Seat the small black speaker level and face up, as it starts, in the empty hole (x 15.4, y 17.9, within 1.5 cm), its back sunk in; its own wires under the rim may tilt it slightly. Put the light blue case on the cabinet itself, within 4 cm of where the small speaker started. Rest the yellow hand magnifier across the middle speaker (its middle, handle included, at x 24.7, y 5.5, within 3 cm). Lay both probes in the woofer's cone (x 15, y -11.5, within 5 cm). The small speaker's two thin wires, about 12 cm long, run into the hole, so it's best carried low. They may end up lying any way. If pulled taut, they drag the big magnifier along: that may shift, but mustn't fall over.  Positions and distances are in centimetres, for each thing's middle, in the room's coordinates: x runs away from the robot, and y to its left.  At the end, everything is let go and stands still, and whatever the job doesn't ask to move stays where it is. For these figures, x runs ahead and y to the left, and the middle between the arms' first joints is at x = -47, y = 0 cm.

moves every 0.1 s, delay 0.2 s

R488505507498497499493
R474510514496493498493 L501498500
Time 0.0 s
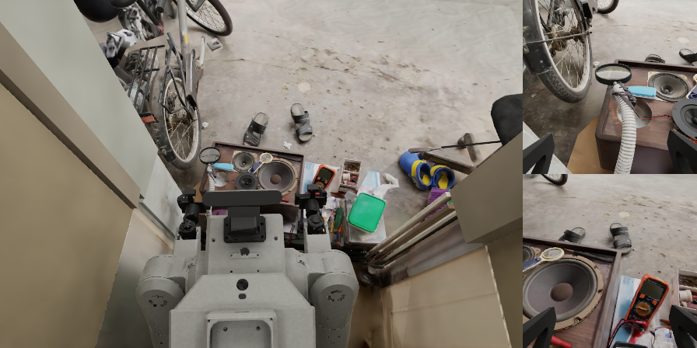C562 R548823403499537593600498501089e544811244 L424822399500536593600500499089e431810240

R473509515497493498500 L501498500
R473506517498493498490
R472510517497493497490
R466513518496491497495
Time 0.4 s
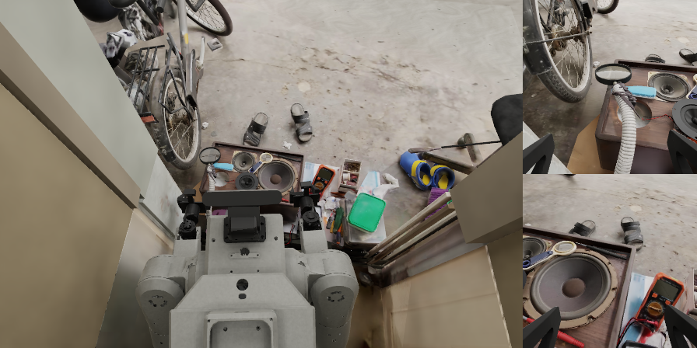C562 R541827407494541591600498508079e545813249 L424822399500536593600500499089e431810240

R476506513498493498500
R480505514498494498490
R474510515496493497490
R464514517495491497495
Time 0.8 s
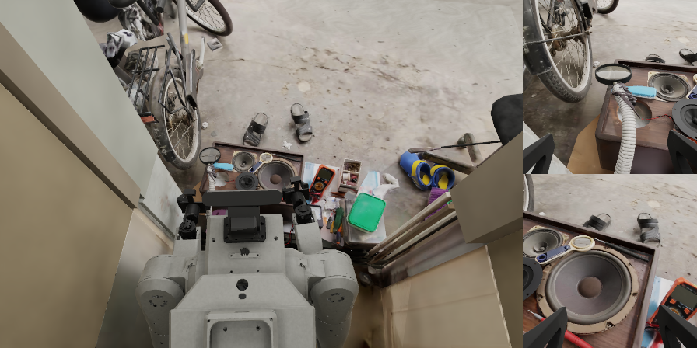C562 R531830412487546588598496517069e547816257 L424822399500536593600500499089e431810240

R476505514499494498500
R479505515499494498489
R475510515496493497489
R465514517495491497495
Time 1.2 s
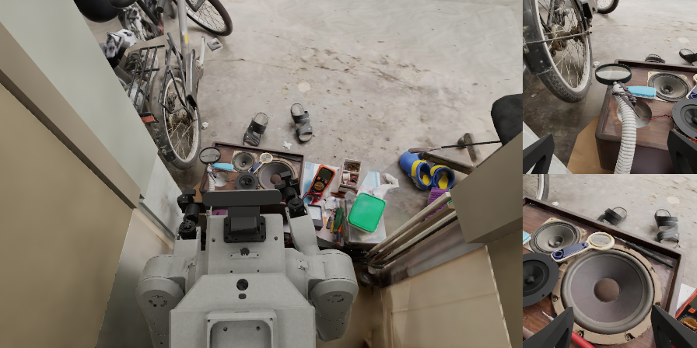C562 R521834418481550584596494526058e548818266 L424822399500536593600500499089e431810240

R477504515499494498500
R479504514498494498490
R474510515496493498490
R465515516495491497495
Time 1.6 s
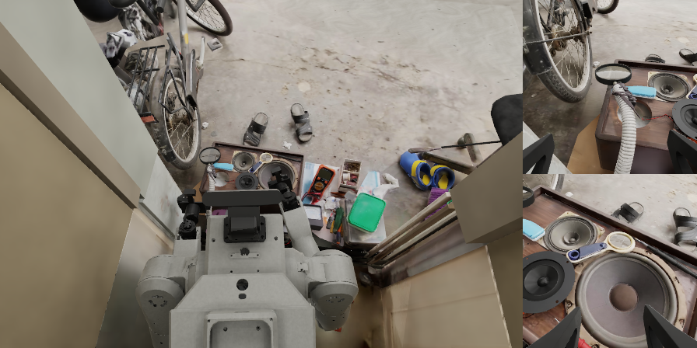C562 R511838423475555579594493534047e549819275 L424822399500536593600500499089e431810240

R478505514499494498500
R478503514499494498490
R473510514497493497490
R464514515495491497495
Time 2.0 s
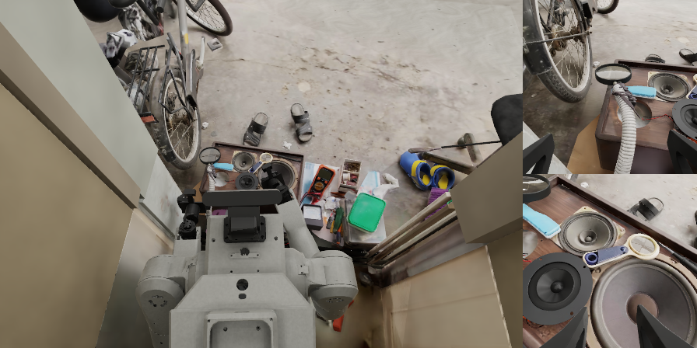C562 R501842429469560574590493543036e548820285 L424822399500536593600500499089e431810240

R476504515498494498500
R478503516499495498490
R472510515497493497490
R463516514495491497495
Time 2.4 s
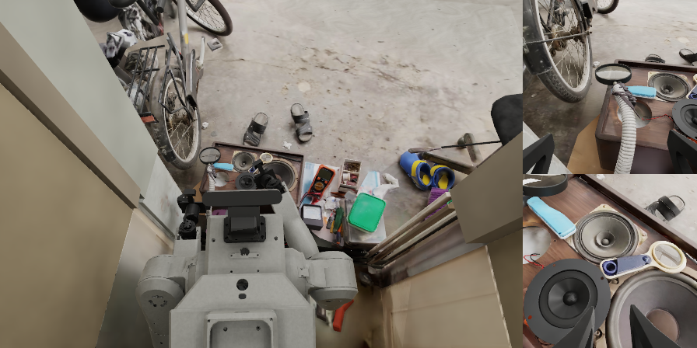C562 R492846434465565568586493551025e547820295 L424822399500536593600500499089e431810240

R475505513498494498500
R479502516498494498492
R473508516497492498492
R467515517496491497500e485493534
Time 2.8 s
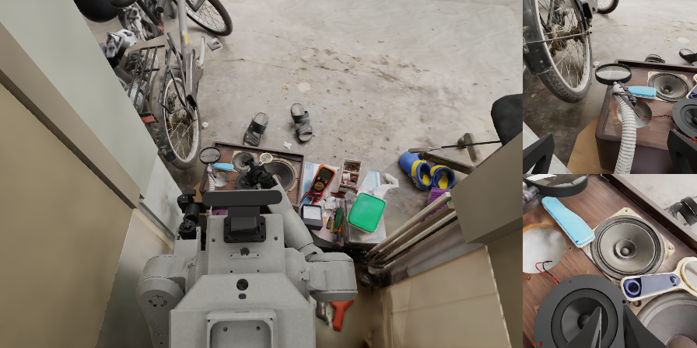C562 R480850439460569561581494559015e544819306 L424822399500536593600500499089e431810240

R480506514498495498500e487495523
R475503513498495498493
R468507514497492498493
R466513516496491497500
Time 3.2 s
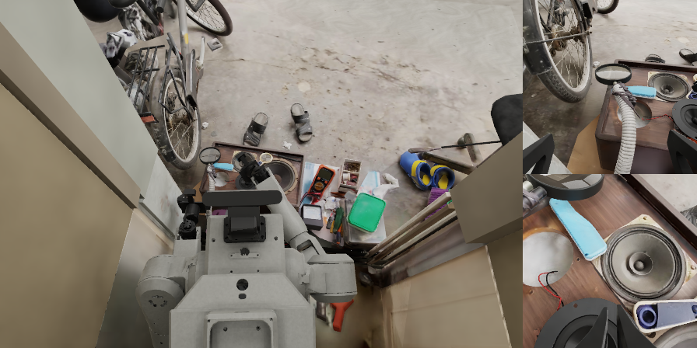C562 R472854444458573554575495566003e540816317 L424822399500536593600500499089e431810240

R478503515498494498500
R477502516499494498500
R472508515498492498500
R471514514496492497500
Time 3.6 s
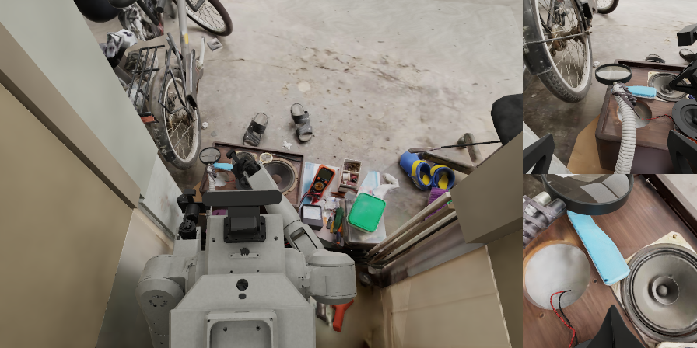C562 R461858449455577545569498573000e535812328 L424822399500536593600500499089e431810240

R476505513498494498500
R480502512499495498500
R483504509499495498500
R487506507499496498500
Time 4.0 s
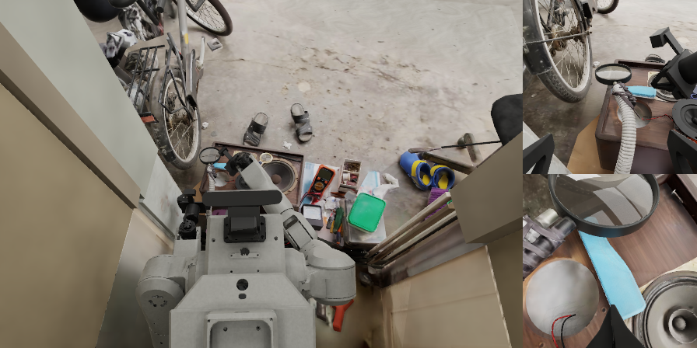C562 R452862454453580538562500578000e529807338 L424822399500536593600500499089e431810240

R488504505499497499500
R490503504500497499500
R490503503500497499500e499492513
R492503503500497499500e500491513
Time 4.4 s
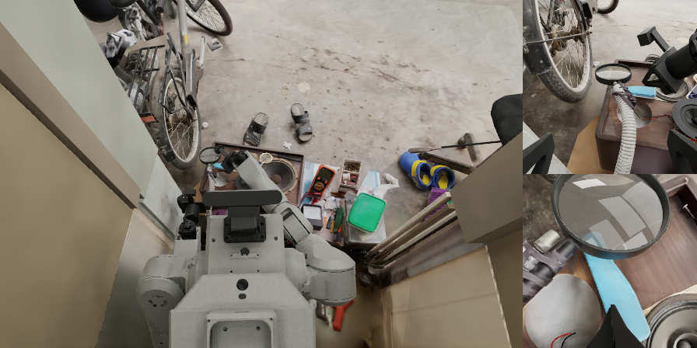C562 R447863457453581534560501580000e525803344 L424822399500536593600500499089e431810240

R497501504
R501503505
R502508501
R502508499
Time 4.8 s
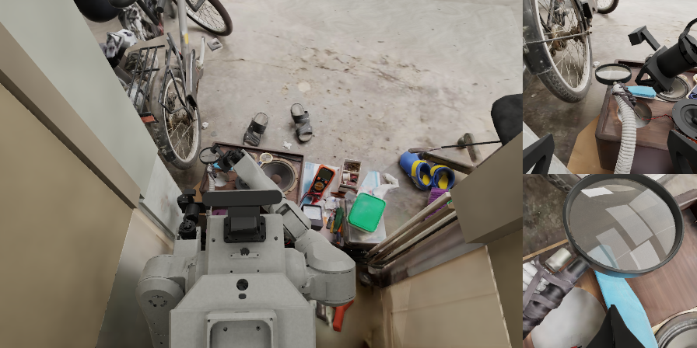C562 R443863457451581532557502582000e524800348 L424822399500536593600500499089e431810240

R501505499
R500503500
R500502500
R500502499
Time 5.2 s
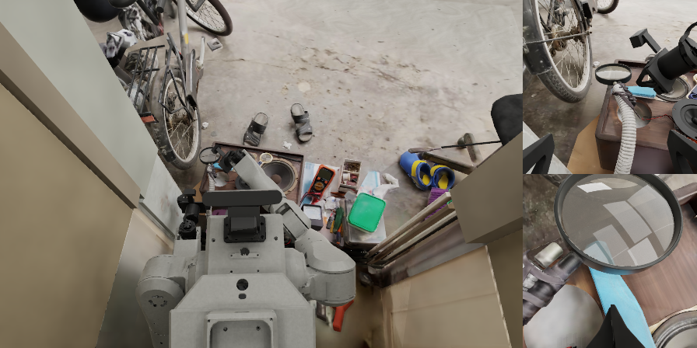C562 R444865458452581532557502582000e524800348 L424822399500536593600500499089e431810240

hold
hold
hold
hold
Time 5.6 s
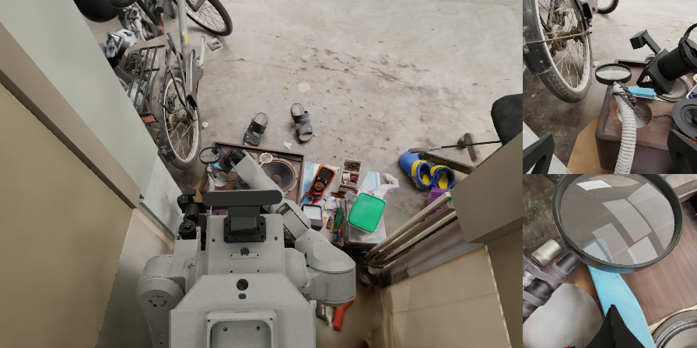C562 R444866458452582532557501582000e524800348 L424822399500536593600500499089e431810240

hold
R502509500500499499500
R503518501
R503517501
R502512500
R499506500
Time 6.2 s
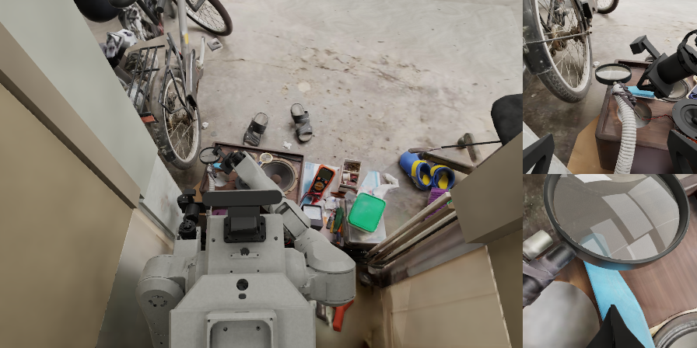C562 R445870458453582532556500583000e523800349 L424822399500536593600500499089e431810240

R498504501
R499506500e502496505
R501508499e503497505
R503507499
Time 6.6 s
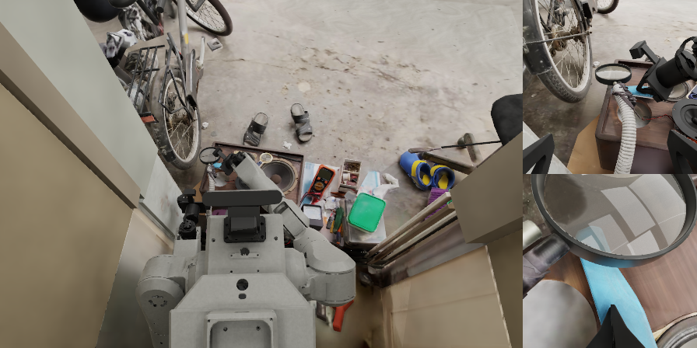C562 R445872458452582533556500583000e522799349 L424822399500536593600500499089e431810240

R503504500
R510504502
R516505504
R520505506
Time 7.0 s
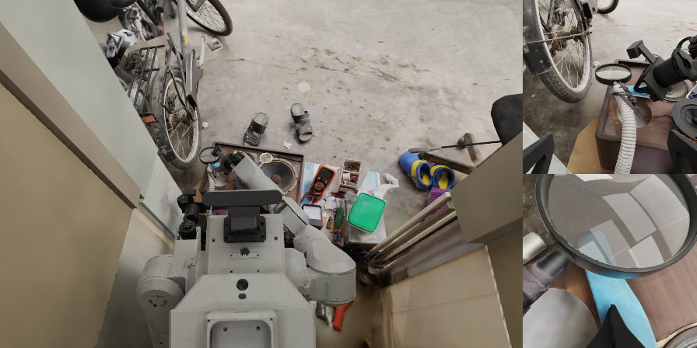C562 R443872459451581533555500583000e522798351 L424822399500536593600500499089e431810240

R522506507
R521506507
R520505507
R519504507
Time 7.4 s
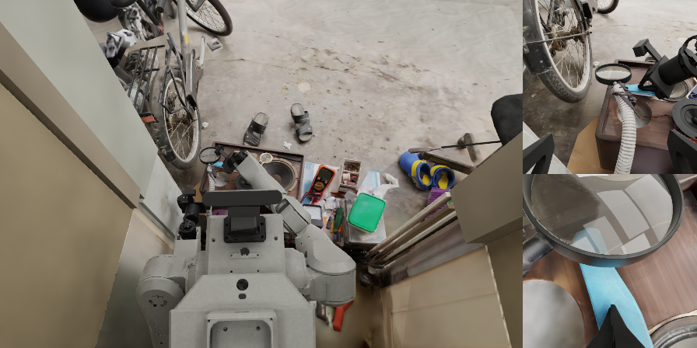C562 R447872461451581532555500584000e525797352 L424822399500536593600500499089e431810240

R518504507
R514505505e508496506
R510505502e507497504
R509500499
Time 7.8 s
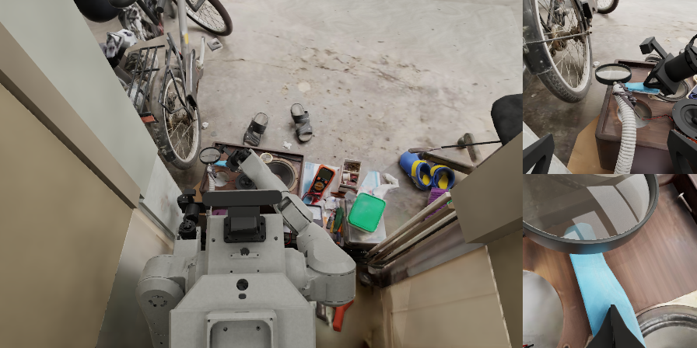C562 R451872463451581532555500584000e527796354 L424822399500536593600500499089e431810240

R506495497
R504487497
R501480497
R500486498
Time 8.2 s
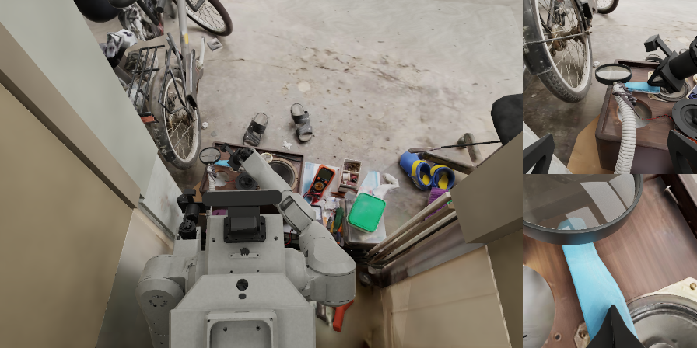C562 R454871464452582532556500583000e530796354 L424822399500536593600500499089e431810240

R501495499
R502502498
R502503498
R501502498
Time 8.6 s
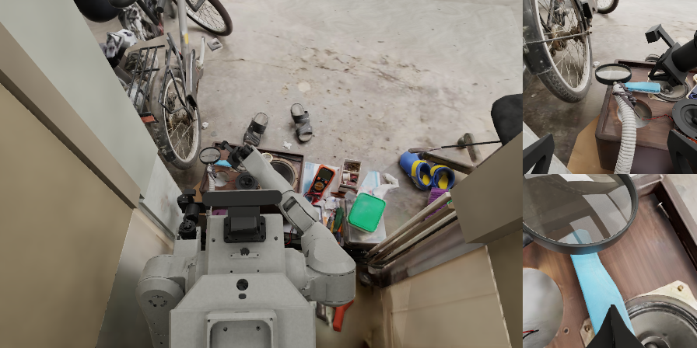C562 R454865464452581533556499583000e532797354 L424822399500536593600500499089e431810240

hold
hold
hold
hold
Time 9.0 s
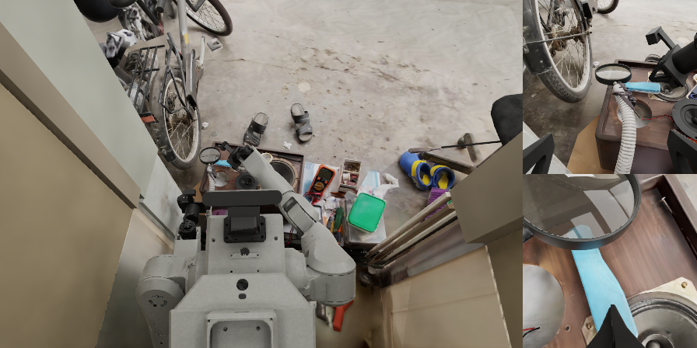C562 R454866463452582532556500583000e533798353 L424822399500536593600500499089e431810240

hold
R506496495505494499514
R512492490511488498509
R520494486514485497514
R523497485513486497506
R522498484513486497512
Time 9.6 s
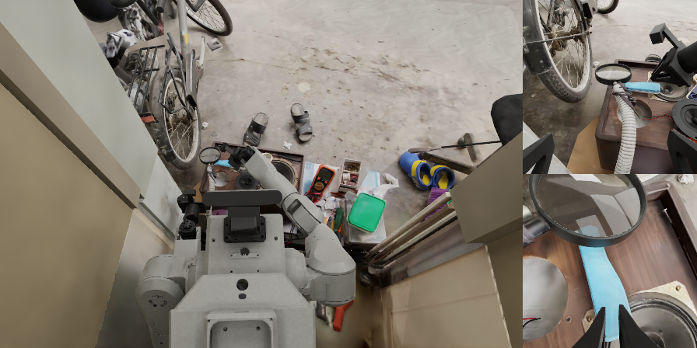C562 R456863461449579535547491588011e539799351 L424822399500536593600500499089e431810240

R520496485513485498509
R517495485513485498511
R518495486513485497508
R519497485514485497500
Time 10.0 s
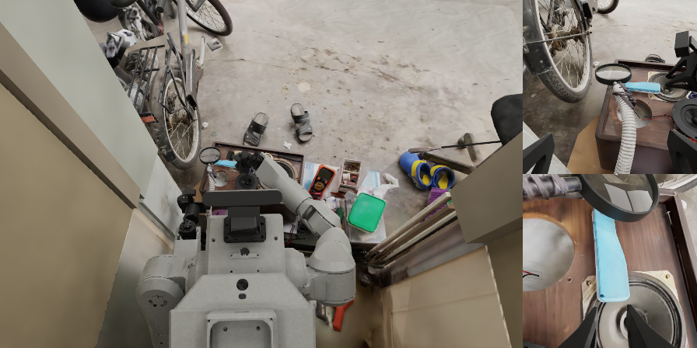C562 R464861456444573539528473592024e555801347 L424822399500536593600500499089e431810240

R519498485514485498500
R520499485513486498500
R519500484513486497500
R518499484513485497500
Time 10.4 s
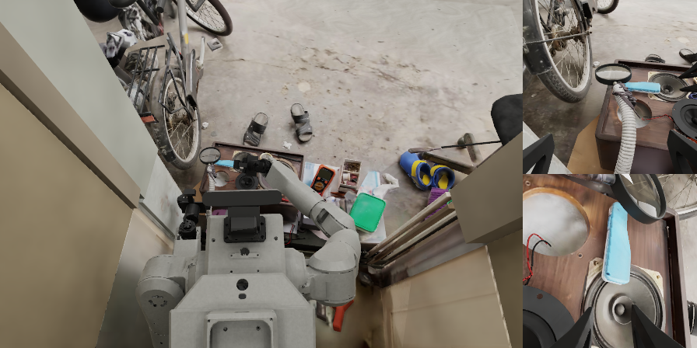C562 R470859451437567540507454589030e568800344 L424822399500536593600500499089e431810240

R517499484513485498500
R518499486513486498500
R518499487513486498500
R517500486513485498500
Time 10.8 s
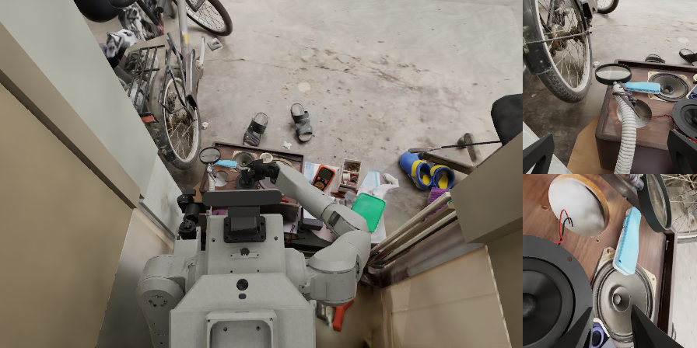C562 R477858445431561539488438578030e579798341 L424822399500536593600500499089e431810240

R516500487513485498500
R516501487513485498500
R515499489514485498500
R515499489513486498500
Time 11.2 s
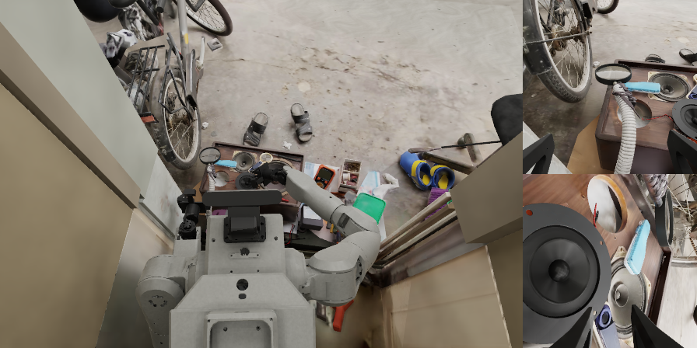C562 R484859439425556535472426561030e588795339 L424822399500536593600500499089e431810240

R516500488513486498500
R517502486513486498500
R518504486511487498500
R513503490507491498500
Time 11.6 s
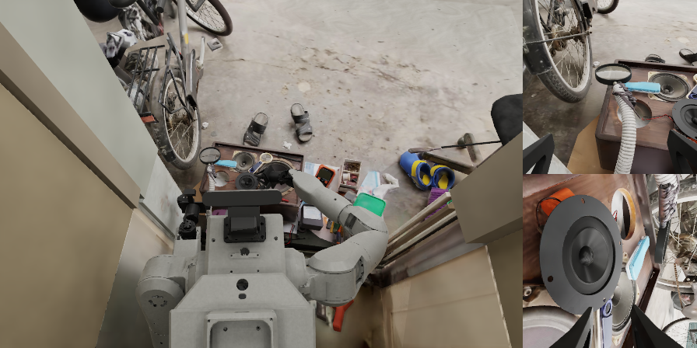C562 R490859434420552530460416538030e594792337 L424822399500536593600500499089e431810240

R511502493506492498500e506498496
R509500494507492499500e505498497
R508501493506493500500
R507502495505495500500
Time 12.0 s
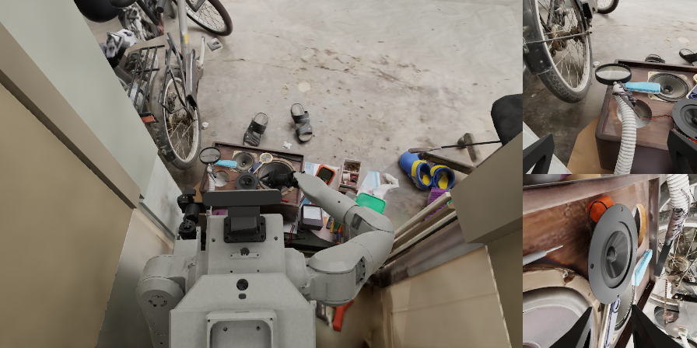C562 R495861430418551524453414521030e599789336 L424822399500536593600500499089e431810240

R506502496503496500500
R501505497
R495505499
R492503500
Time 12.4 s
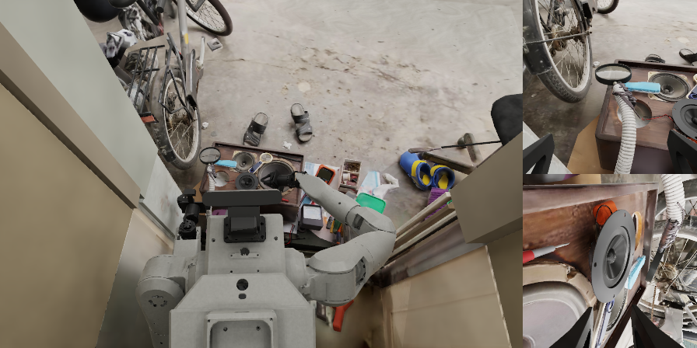C562 R497861429416549522453413513030e600789336 L424822399500536593600500499089e431810240

R491502500
R493501499
R496501499
hold
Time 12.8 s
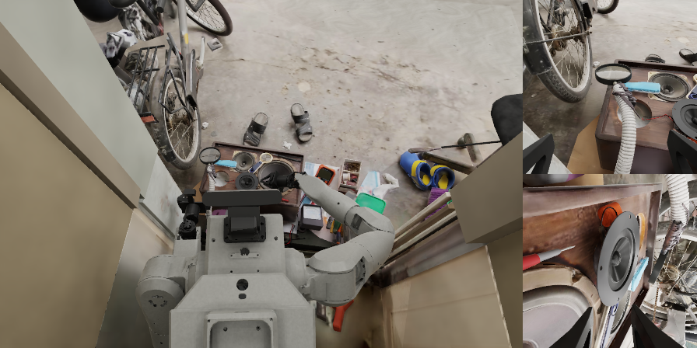C562 R496862429416549522452413513030e599789336 L424822399500536593600500499089e431810240

hold
hold
hold
hold
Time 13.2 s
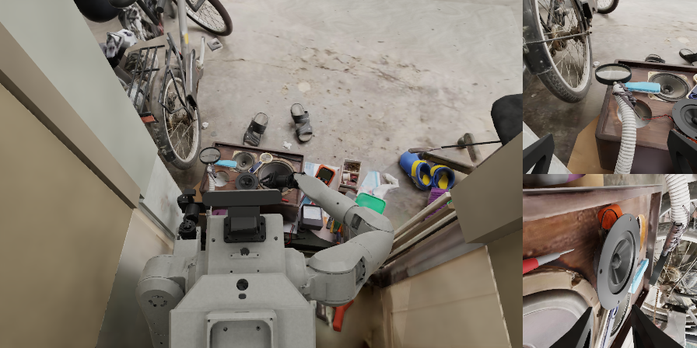C562 R496862429416549522452413513030e598790336 L424822399500536593600500499089e431810240

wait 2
R493508500
R487516501501500499500
R481518500
R478514500
R481508503
R483506504
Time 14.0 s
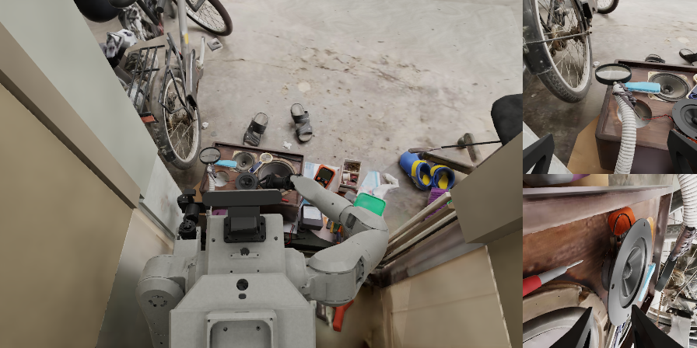C562 R491868429416550522451414512030e594792338 L424822399500536593600500499089e431810240

R488495504500500501494
R492486505500500500494
R493481505500500500493
R492478506
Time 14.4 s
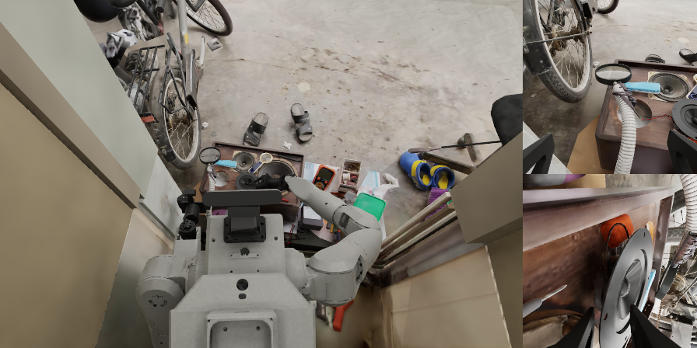C562 R485869429416550521451414512026e589794339 L424822399500536593600500499089e431810240

R489477506501501502495
R487477508
R491482507501501502481
R495487507501501501483
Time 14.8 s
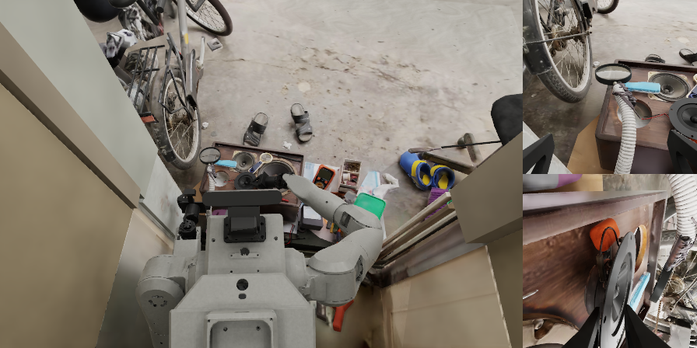C562 R483865429417552520450414513018e590793340 L424822399500536593600500499089e431810240

R498491506
R501496504
R501496504
R501496505
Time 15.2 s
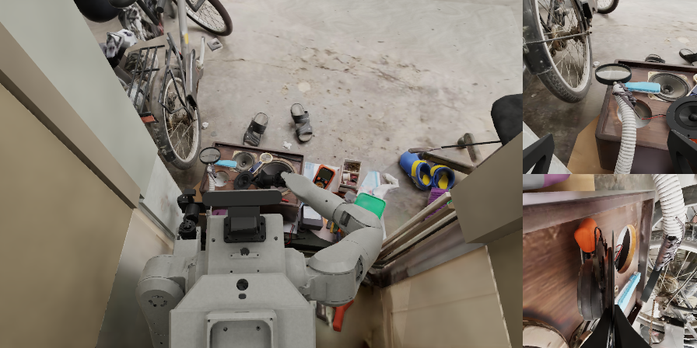C562 R480862430416550521451414513003e590793341 L424822399500536593600500499089e431810240

R501491505
R500486505
R499487504
R498488503501500503498
R497490504501500503498
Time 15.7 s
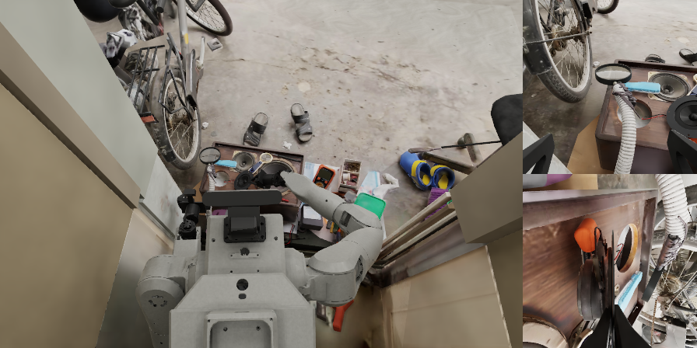C562 R480861430418553521449415513003e590792341 L424822399500536593600500499089e431810240

R496490503501500503498
R496490503501500503498
R495490503501500503498
R496492503
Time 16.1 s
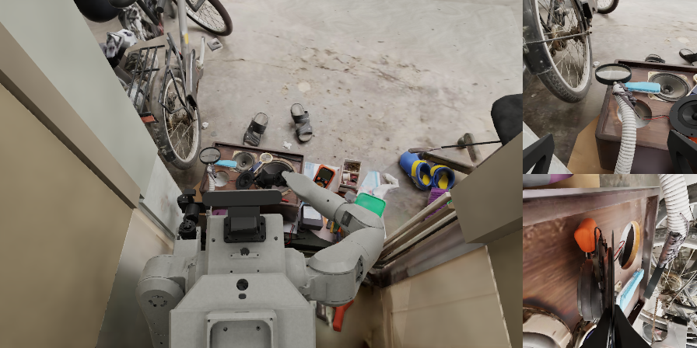C562 R482861430418553521449415513003e591792340 L424822399500536593600500499089e431810240

R498494502
R498496501
R499497501
hold
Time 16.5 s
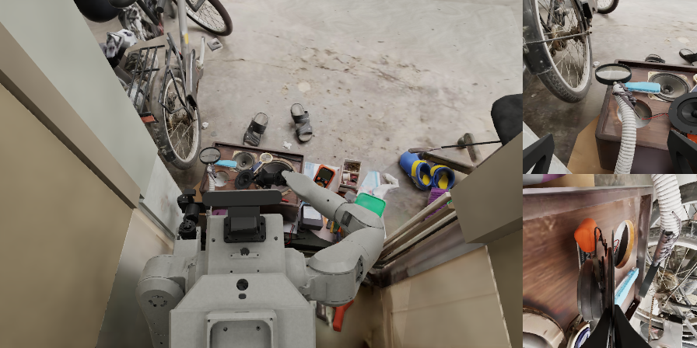C562 R481859431417551522450414512003e591792341 L424822399500536593600500499089e431810240

hold
hold
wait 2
R485501503
R471502505
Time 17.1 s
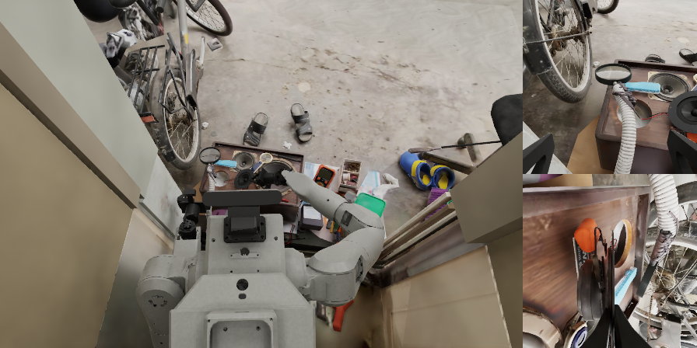C562 R481859431417551522451414512003e590792341 L424822399500536593600500499089e431810240

R470501504
R466501503
R467505506
R470509507
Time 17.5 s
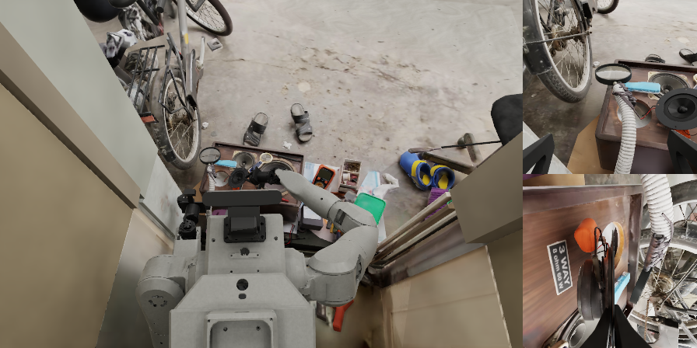C562 R472858433416550522452413512003e584794344 L424822399500536593600500499089e431810240

R465508505
R461507503
R465507503
R468509501
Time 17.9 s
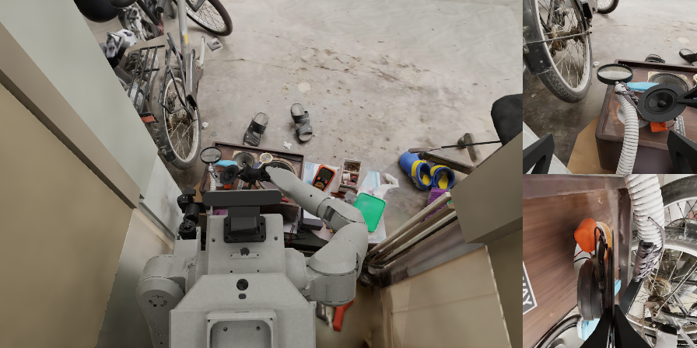C562 R460858438416549523452413513003e574796348 L424822399500536593600500499089e431810240

R472513501
R478517500
R482518498
R489513496499499499514
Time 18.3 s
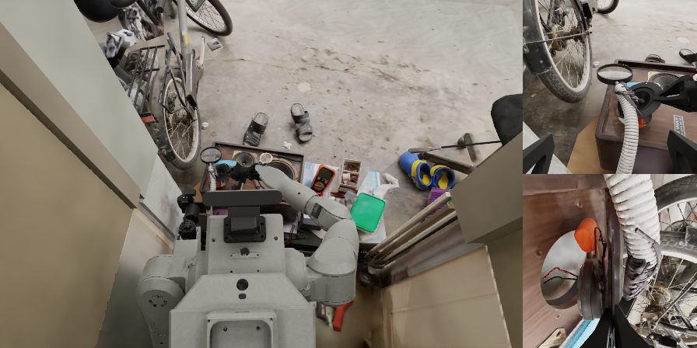C562 R449860440416550523452413513003e563797351 L424822399500536593600500499089e431810240

R496509496499499499514
R499506496500499499511
R501508496
R501509494499499497500
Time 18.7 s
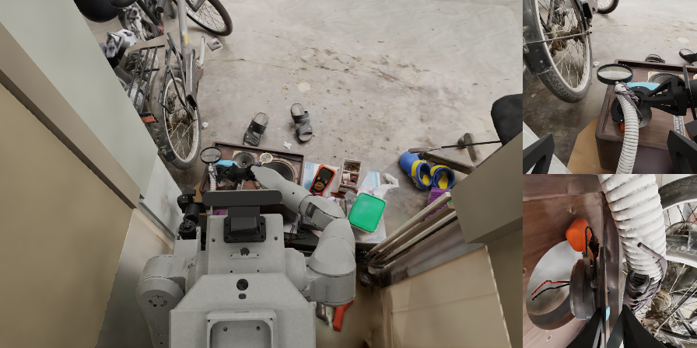C562 R445862441416548523453413513016e558797352 L424822399500536593600500499089e431810240

R501509494499499497500
R501507496
R506512494
R510516494
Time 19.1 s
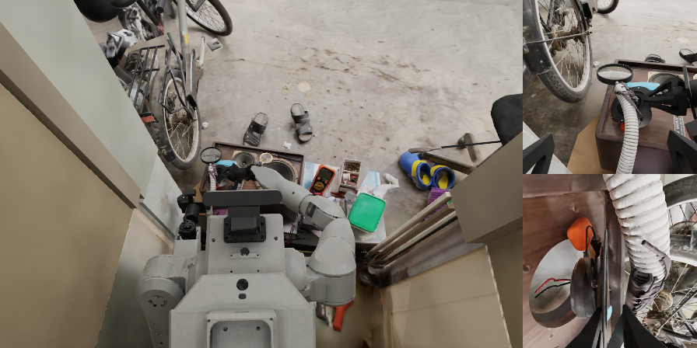C562 R445863441416550523452413513016e558797352 L424822399500536593600500499089e431810240

R510515494
R508515495
R506515494
R505514494
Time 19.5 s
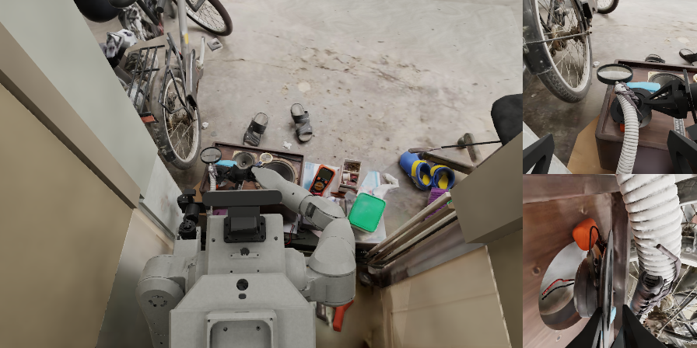C562 R446865440416549523453413512016e559797352 L424822399500536593600500499089e431810240

R504513494
R504513495
R505513495
R506513495
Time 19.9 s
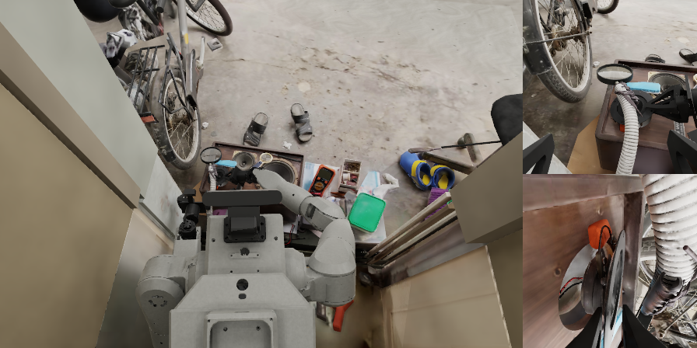C562 R448868440416549523452413512016e559798351 L424822399500536593600500499089e431810240

R503510495
R502508495
R501506496
R501505496
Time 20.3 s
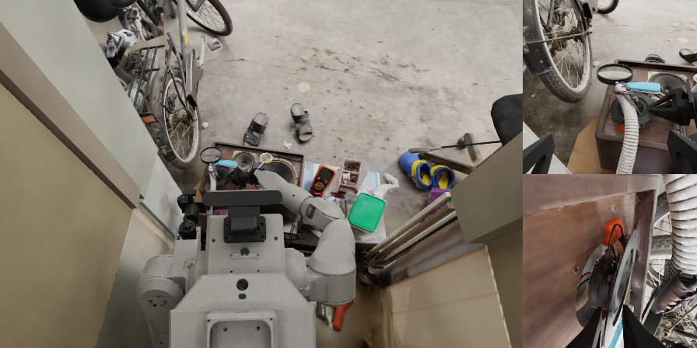C562 R450870440416549523452413512016e558798351 L424822399500536593600500499089e431810240

R501505496
R500505496
R501504497
R500502498
hold
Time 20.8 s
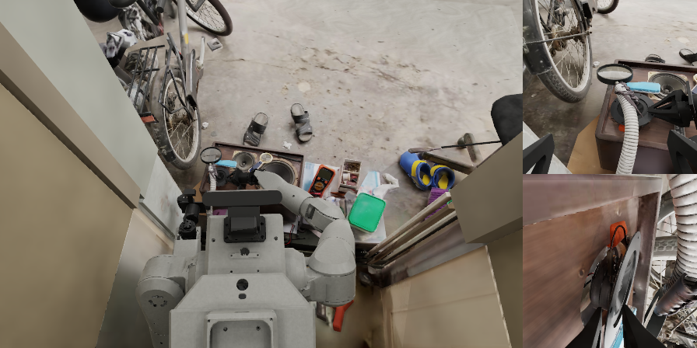C562 R450872439416550523452413512016e558798351 L424822399500536593600500499089e431810240

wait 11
R509500499
R518501498
R522498496
R529498498500500501500
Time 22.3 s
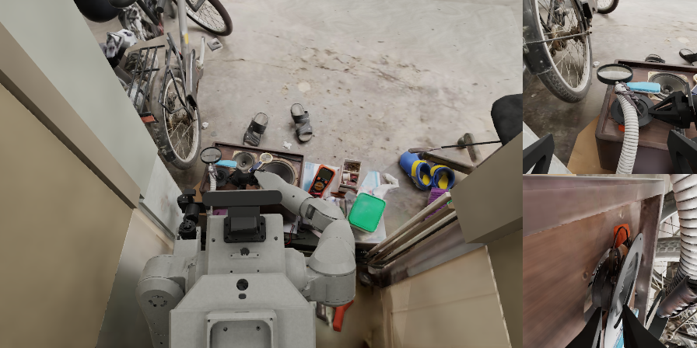C562 R450872438416550522452413512016e559798350 L424822399500536593600500499089e431810240

R527488498
R523479499
R513480503496504500513
R508484511491509500513
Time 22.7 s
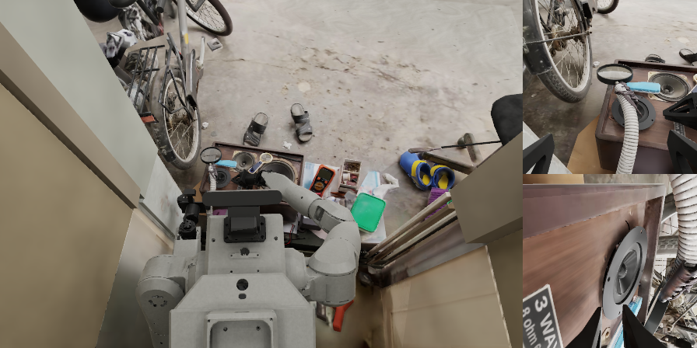C562 R459870436416550521452413512016e567798348 L424822399500536593600500499089e431810240

R501487514488512501518
R492488511487512502512
R491492511486513502518
R494493514485513502513
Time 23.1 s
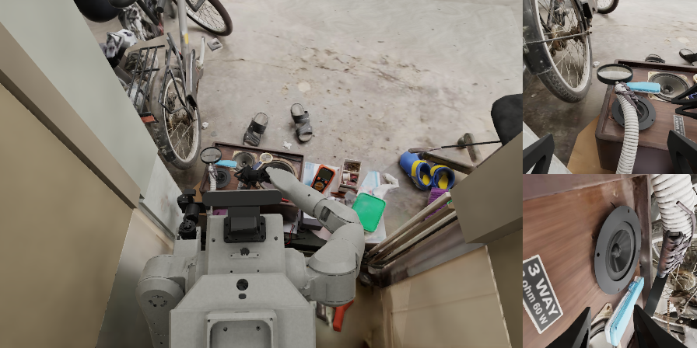C562 R463865439419554524453417530036e571797347 L424822399500536593600500499089e431810240

R497494516485513501512
R497494517486513501506
R498496516486513501500
R498497513486513501500
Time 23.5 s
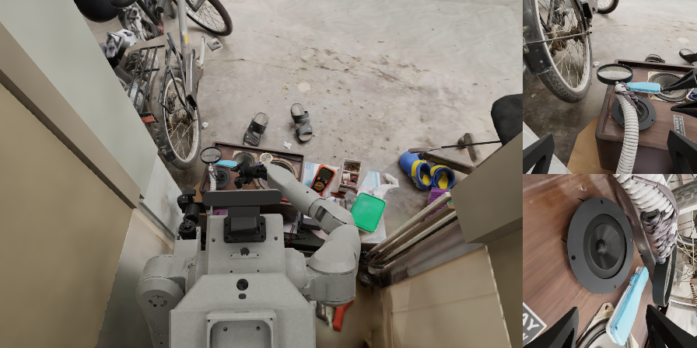C562 R460863443423558526462425554054e566799347 L424822399500536593600500499089e431810240

R498498513485514501500
R498497514485514501500
R497497516485513501500
R497496517485513502500
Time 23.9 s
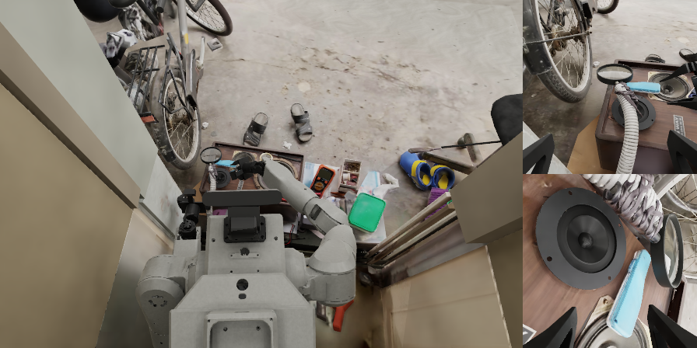C562 R459862448428564527474439575055e560800348 L424822399500536593600500499089e431810240

R497497516486514502500
R497495517486514501500
R497496516485513501500
R497496516485513501500
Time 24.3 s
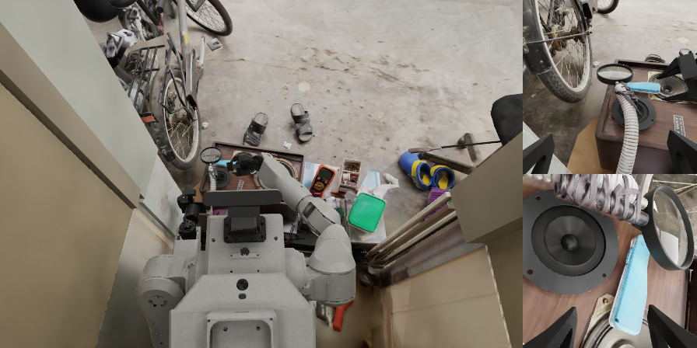C562 R458864452432569525490457590055e552800350 L424822399500536593600500499089e431810240

R497497518486513501500
R497498517487512501500
R497498513492508501500
R497498511493507502500
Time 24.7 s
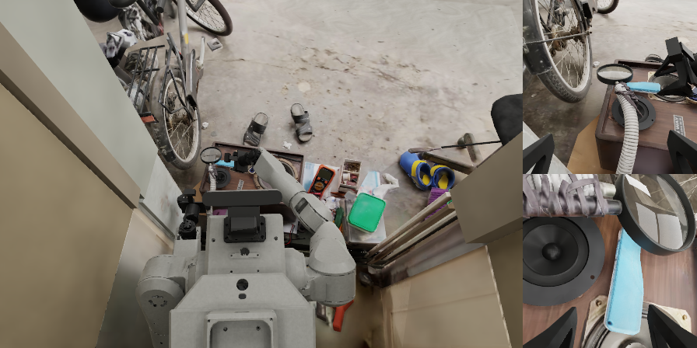C562 R457865457436574521506478597055e544798354 L424822399500536593600500499089e431810240

R500500510492507501500
R501501511492508501500
R499497511494507501500
R499499508497504501500
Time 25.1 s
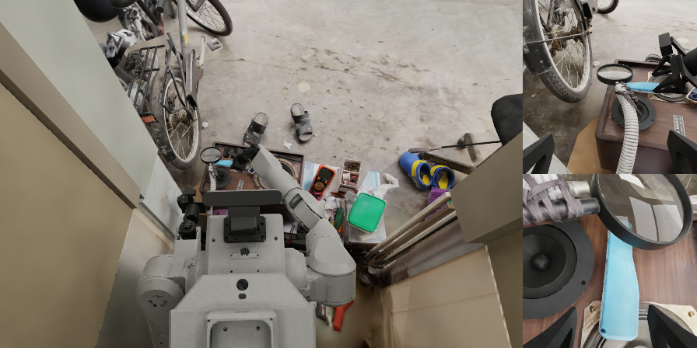C562 R456866460438576519516489598055e538795356 L424822399500536593600500499089e431810240

R500502506
R502502505
R502499504
R502496505
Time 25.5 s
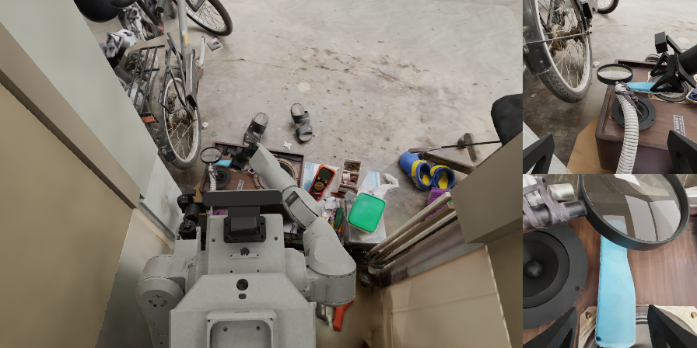C562 R455868461439577518520493598055e534794358 L424822399500536593600500499089e431810240

R501495505
R501495505
R501495505
R501496504
R501498502
hold
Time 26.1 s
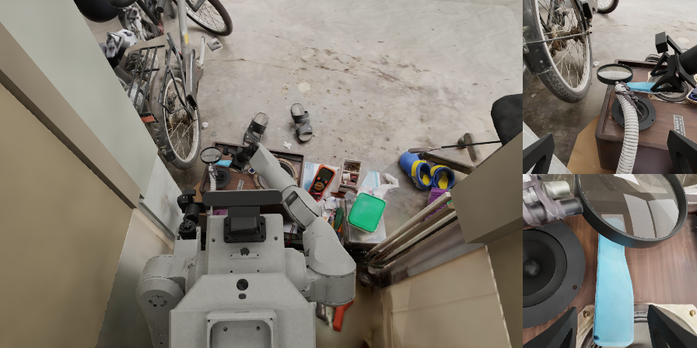C562 R455867462438577518521493598055e534794358 L424822399500536593600500499089e431810240

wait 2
R500507501499501500500
R500512501
R499514501499502500500
R498507500
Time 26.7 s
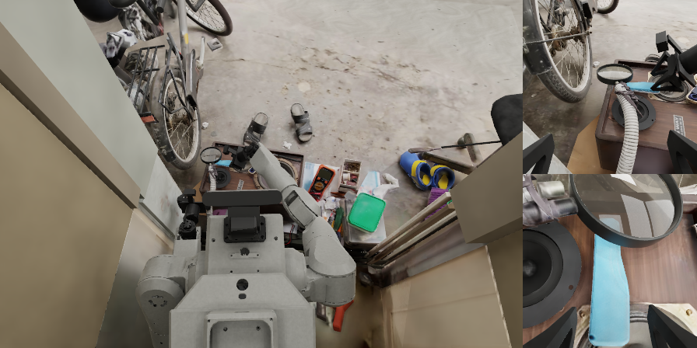C562 R456868462438576519522494597055e533793358 L424822399500536593600500499089e431810240

R498505500
R499506501
R500507501
R499507500
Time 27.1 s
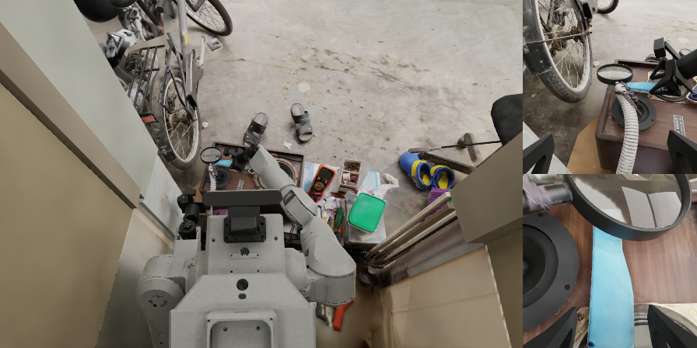C562 R455872462438576519523494597055e531793359 L424822399500536593600500499089e431810240

R499507500
R499505500
R499502500500500499460
R499502499500500499460
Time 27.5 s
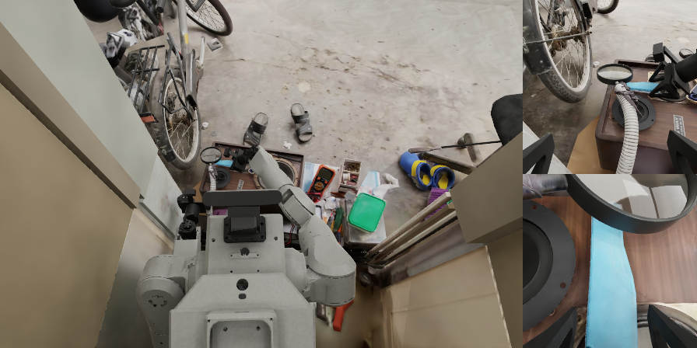C562 R455875463438576519523494597055e528792360 L424822399500536593600500499089e431810240

R500501499500500499460
R500501499500500499466
R500502498500500500466
R501502499500500499466
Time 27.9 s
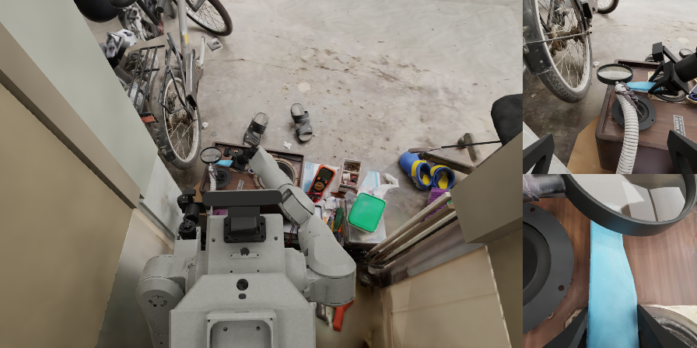C562 R455875463438576520523494597036e528791360 L424822399500536593600500499089e431810240

hold
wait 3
R511496490
R521492480
R521496480
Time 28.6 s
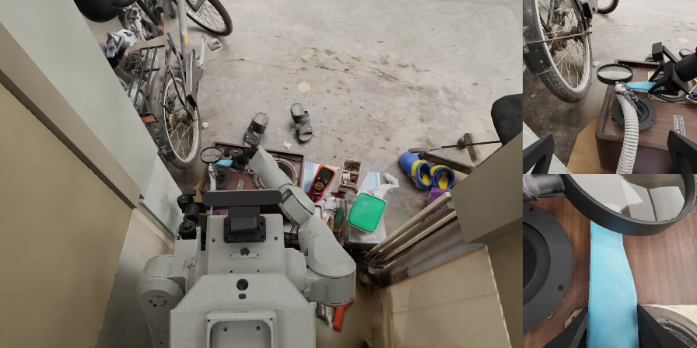C562 R455874463439577520524493597036e530792359 L424822399500536593600500499089e431810240

R529505476
R527498473
R523490470
R518494482
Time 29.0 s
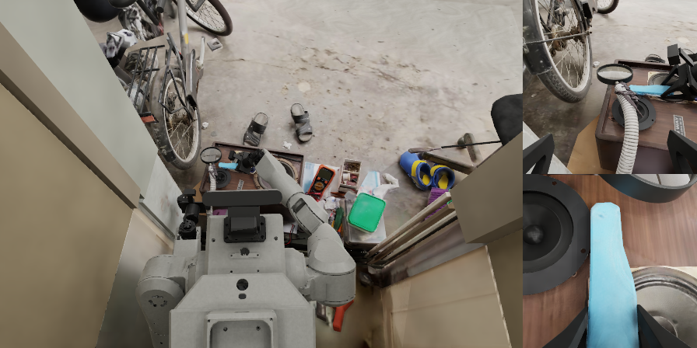C562 R464872455440578520524493597036e543799351 L424822399500536593600500499089e431810240

R518499481
R521500476
R523496472
R521502478
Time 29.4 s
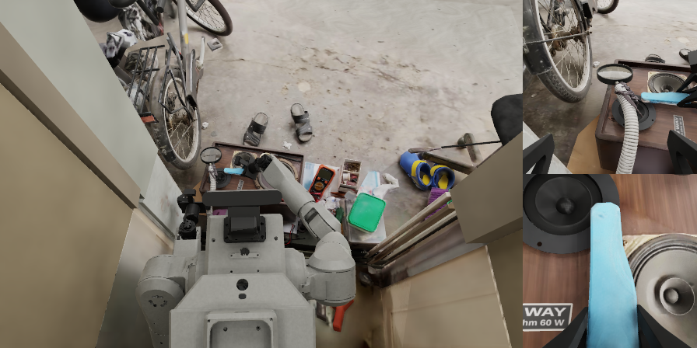C562 R470870447440577520523493597036e554804343 L424822399500536593600500499089e431810240

R523505479
R521502480
R517498481
R515500484
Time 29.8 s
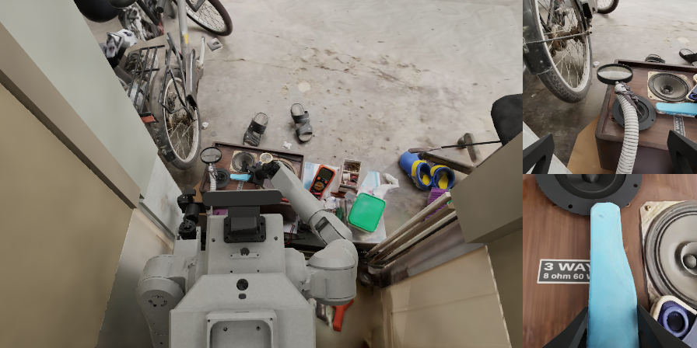C562 R480871438440578520524493597036e564806335 L424822399500536593600500499089e431810240

R511501487
R508502491
R505503495
R504504496
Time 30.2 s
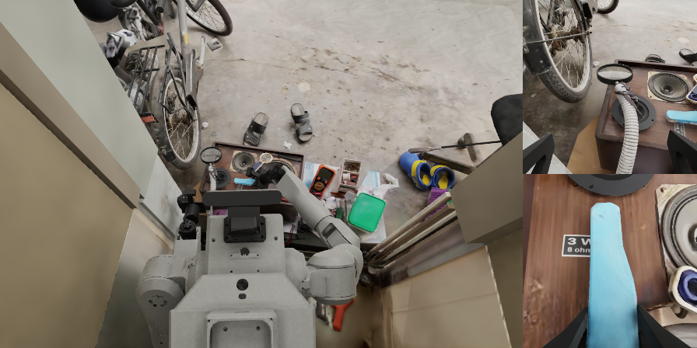C562 R484872432440577520523493597036e570807330 L424822399500536593600500499089e431810240

R503503496
R504503496
R504503496
R504503497
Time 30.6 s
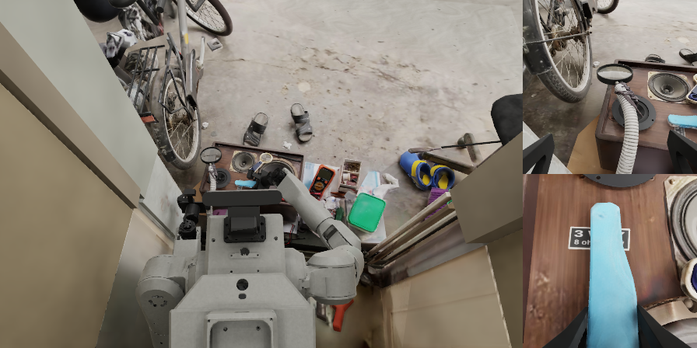C562 R485873430440577519523494597036e571808328 L424822399500536593600500499089e431810240

R503501498
R502501499500500501517
R501500499500500501517
R501500499499500501515
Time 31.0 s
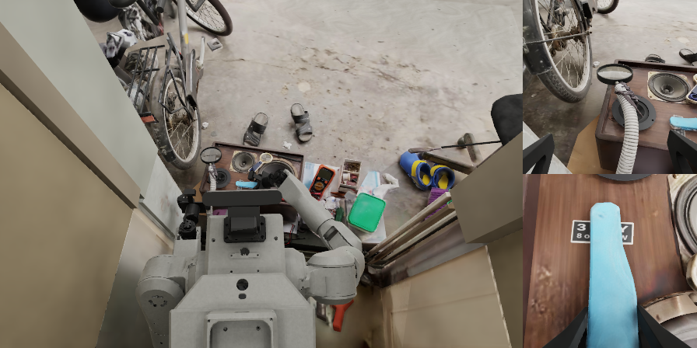C562 R486874430439577520523493597036e572808327 L424822399500536593600500499089e431810240

hold
hold
hold
hold
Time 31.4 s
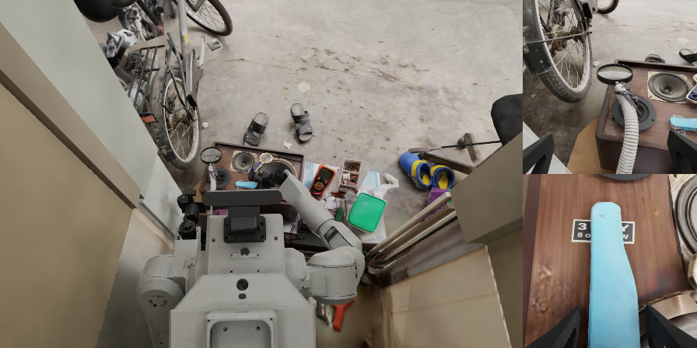C562 R486874429439577520523493597051e572808327 L424822399500536593600500499089e431810240

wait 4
R500484500
R500467501
R501467508502496498500
R503477514503491495500
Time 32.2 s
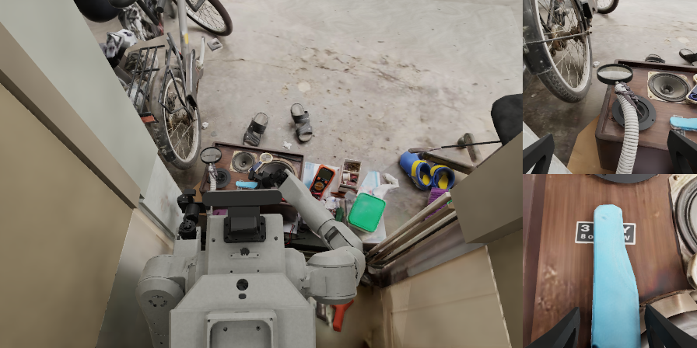C562 R486872428438577519523495597051e573808327 L424822399500536593600500499089e431810240

R503485520505486492509
R501489522505483491509
R500493523505483490508
R499493525505484490500
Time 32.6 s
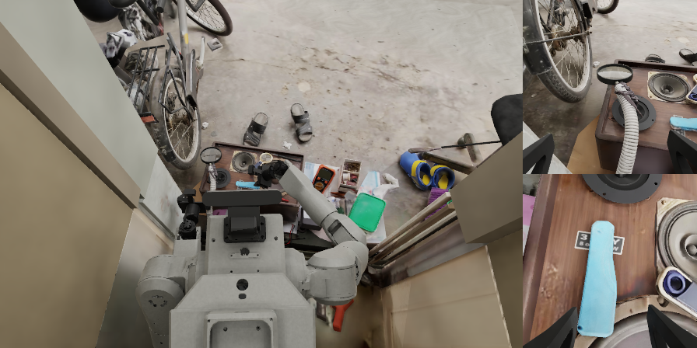C562 R487863433441580513509490599056e576803334 L424822399500536593600500499089e431810240

R499494524505483490500
R497495521504482490500
R498496521504482490500
R500497522505483491500
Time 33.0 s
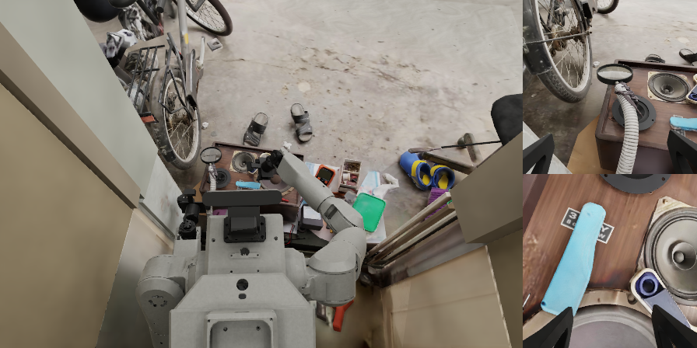C562 R489862441450587505483485597062e573796348 L424822399500536593600500499089e431810240

R500497522505483491500
R501499521504482490500
R500501521504482490500
R499500521505484490500
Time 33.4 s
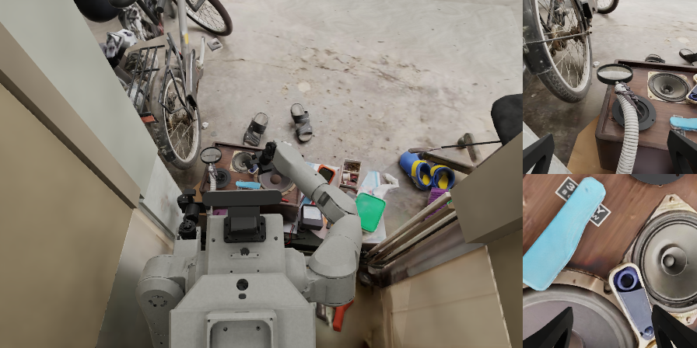C562 R490862448461592498458484589062e567789358 L424822399500536593600500499089e431810240

R498499514503490494500
R498500510502492495500
R500504509502492495500
R501506509502492494500
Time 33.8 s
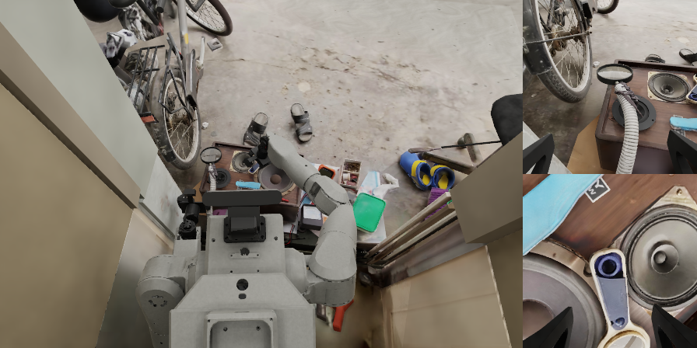C562 R489862455471596497440484579062e560784366 L424822399500536593600500499089e431810240

R500503509502493496500
R498501509502494497500
R498503505501496498500
R499506502
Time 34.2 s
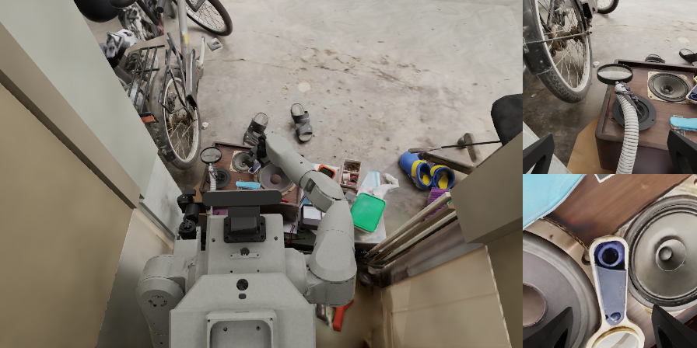C562 R491864457477597496432487572062e555782369 L424822399500536593600500499089e431810240

R499508500
R500506499
R499503499
R499502499
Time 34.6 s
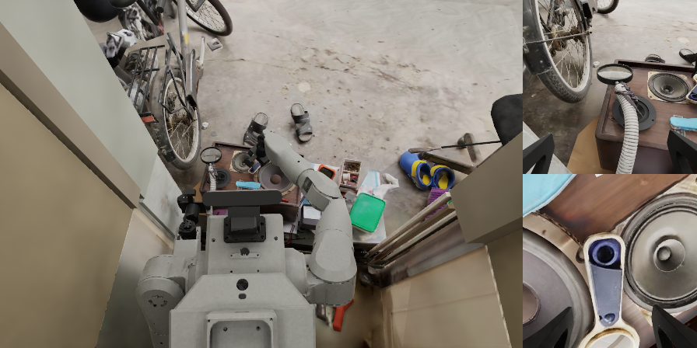C562 R490866458478597496431487571062e553781370 L424822399500536593600500499089e431810240

hold
hold
hold
hold
hold
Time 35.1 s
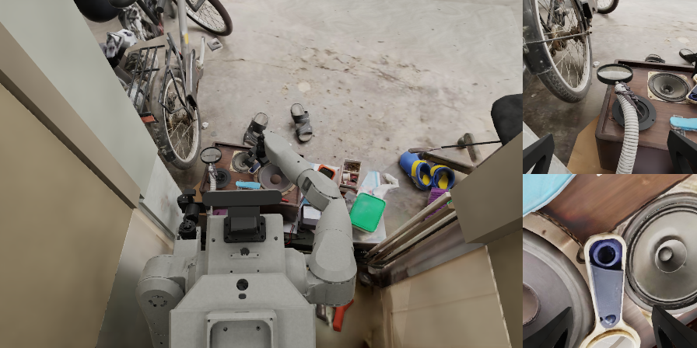C562 R490866458478597496431487571062e553781370 L424822399500536593600500499089e431810240

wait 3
R500506501500499499500
R501511501500498499500
R499513501500498499500
R499507500
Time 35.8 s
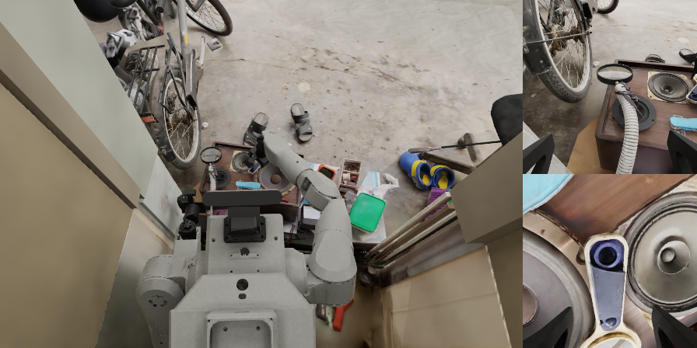C562 R490868458479598496429488570062e552781370 L424822399500536593600500499089e431810240

R500505500
R501505500
R501507500
R501509499
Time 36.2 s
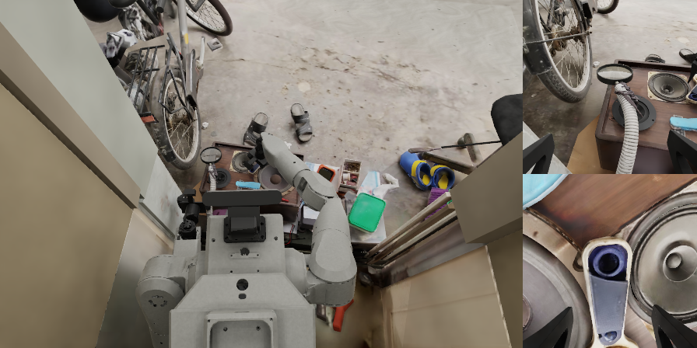C562 R490871458480598496428488569062e549781370 L424822399500536593600500499089e431810240

R499509498
R499507498
R500504499500499500460
R501502499500500500460
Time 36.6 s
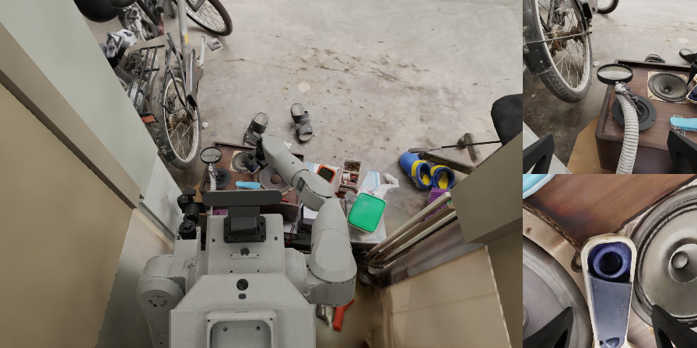C562 R490874459480598496429488569062e547782370 L424822399500536593600500499089e431810240

R501501499500500500460
R501501499500500500461
R501501499500500500461
R501501499499500500461
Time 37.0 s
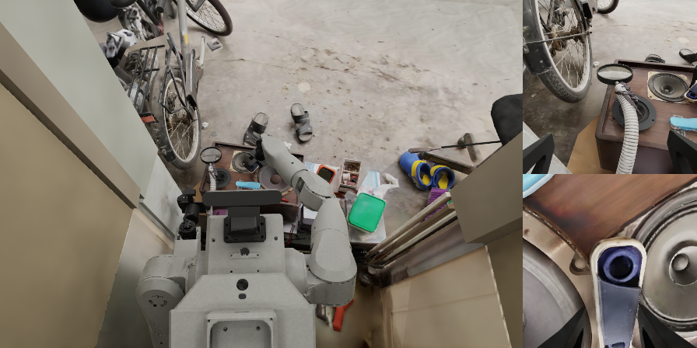C562 R490874459480598496428488568040e546782370 L424822399500536593600500499089e431810240

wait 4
R494489503501504501490
R486477506502507501490
R471479506504511503490
R464488507505514505490
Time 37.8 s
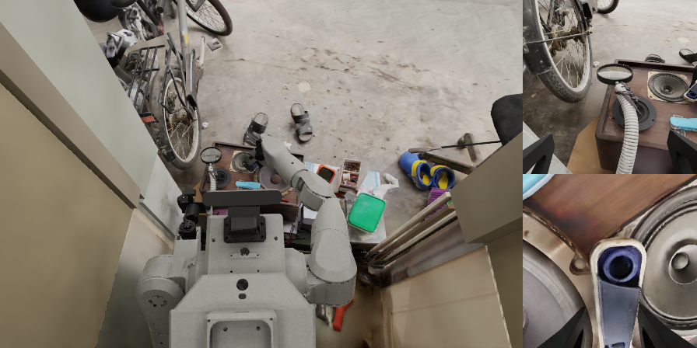C562 R489873458480598497430488570040e546782370 L424822399500536593600500499089e431810240

R468494504504511504490
R470501499502510504490
R473502502503511504490
R477500505503511504490
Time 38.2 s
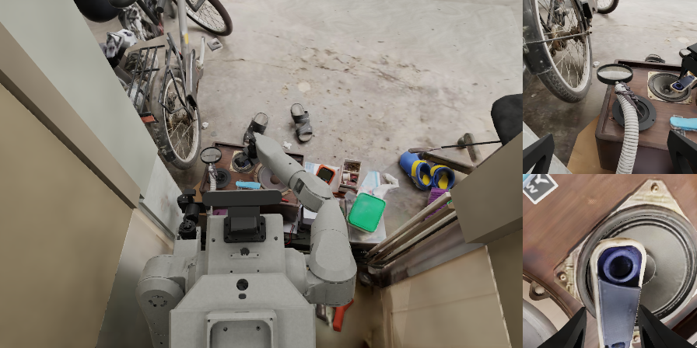C562 R479869461478597506443482580040e545783369 L424822399500536593600500499089e431810240

R483499503502508503490
R487502503501504502490
R490504503
R493504504500502501490
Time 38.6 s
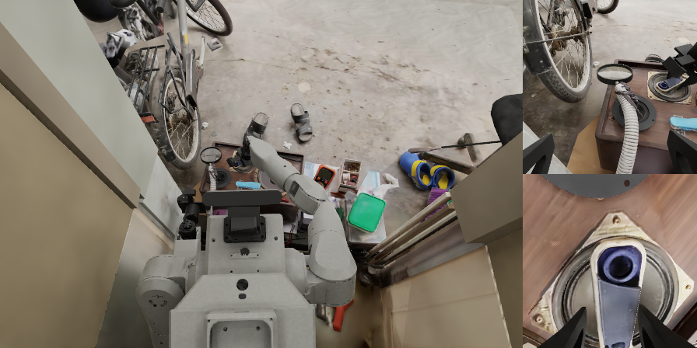C562 R471870462475596512453477585040e540785368 L424822399500536593600500499089e431810240

R491502504
R491502503
R491501504
R492500505501501501490
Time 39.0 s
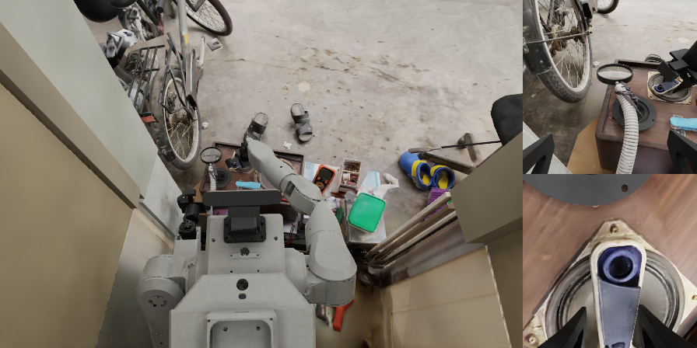C562 R469873462475596512455478587040e536785367 L424822399500536593600500499089e431810240

R494499504501502501517
R496498502500501501517
R499498502500501501516
R500498502
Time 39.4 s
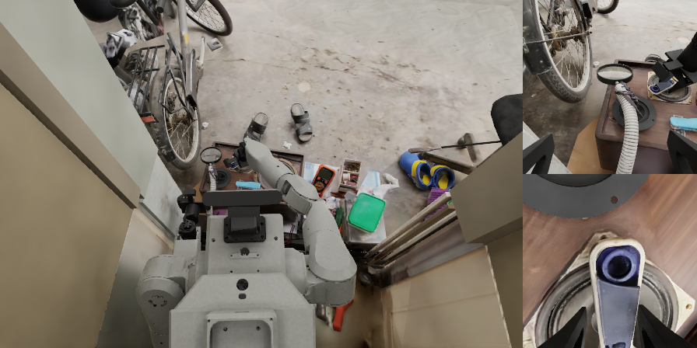C562 R467874462475596513456477587046e533784368 L424822399500536593600500499089e431810240

R500498502
R499497503
R499498502
hold
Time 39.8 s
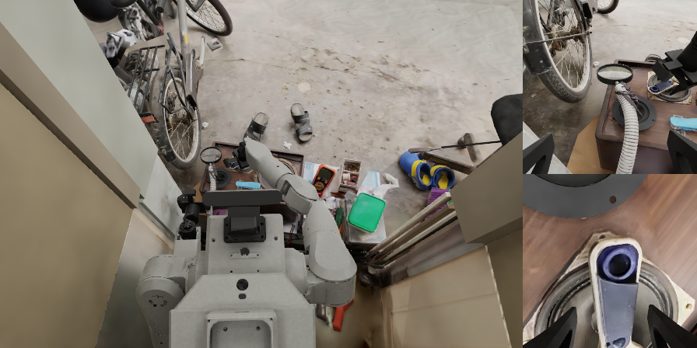C562 R467873463475596513456477587055e533784368 L424822399500536593600500499089e431810240

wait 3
R502482500
R504465500
R511469489498504501490
R524482481496510502490
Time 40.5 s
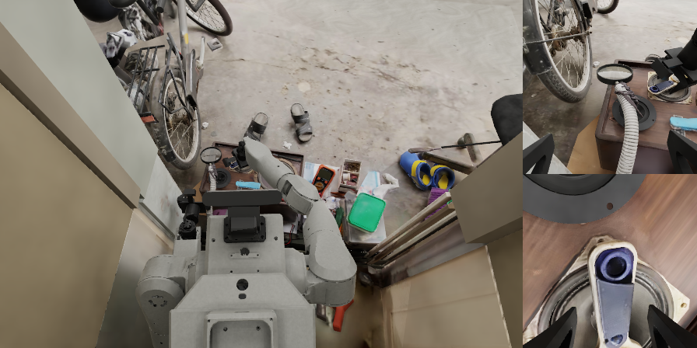C562 R465870462474596512456477587055e535784367 L424822399500536593600500499089e431810240

R522497483496507501495
R522511474494506501487
R524511470493509501486
R521505467493510503493
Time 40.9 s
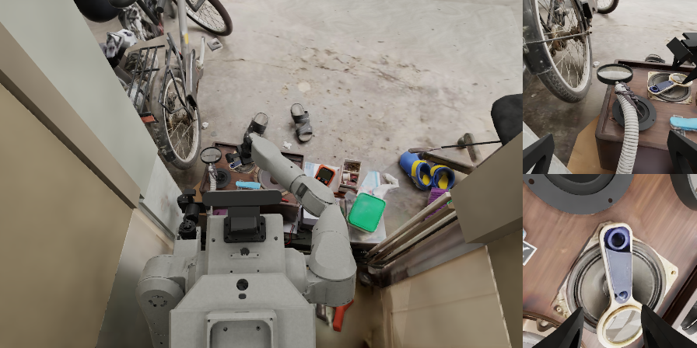C562 R473861458473596512466479592042e549787365 L424822399500536593600500499089e431810240

R524505468493511502500
R527506467492512502500
R522506476494509502500
R521506475494509502500
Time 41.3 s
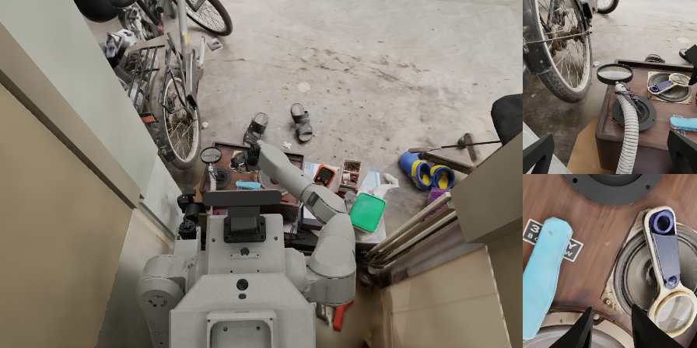C562 R479862447471595507481487597030e560792358 L424822399500536593600500499089e431810240

R522503472493512502500
R517502472493510503500
R520506470493510503500
R523505468492512503500
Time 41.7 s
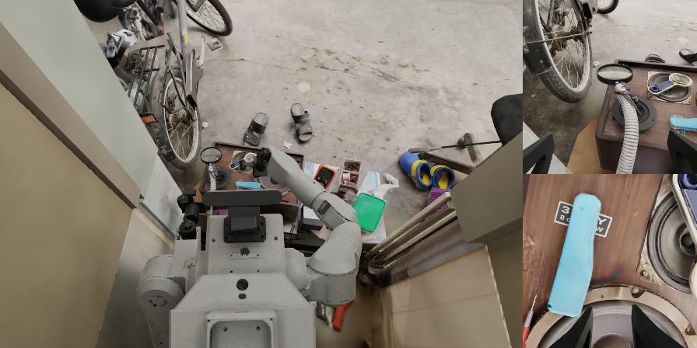C562 R488862438469595504496494600030e569796350 L424822399500536593600500499089e431810240

R522506472493510502500
R522508472494509501500
R521506472494510502500
R518505473494509502500e512510471
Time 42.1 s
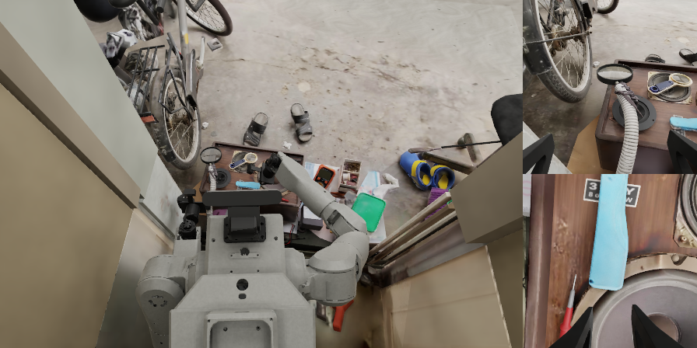C562 R497863429466594500512504599030e577799341 L424822399500536593600500499089e431810240

R515509476494507502500e507510474
R511509479495505501500
R508507481496504501500
R508504487498504501500
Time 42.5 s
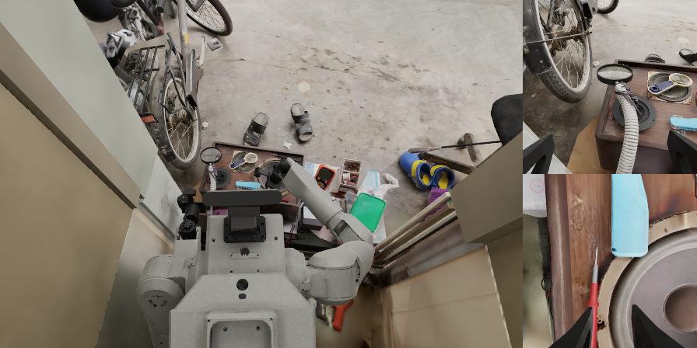C562 R503864421463593498523511597030e582802332 L424822399500536593600500499089e431810240

R508503491498503501500
R505503490498502501500
R503502491498502501500
R500504494e495506492
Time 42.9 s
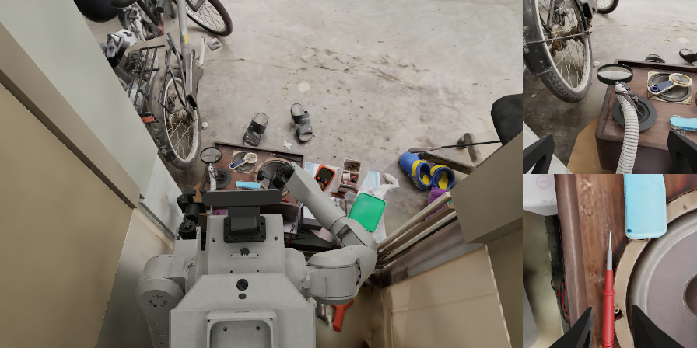C562 R506866417462592497528514595030e584803327 L424822399500536593600500499089e431810240

R499507497e492506494
R496508497
R493506496
R497504497
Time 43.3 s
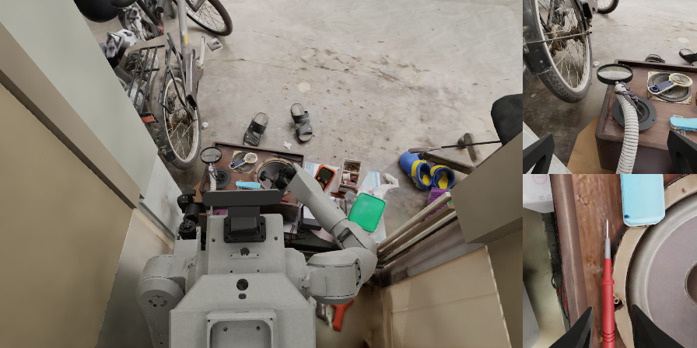C562 R508867416462592498530515594030e584804325 L424822399500536593600500499089e431810240

R499502497
R499502497
R499502497
R499502497
R499501498
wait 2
R499506498
R498511497500499499500
R497512496
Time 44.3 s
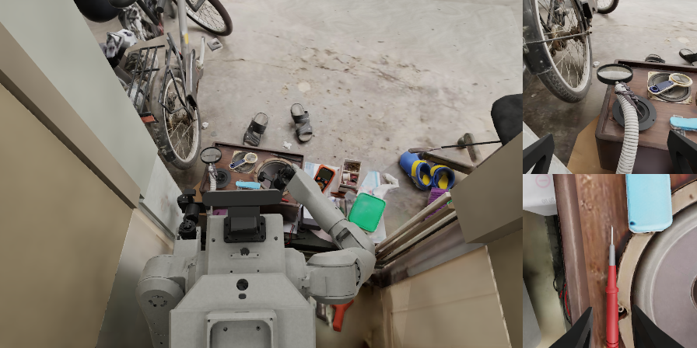C562 R507868416461592497530515594030e582805325 L424822399500536593600500499089e431810240

R496508497
R497507497
R498508499
R499510499
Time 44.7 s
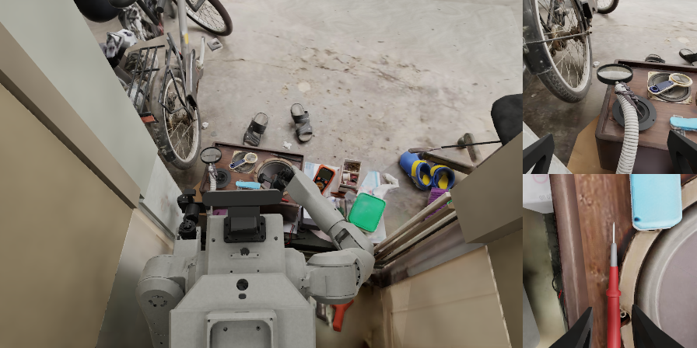C562 R507871415462592497529515594030e581806324 L424822399500536593600500499089e431810240

R498510499e491505497
R498508498e490506496
R497505497499500501470
R499500500499500501470
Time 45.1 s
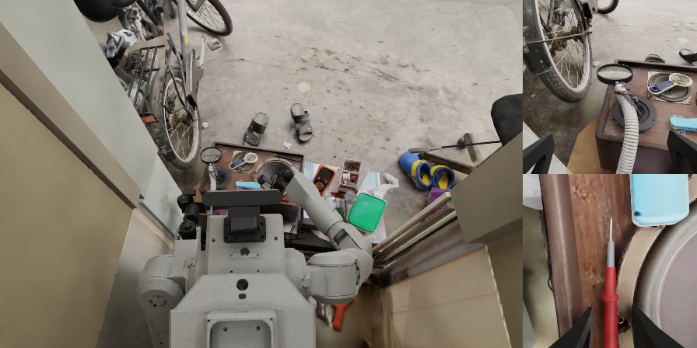C562 R506874415463593497529515595030e580806324 L424822399500536593600500499089e431810240

R501498503500500500485
R502498504501500500489
R502498504501500500489
R502498504500501500489
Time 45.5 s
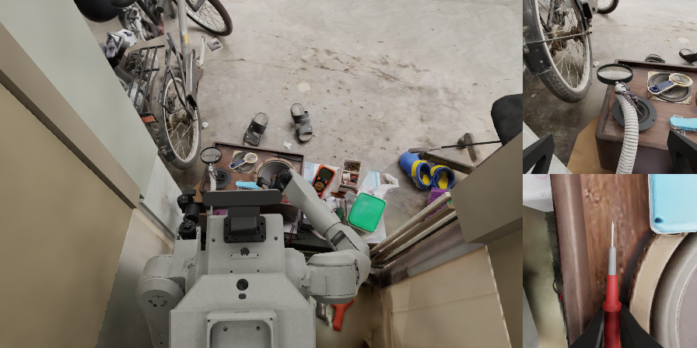C562 R505876413462592495528517595013e578808322 L424822399500536593600500499089e431810240

R501498503
R501499502
R500499502
R500499501
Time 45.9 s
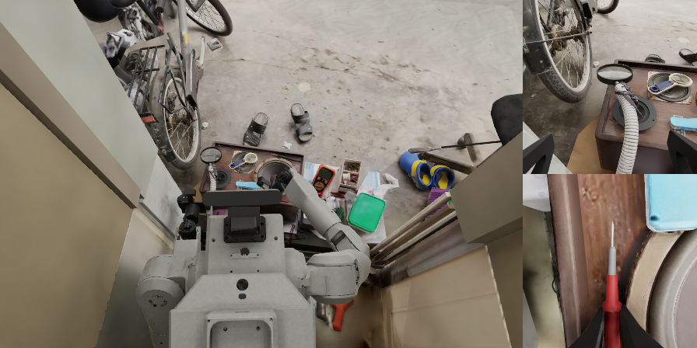C562 R505876413461592495528517595013e578808323 L424822399500536593600500499089e431810240

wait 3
R503485505
R506470510
R507472525
R508483538502500498490
R506492533
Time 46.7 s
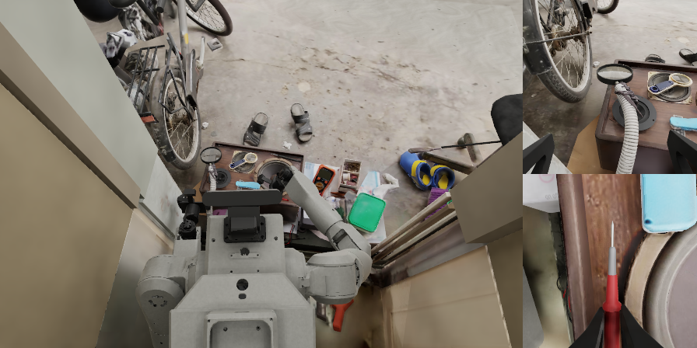C562 R506870415461592494528518594013e579806325 L424822399500536593600500499089e431810240

R503497530
R503500529499498499490e483495523
R504504527e482495522
R501507521
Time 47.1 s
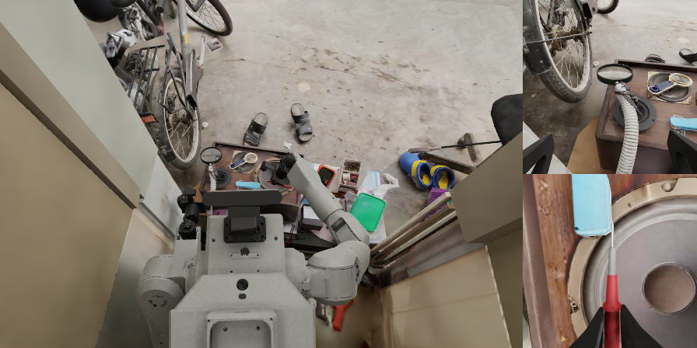C562 R511866430464593496529515594013e577802335 L424822399500536593600500499089e431810240

R500508517
R501510513
R501508508
R499508503
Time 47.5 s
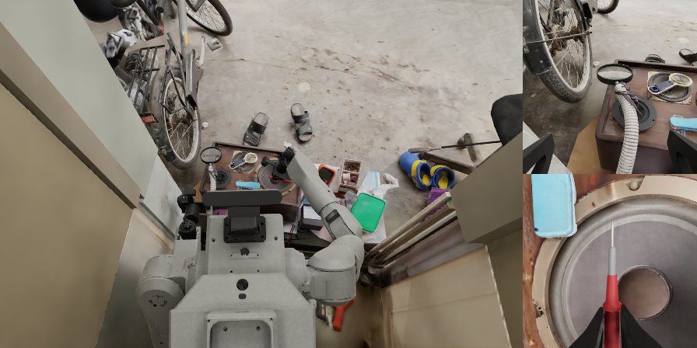C562 R512869437465594495528516595013e572801341 L424822399500536593600500499089e431810240

R498508501
R498509500
R498509500
R498508500
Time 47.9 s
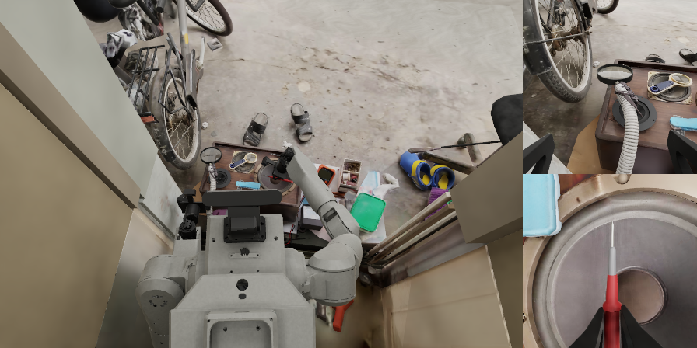C562 R512872439465594495528516595013e569801342 L424822399500536593600500499089e431810240

R498508500
R498505500
R498503500500500500514
R498501500500500500513
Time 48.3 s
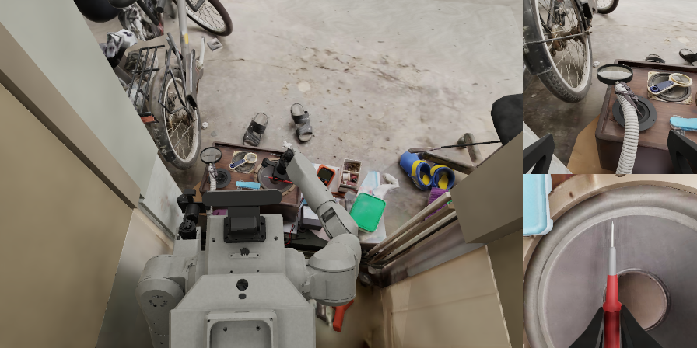C562 R512875439465594495528516595013e568801343 L424822399500536593600500499089e431810240

R498501500500500500511
hold
hold
hold
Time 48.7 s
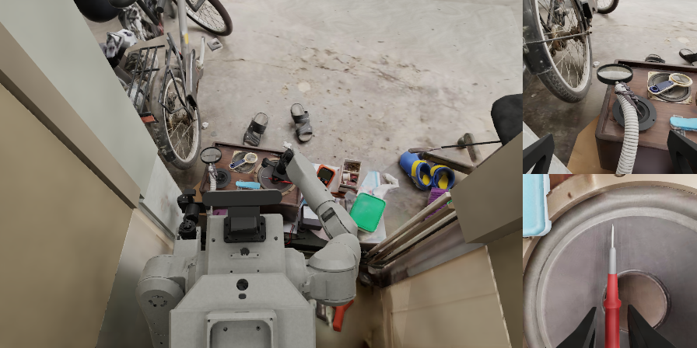C562 R512876439465594495529516594024e568801343 L424822399500536593600500499089e431810240

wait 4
R503484500
R507469501
R513469513504500500500
R525479525507501498500
R525487526506502498500
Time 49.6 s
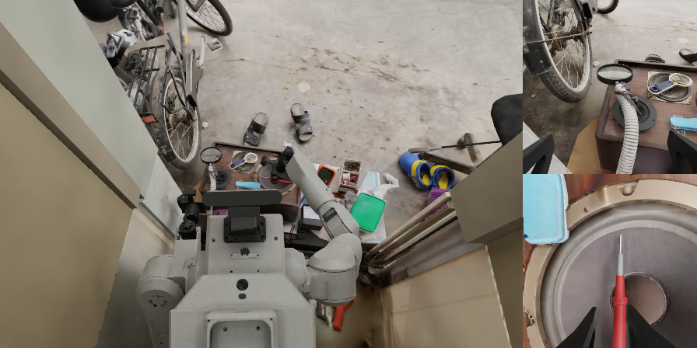C562 R511869439464593495528516595024e570800343 L424822399500536593600500499089e431810240

R524491527506502499500
R525494530507502499500
R523496528506501499500
R522498528507501498500
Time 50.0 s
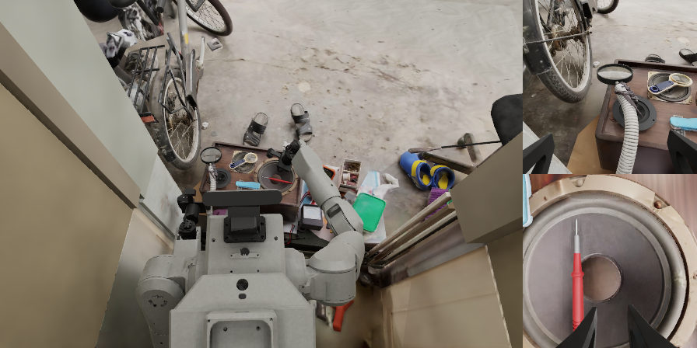C562 R520864449465594504530507595024e573798346 L424822399500536593600500499089e431810240

R520499529507502498500
R517500525506502499500
R510499516504501500500
R507501512
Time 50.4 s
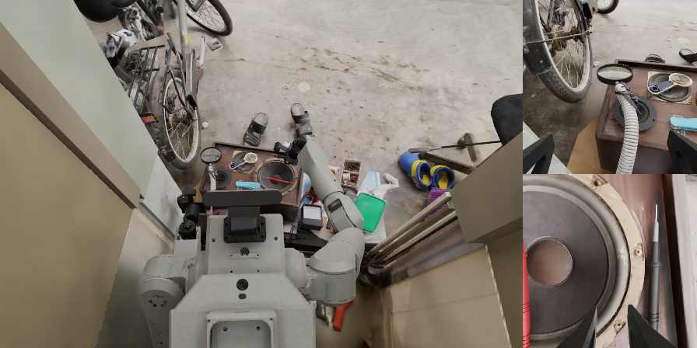C562 R529865460468594513532498595024e572795349 L424822399500536593600500499089e431810240

R508503511502500500500
R509503512503501499500
R508501510
R506501508
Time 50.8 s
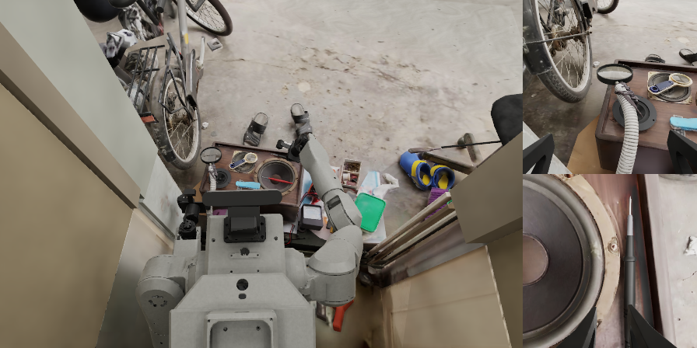C562 R532866465468593517532494594024e571794352 L424822399500536593600500499089e431810240

R506500508502500500500
R504499507
R503502503
R502505501
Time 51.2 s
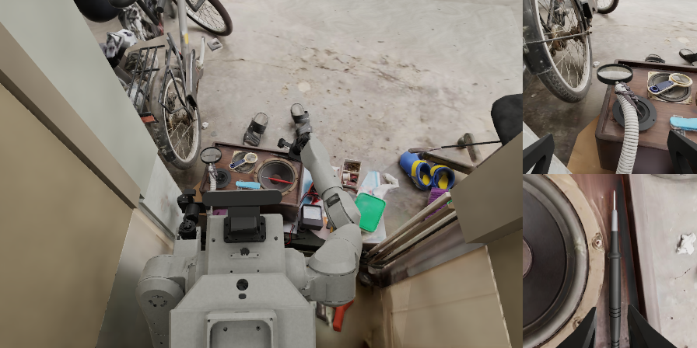C562 R534867468469593519533492594024e570793353 L424822399500536593600500499089e431810240

R501505501
R501502501
hold
R501498501
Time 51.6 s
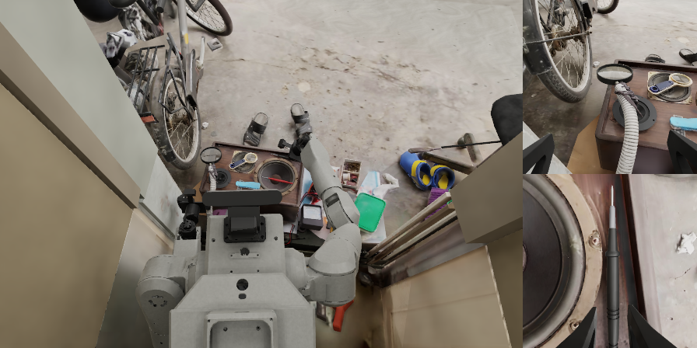C562 R534869468469593519533492594024e569793354 L424822399500536593600500499089e431810240

R501498501
R502498501
hold
hold
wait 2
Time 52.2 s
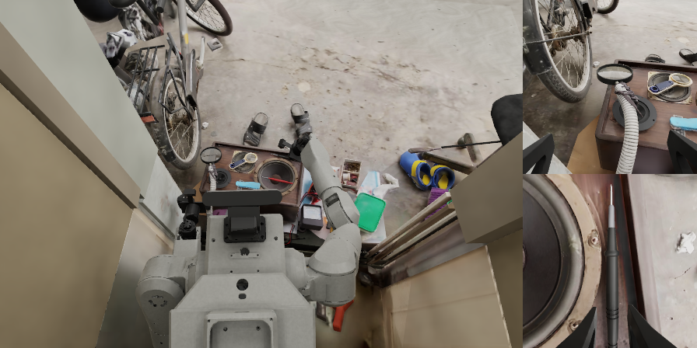C562 R534869468469593519533492594024e569793354 L424822399500536593600500499089e431810240

R502506500
R503510500499499500500
R504512500
R502508501
R499505501
R498506501
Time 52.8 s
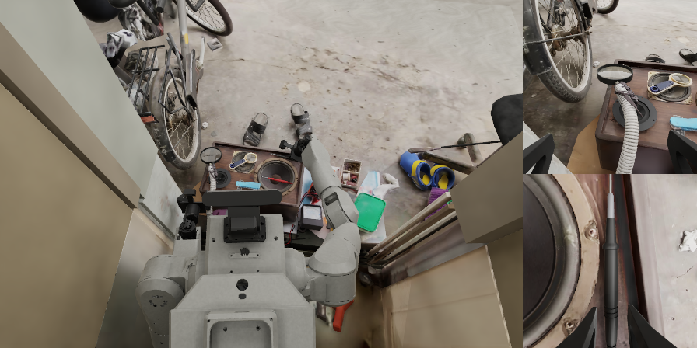C562 R536872469469593518532492594024e568793355 L424822399500536593600500499089e431810240

R499508500
R499509499
R499509499
R499506500500499500476
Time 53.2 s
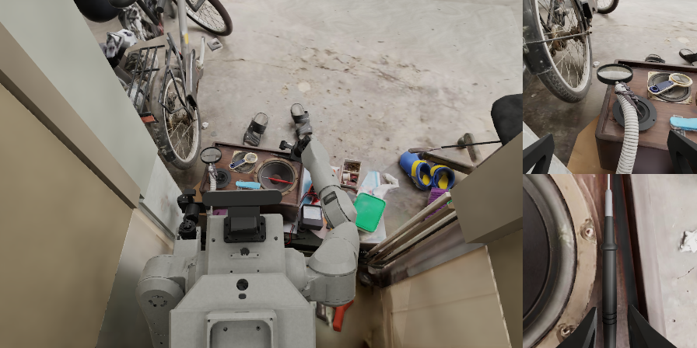C562 R536874469469593519532492594024e566792356 L424822399500536593600500499089e431810240

R499502500500499500476
R499500500500500499490
R500500500500500499490
R500501499500500500490
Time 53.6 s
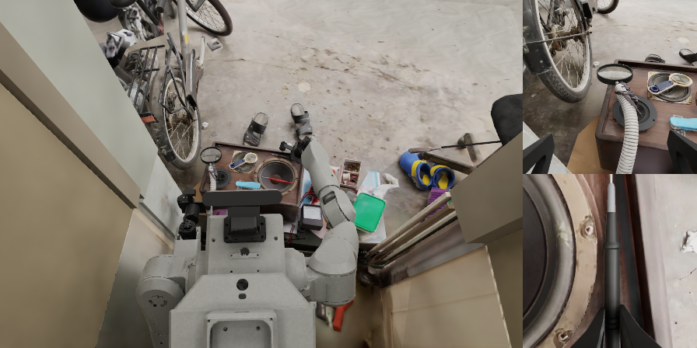C562 R536875469468593519532492594011e565792356 L424822399500536593600500499089e431810240

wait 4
R497492487500499499490
R494483475499498499490
R489490464499497499490
R493504460499498498490
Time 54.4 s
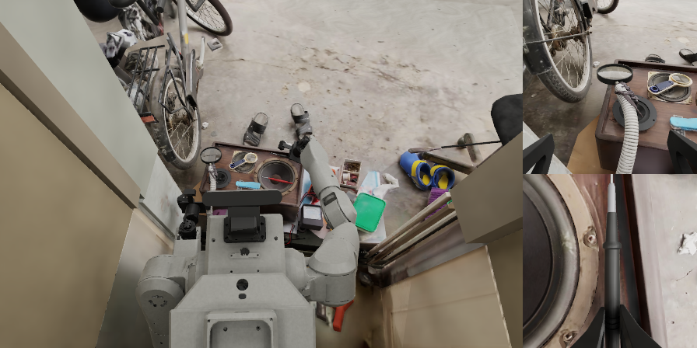C562 R533871468468593520531491595011e567794353 L424822399500536593600500499089e431810240

R490509459498497498490
R488511462498497498490
R488508470498497498490
R490507477
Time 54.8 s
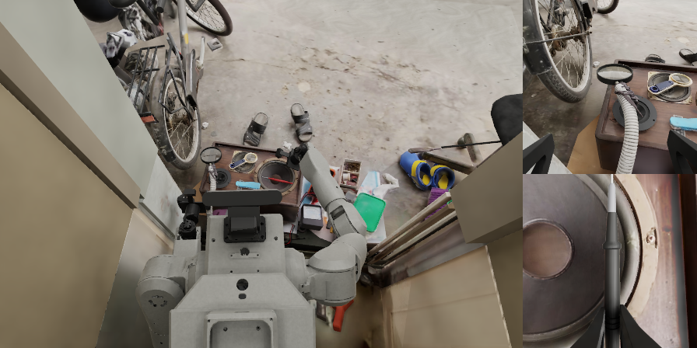C562 R531870454470594518529491595011e576799343 L424822399500536593600500499089e431810240

R492505482
R494507486
R496511489
R498512491
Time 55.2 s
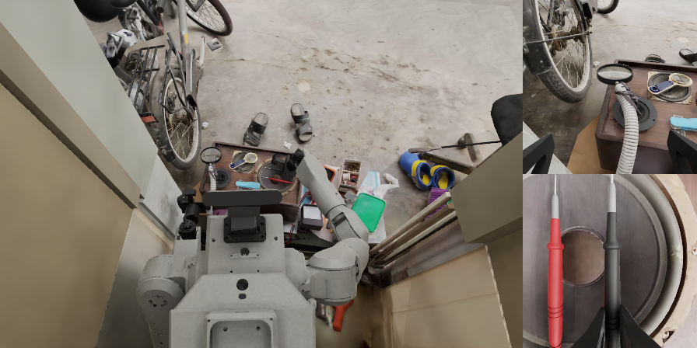C562 R525871447470594517526492596011e577801337 L424822399500536593600500499089e431810240

R497510493
R497510493
R497510493
R496510492
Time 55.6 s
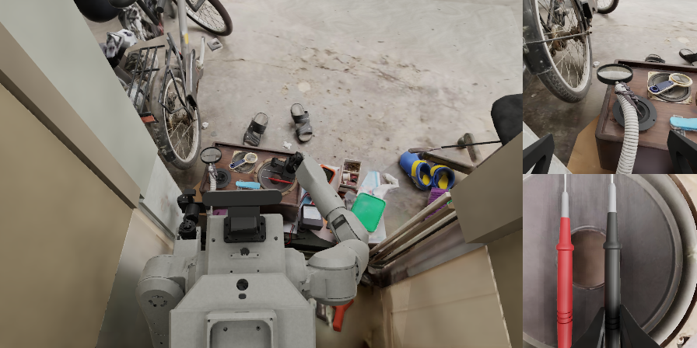C562 R525873445470594517526491596011e577802335 L424822399500536593600500499089e431810240

R496509493
R498506495499499499514
R499504496500499499513
R500503497500500499511
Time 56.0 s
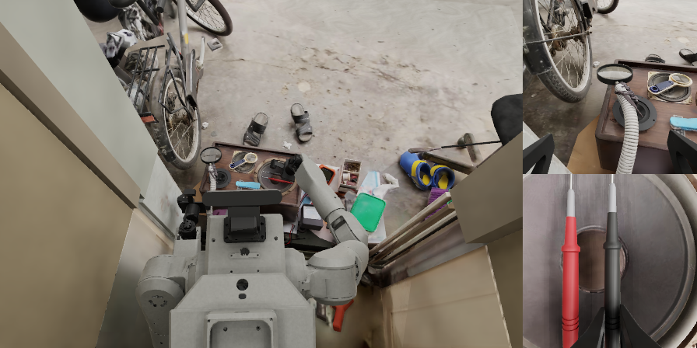C562 R524875444470594517526491596012e577803335 L424822399500536593600500499089e431810240

R500503498
R500503497
R500503497
R500502498
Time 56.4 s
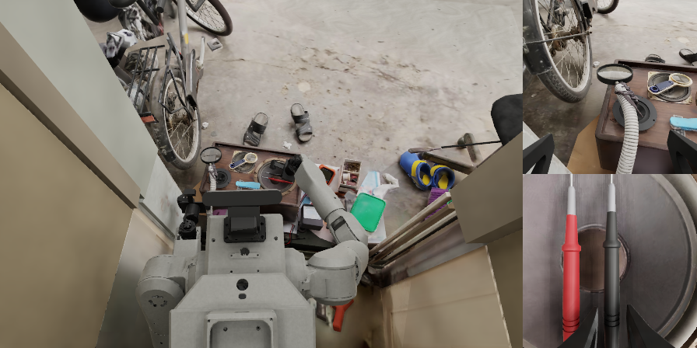C562 R524876443471594517526491596022e577803334 L424822399500536593600500499089e431810240

R500502499
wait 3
R502480501
R505460502
R507452501
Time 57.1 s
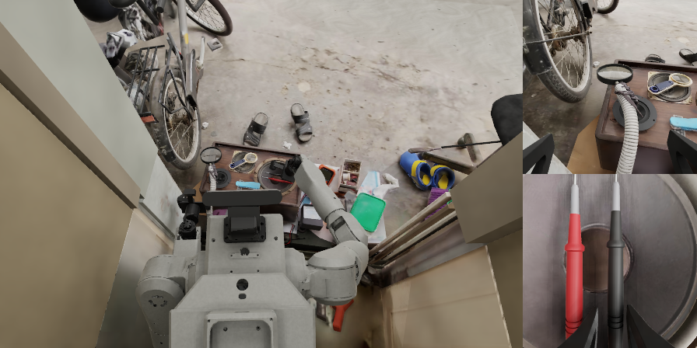C562 R524876442471594516526492596022e578803334 L424822399500536593600500499089e431810240

R515455501
R511474500
R507488503
R504496504
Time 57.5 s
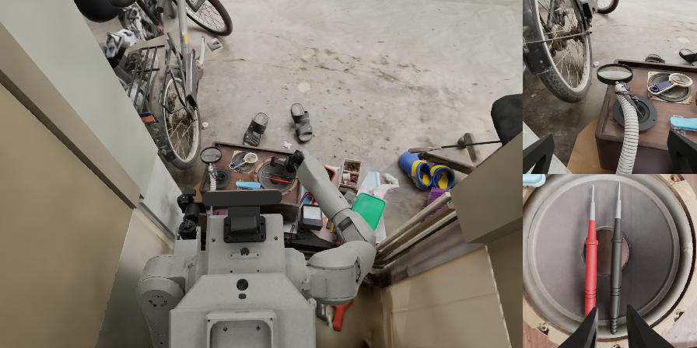C562 R525862440472595515525492597022e584800333 L424822399500536593600500499089e431810240

R500497503
R501498502
R502498502
R502499502
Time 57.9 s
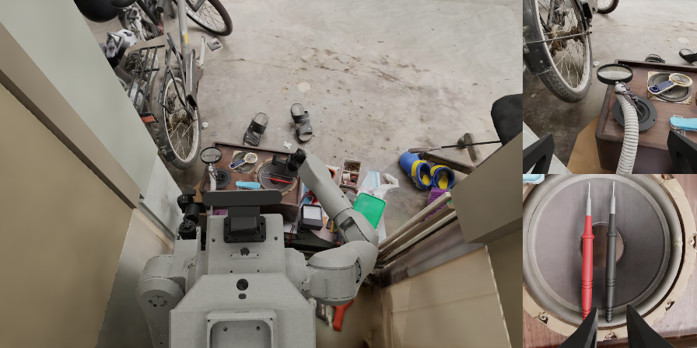C562 R527860441472595516525491596022e585799333 L424822399500536593600500499089e431810240

hold
hold
hold
hold
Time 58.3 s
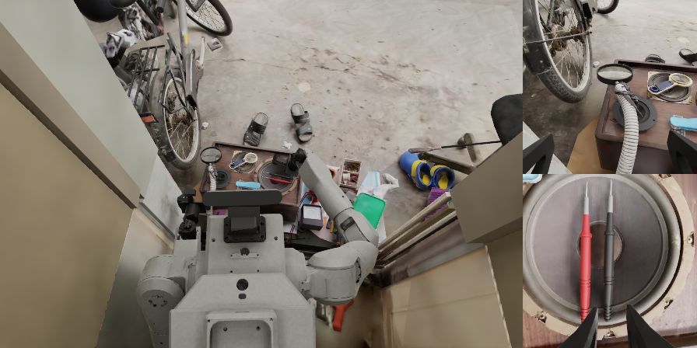C562 R527860441472595516526491596022e585799333 L424822399500536593600500499089e431810240

hold
hold
hold
hold
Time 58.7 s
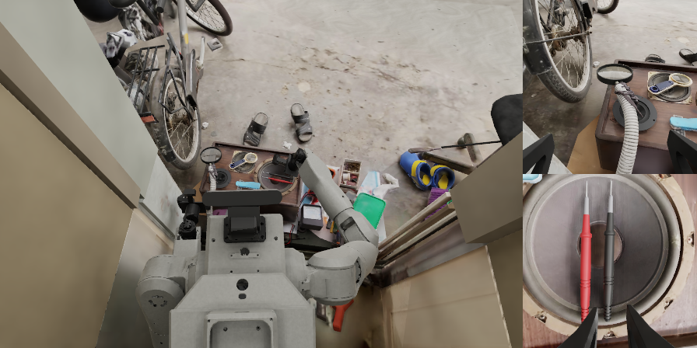C562 R527860441472595516526491596022e585799333 L424822399500536593600500499089e431810240

hold
hold
hold
hold
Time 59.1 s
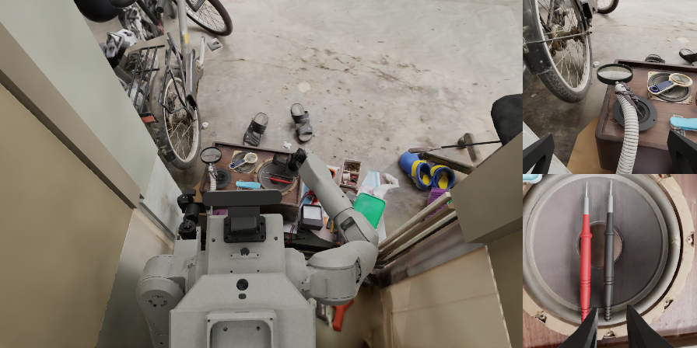C562 R527860441472595516526491596022e585799333 L424822399500536593600500499089e431810240

hold
hold
hold
hold
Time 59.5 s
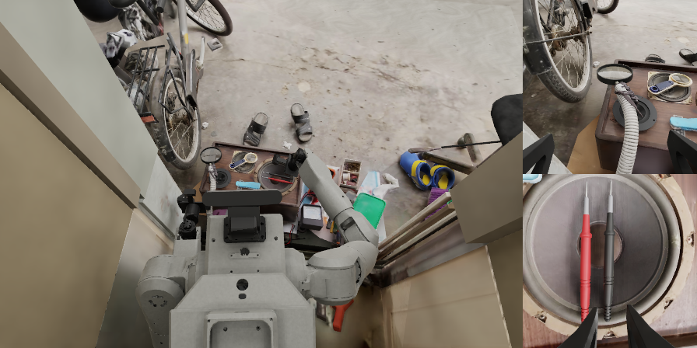C562 R527860441472595516526491596022e585799333 L424822399500536593600500499089e431810240

done
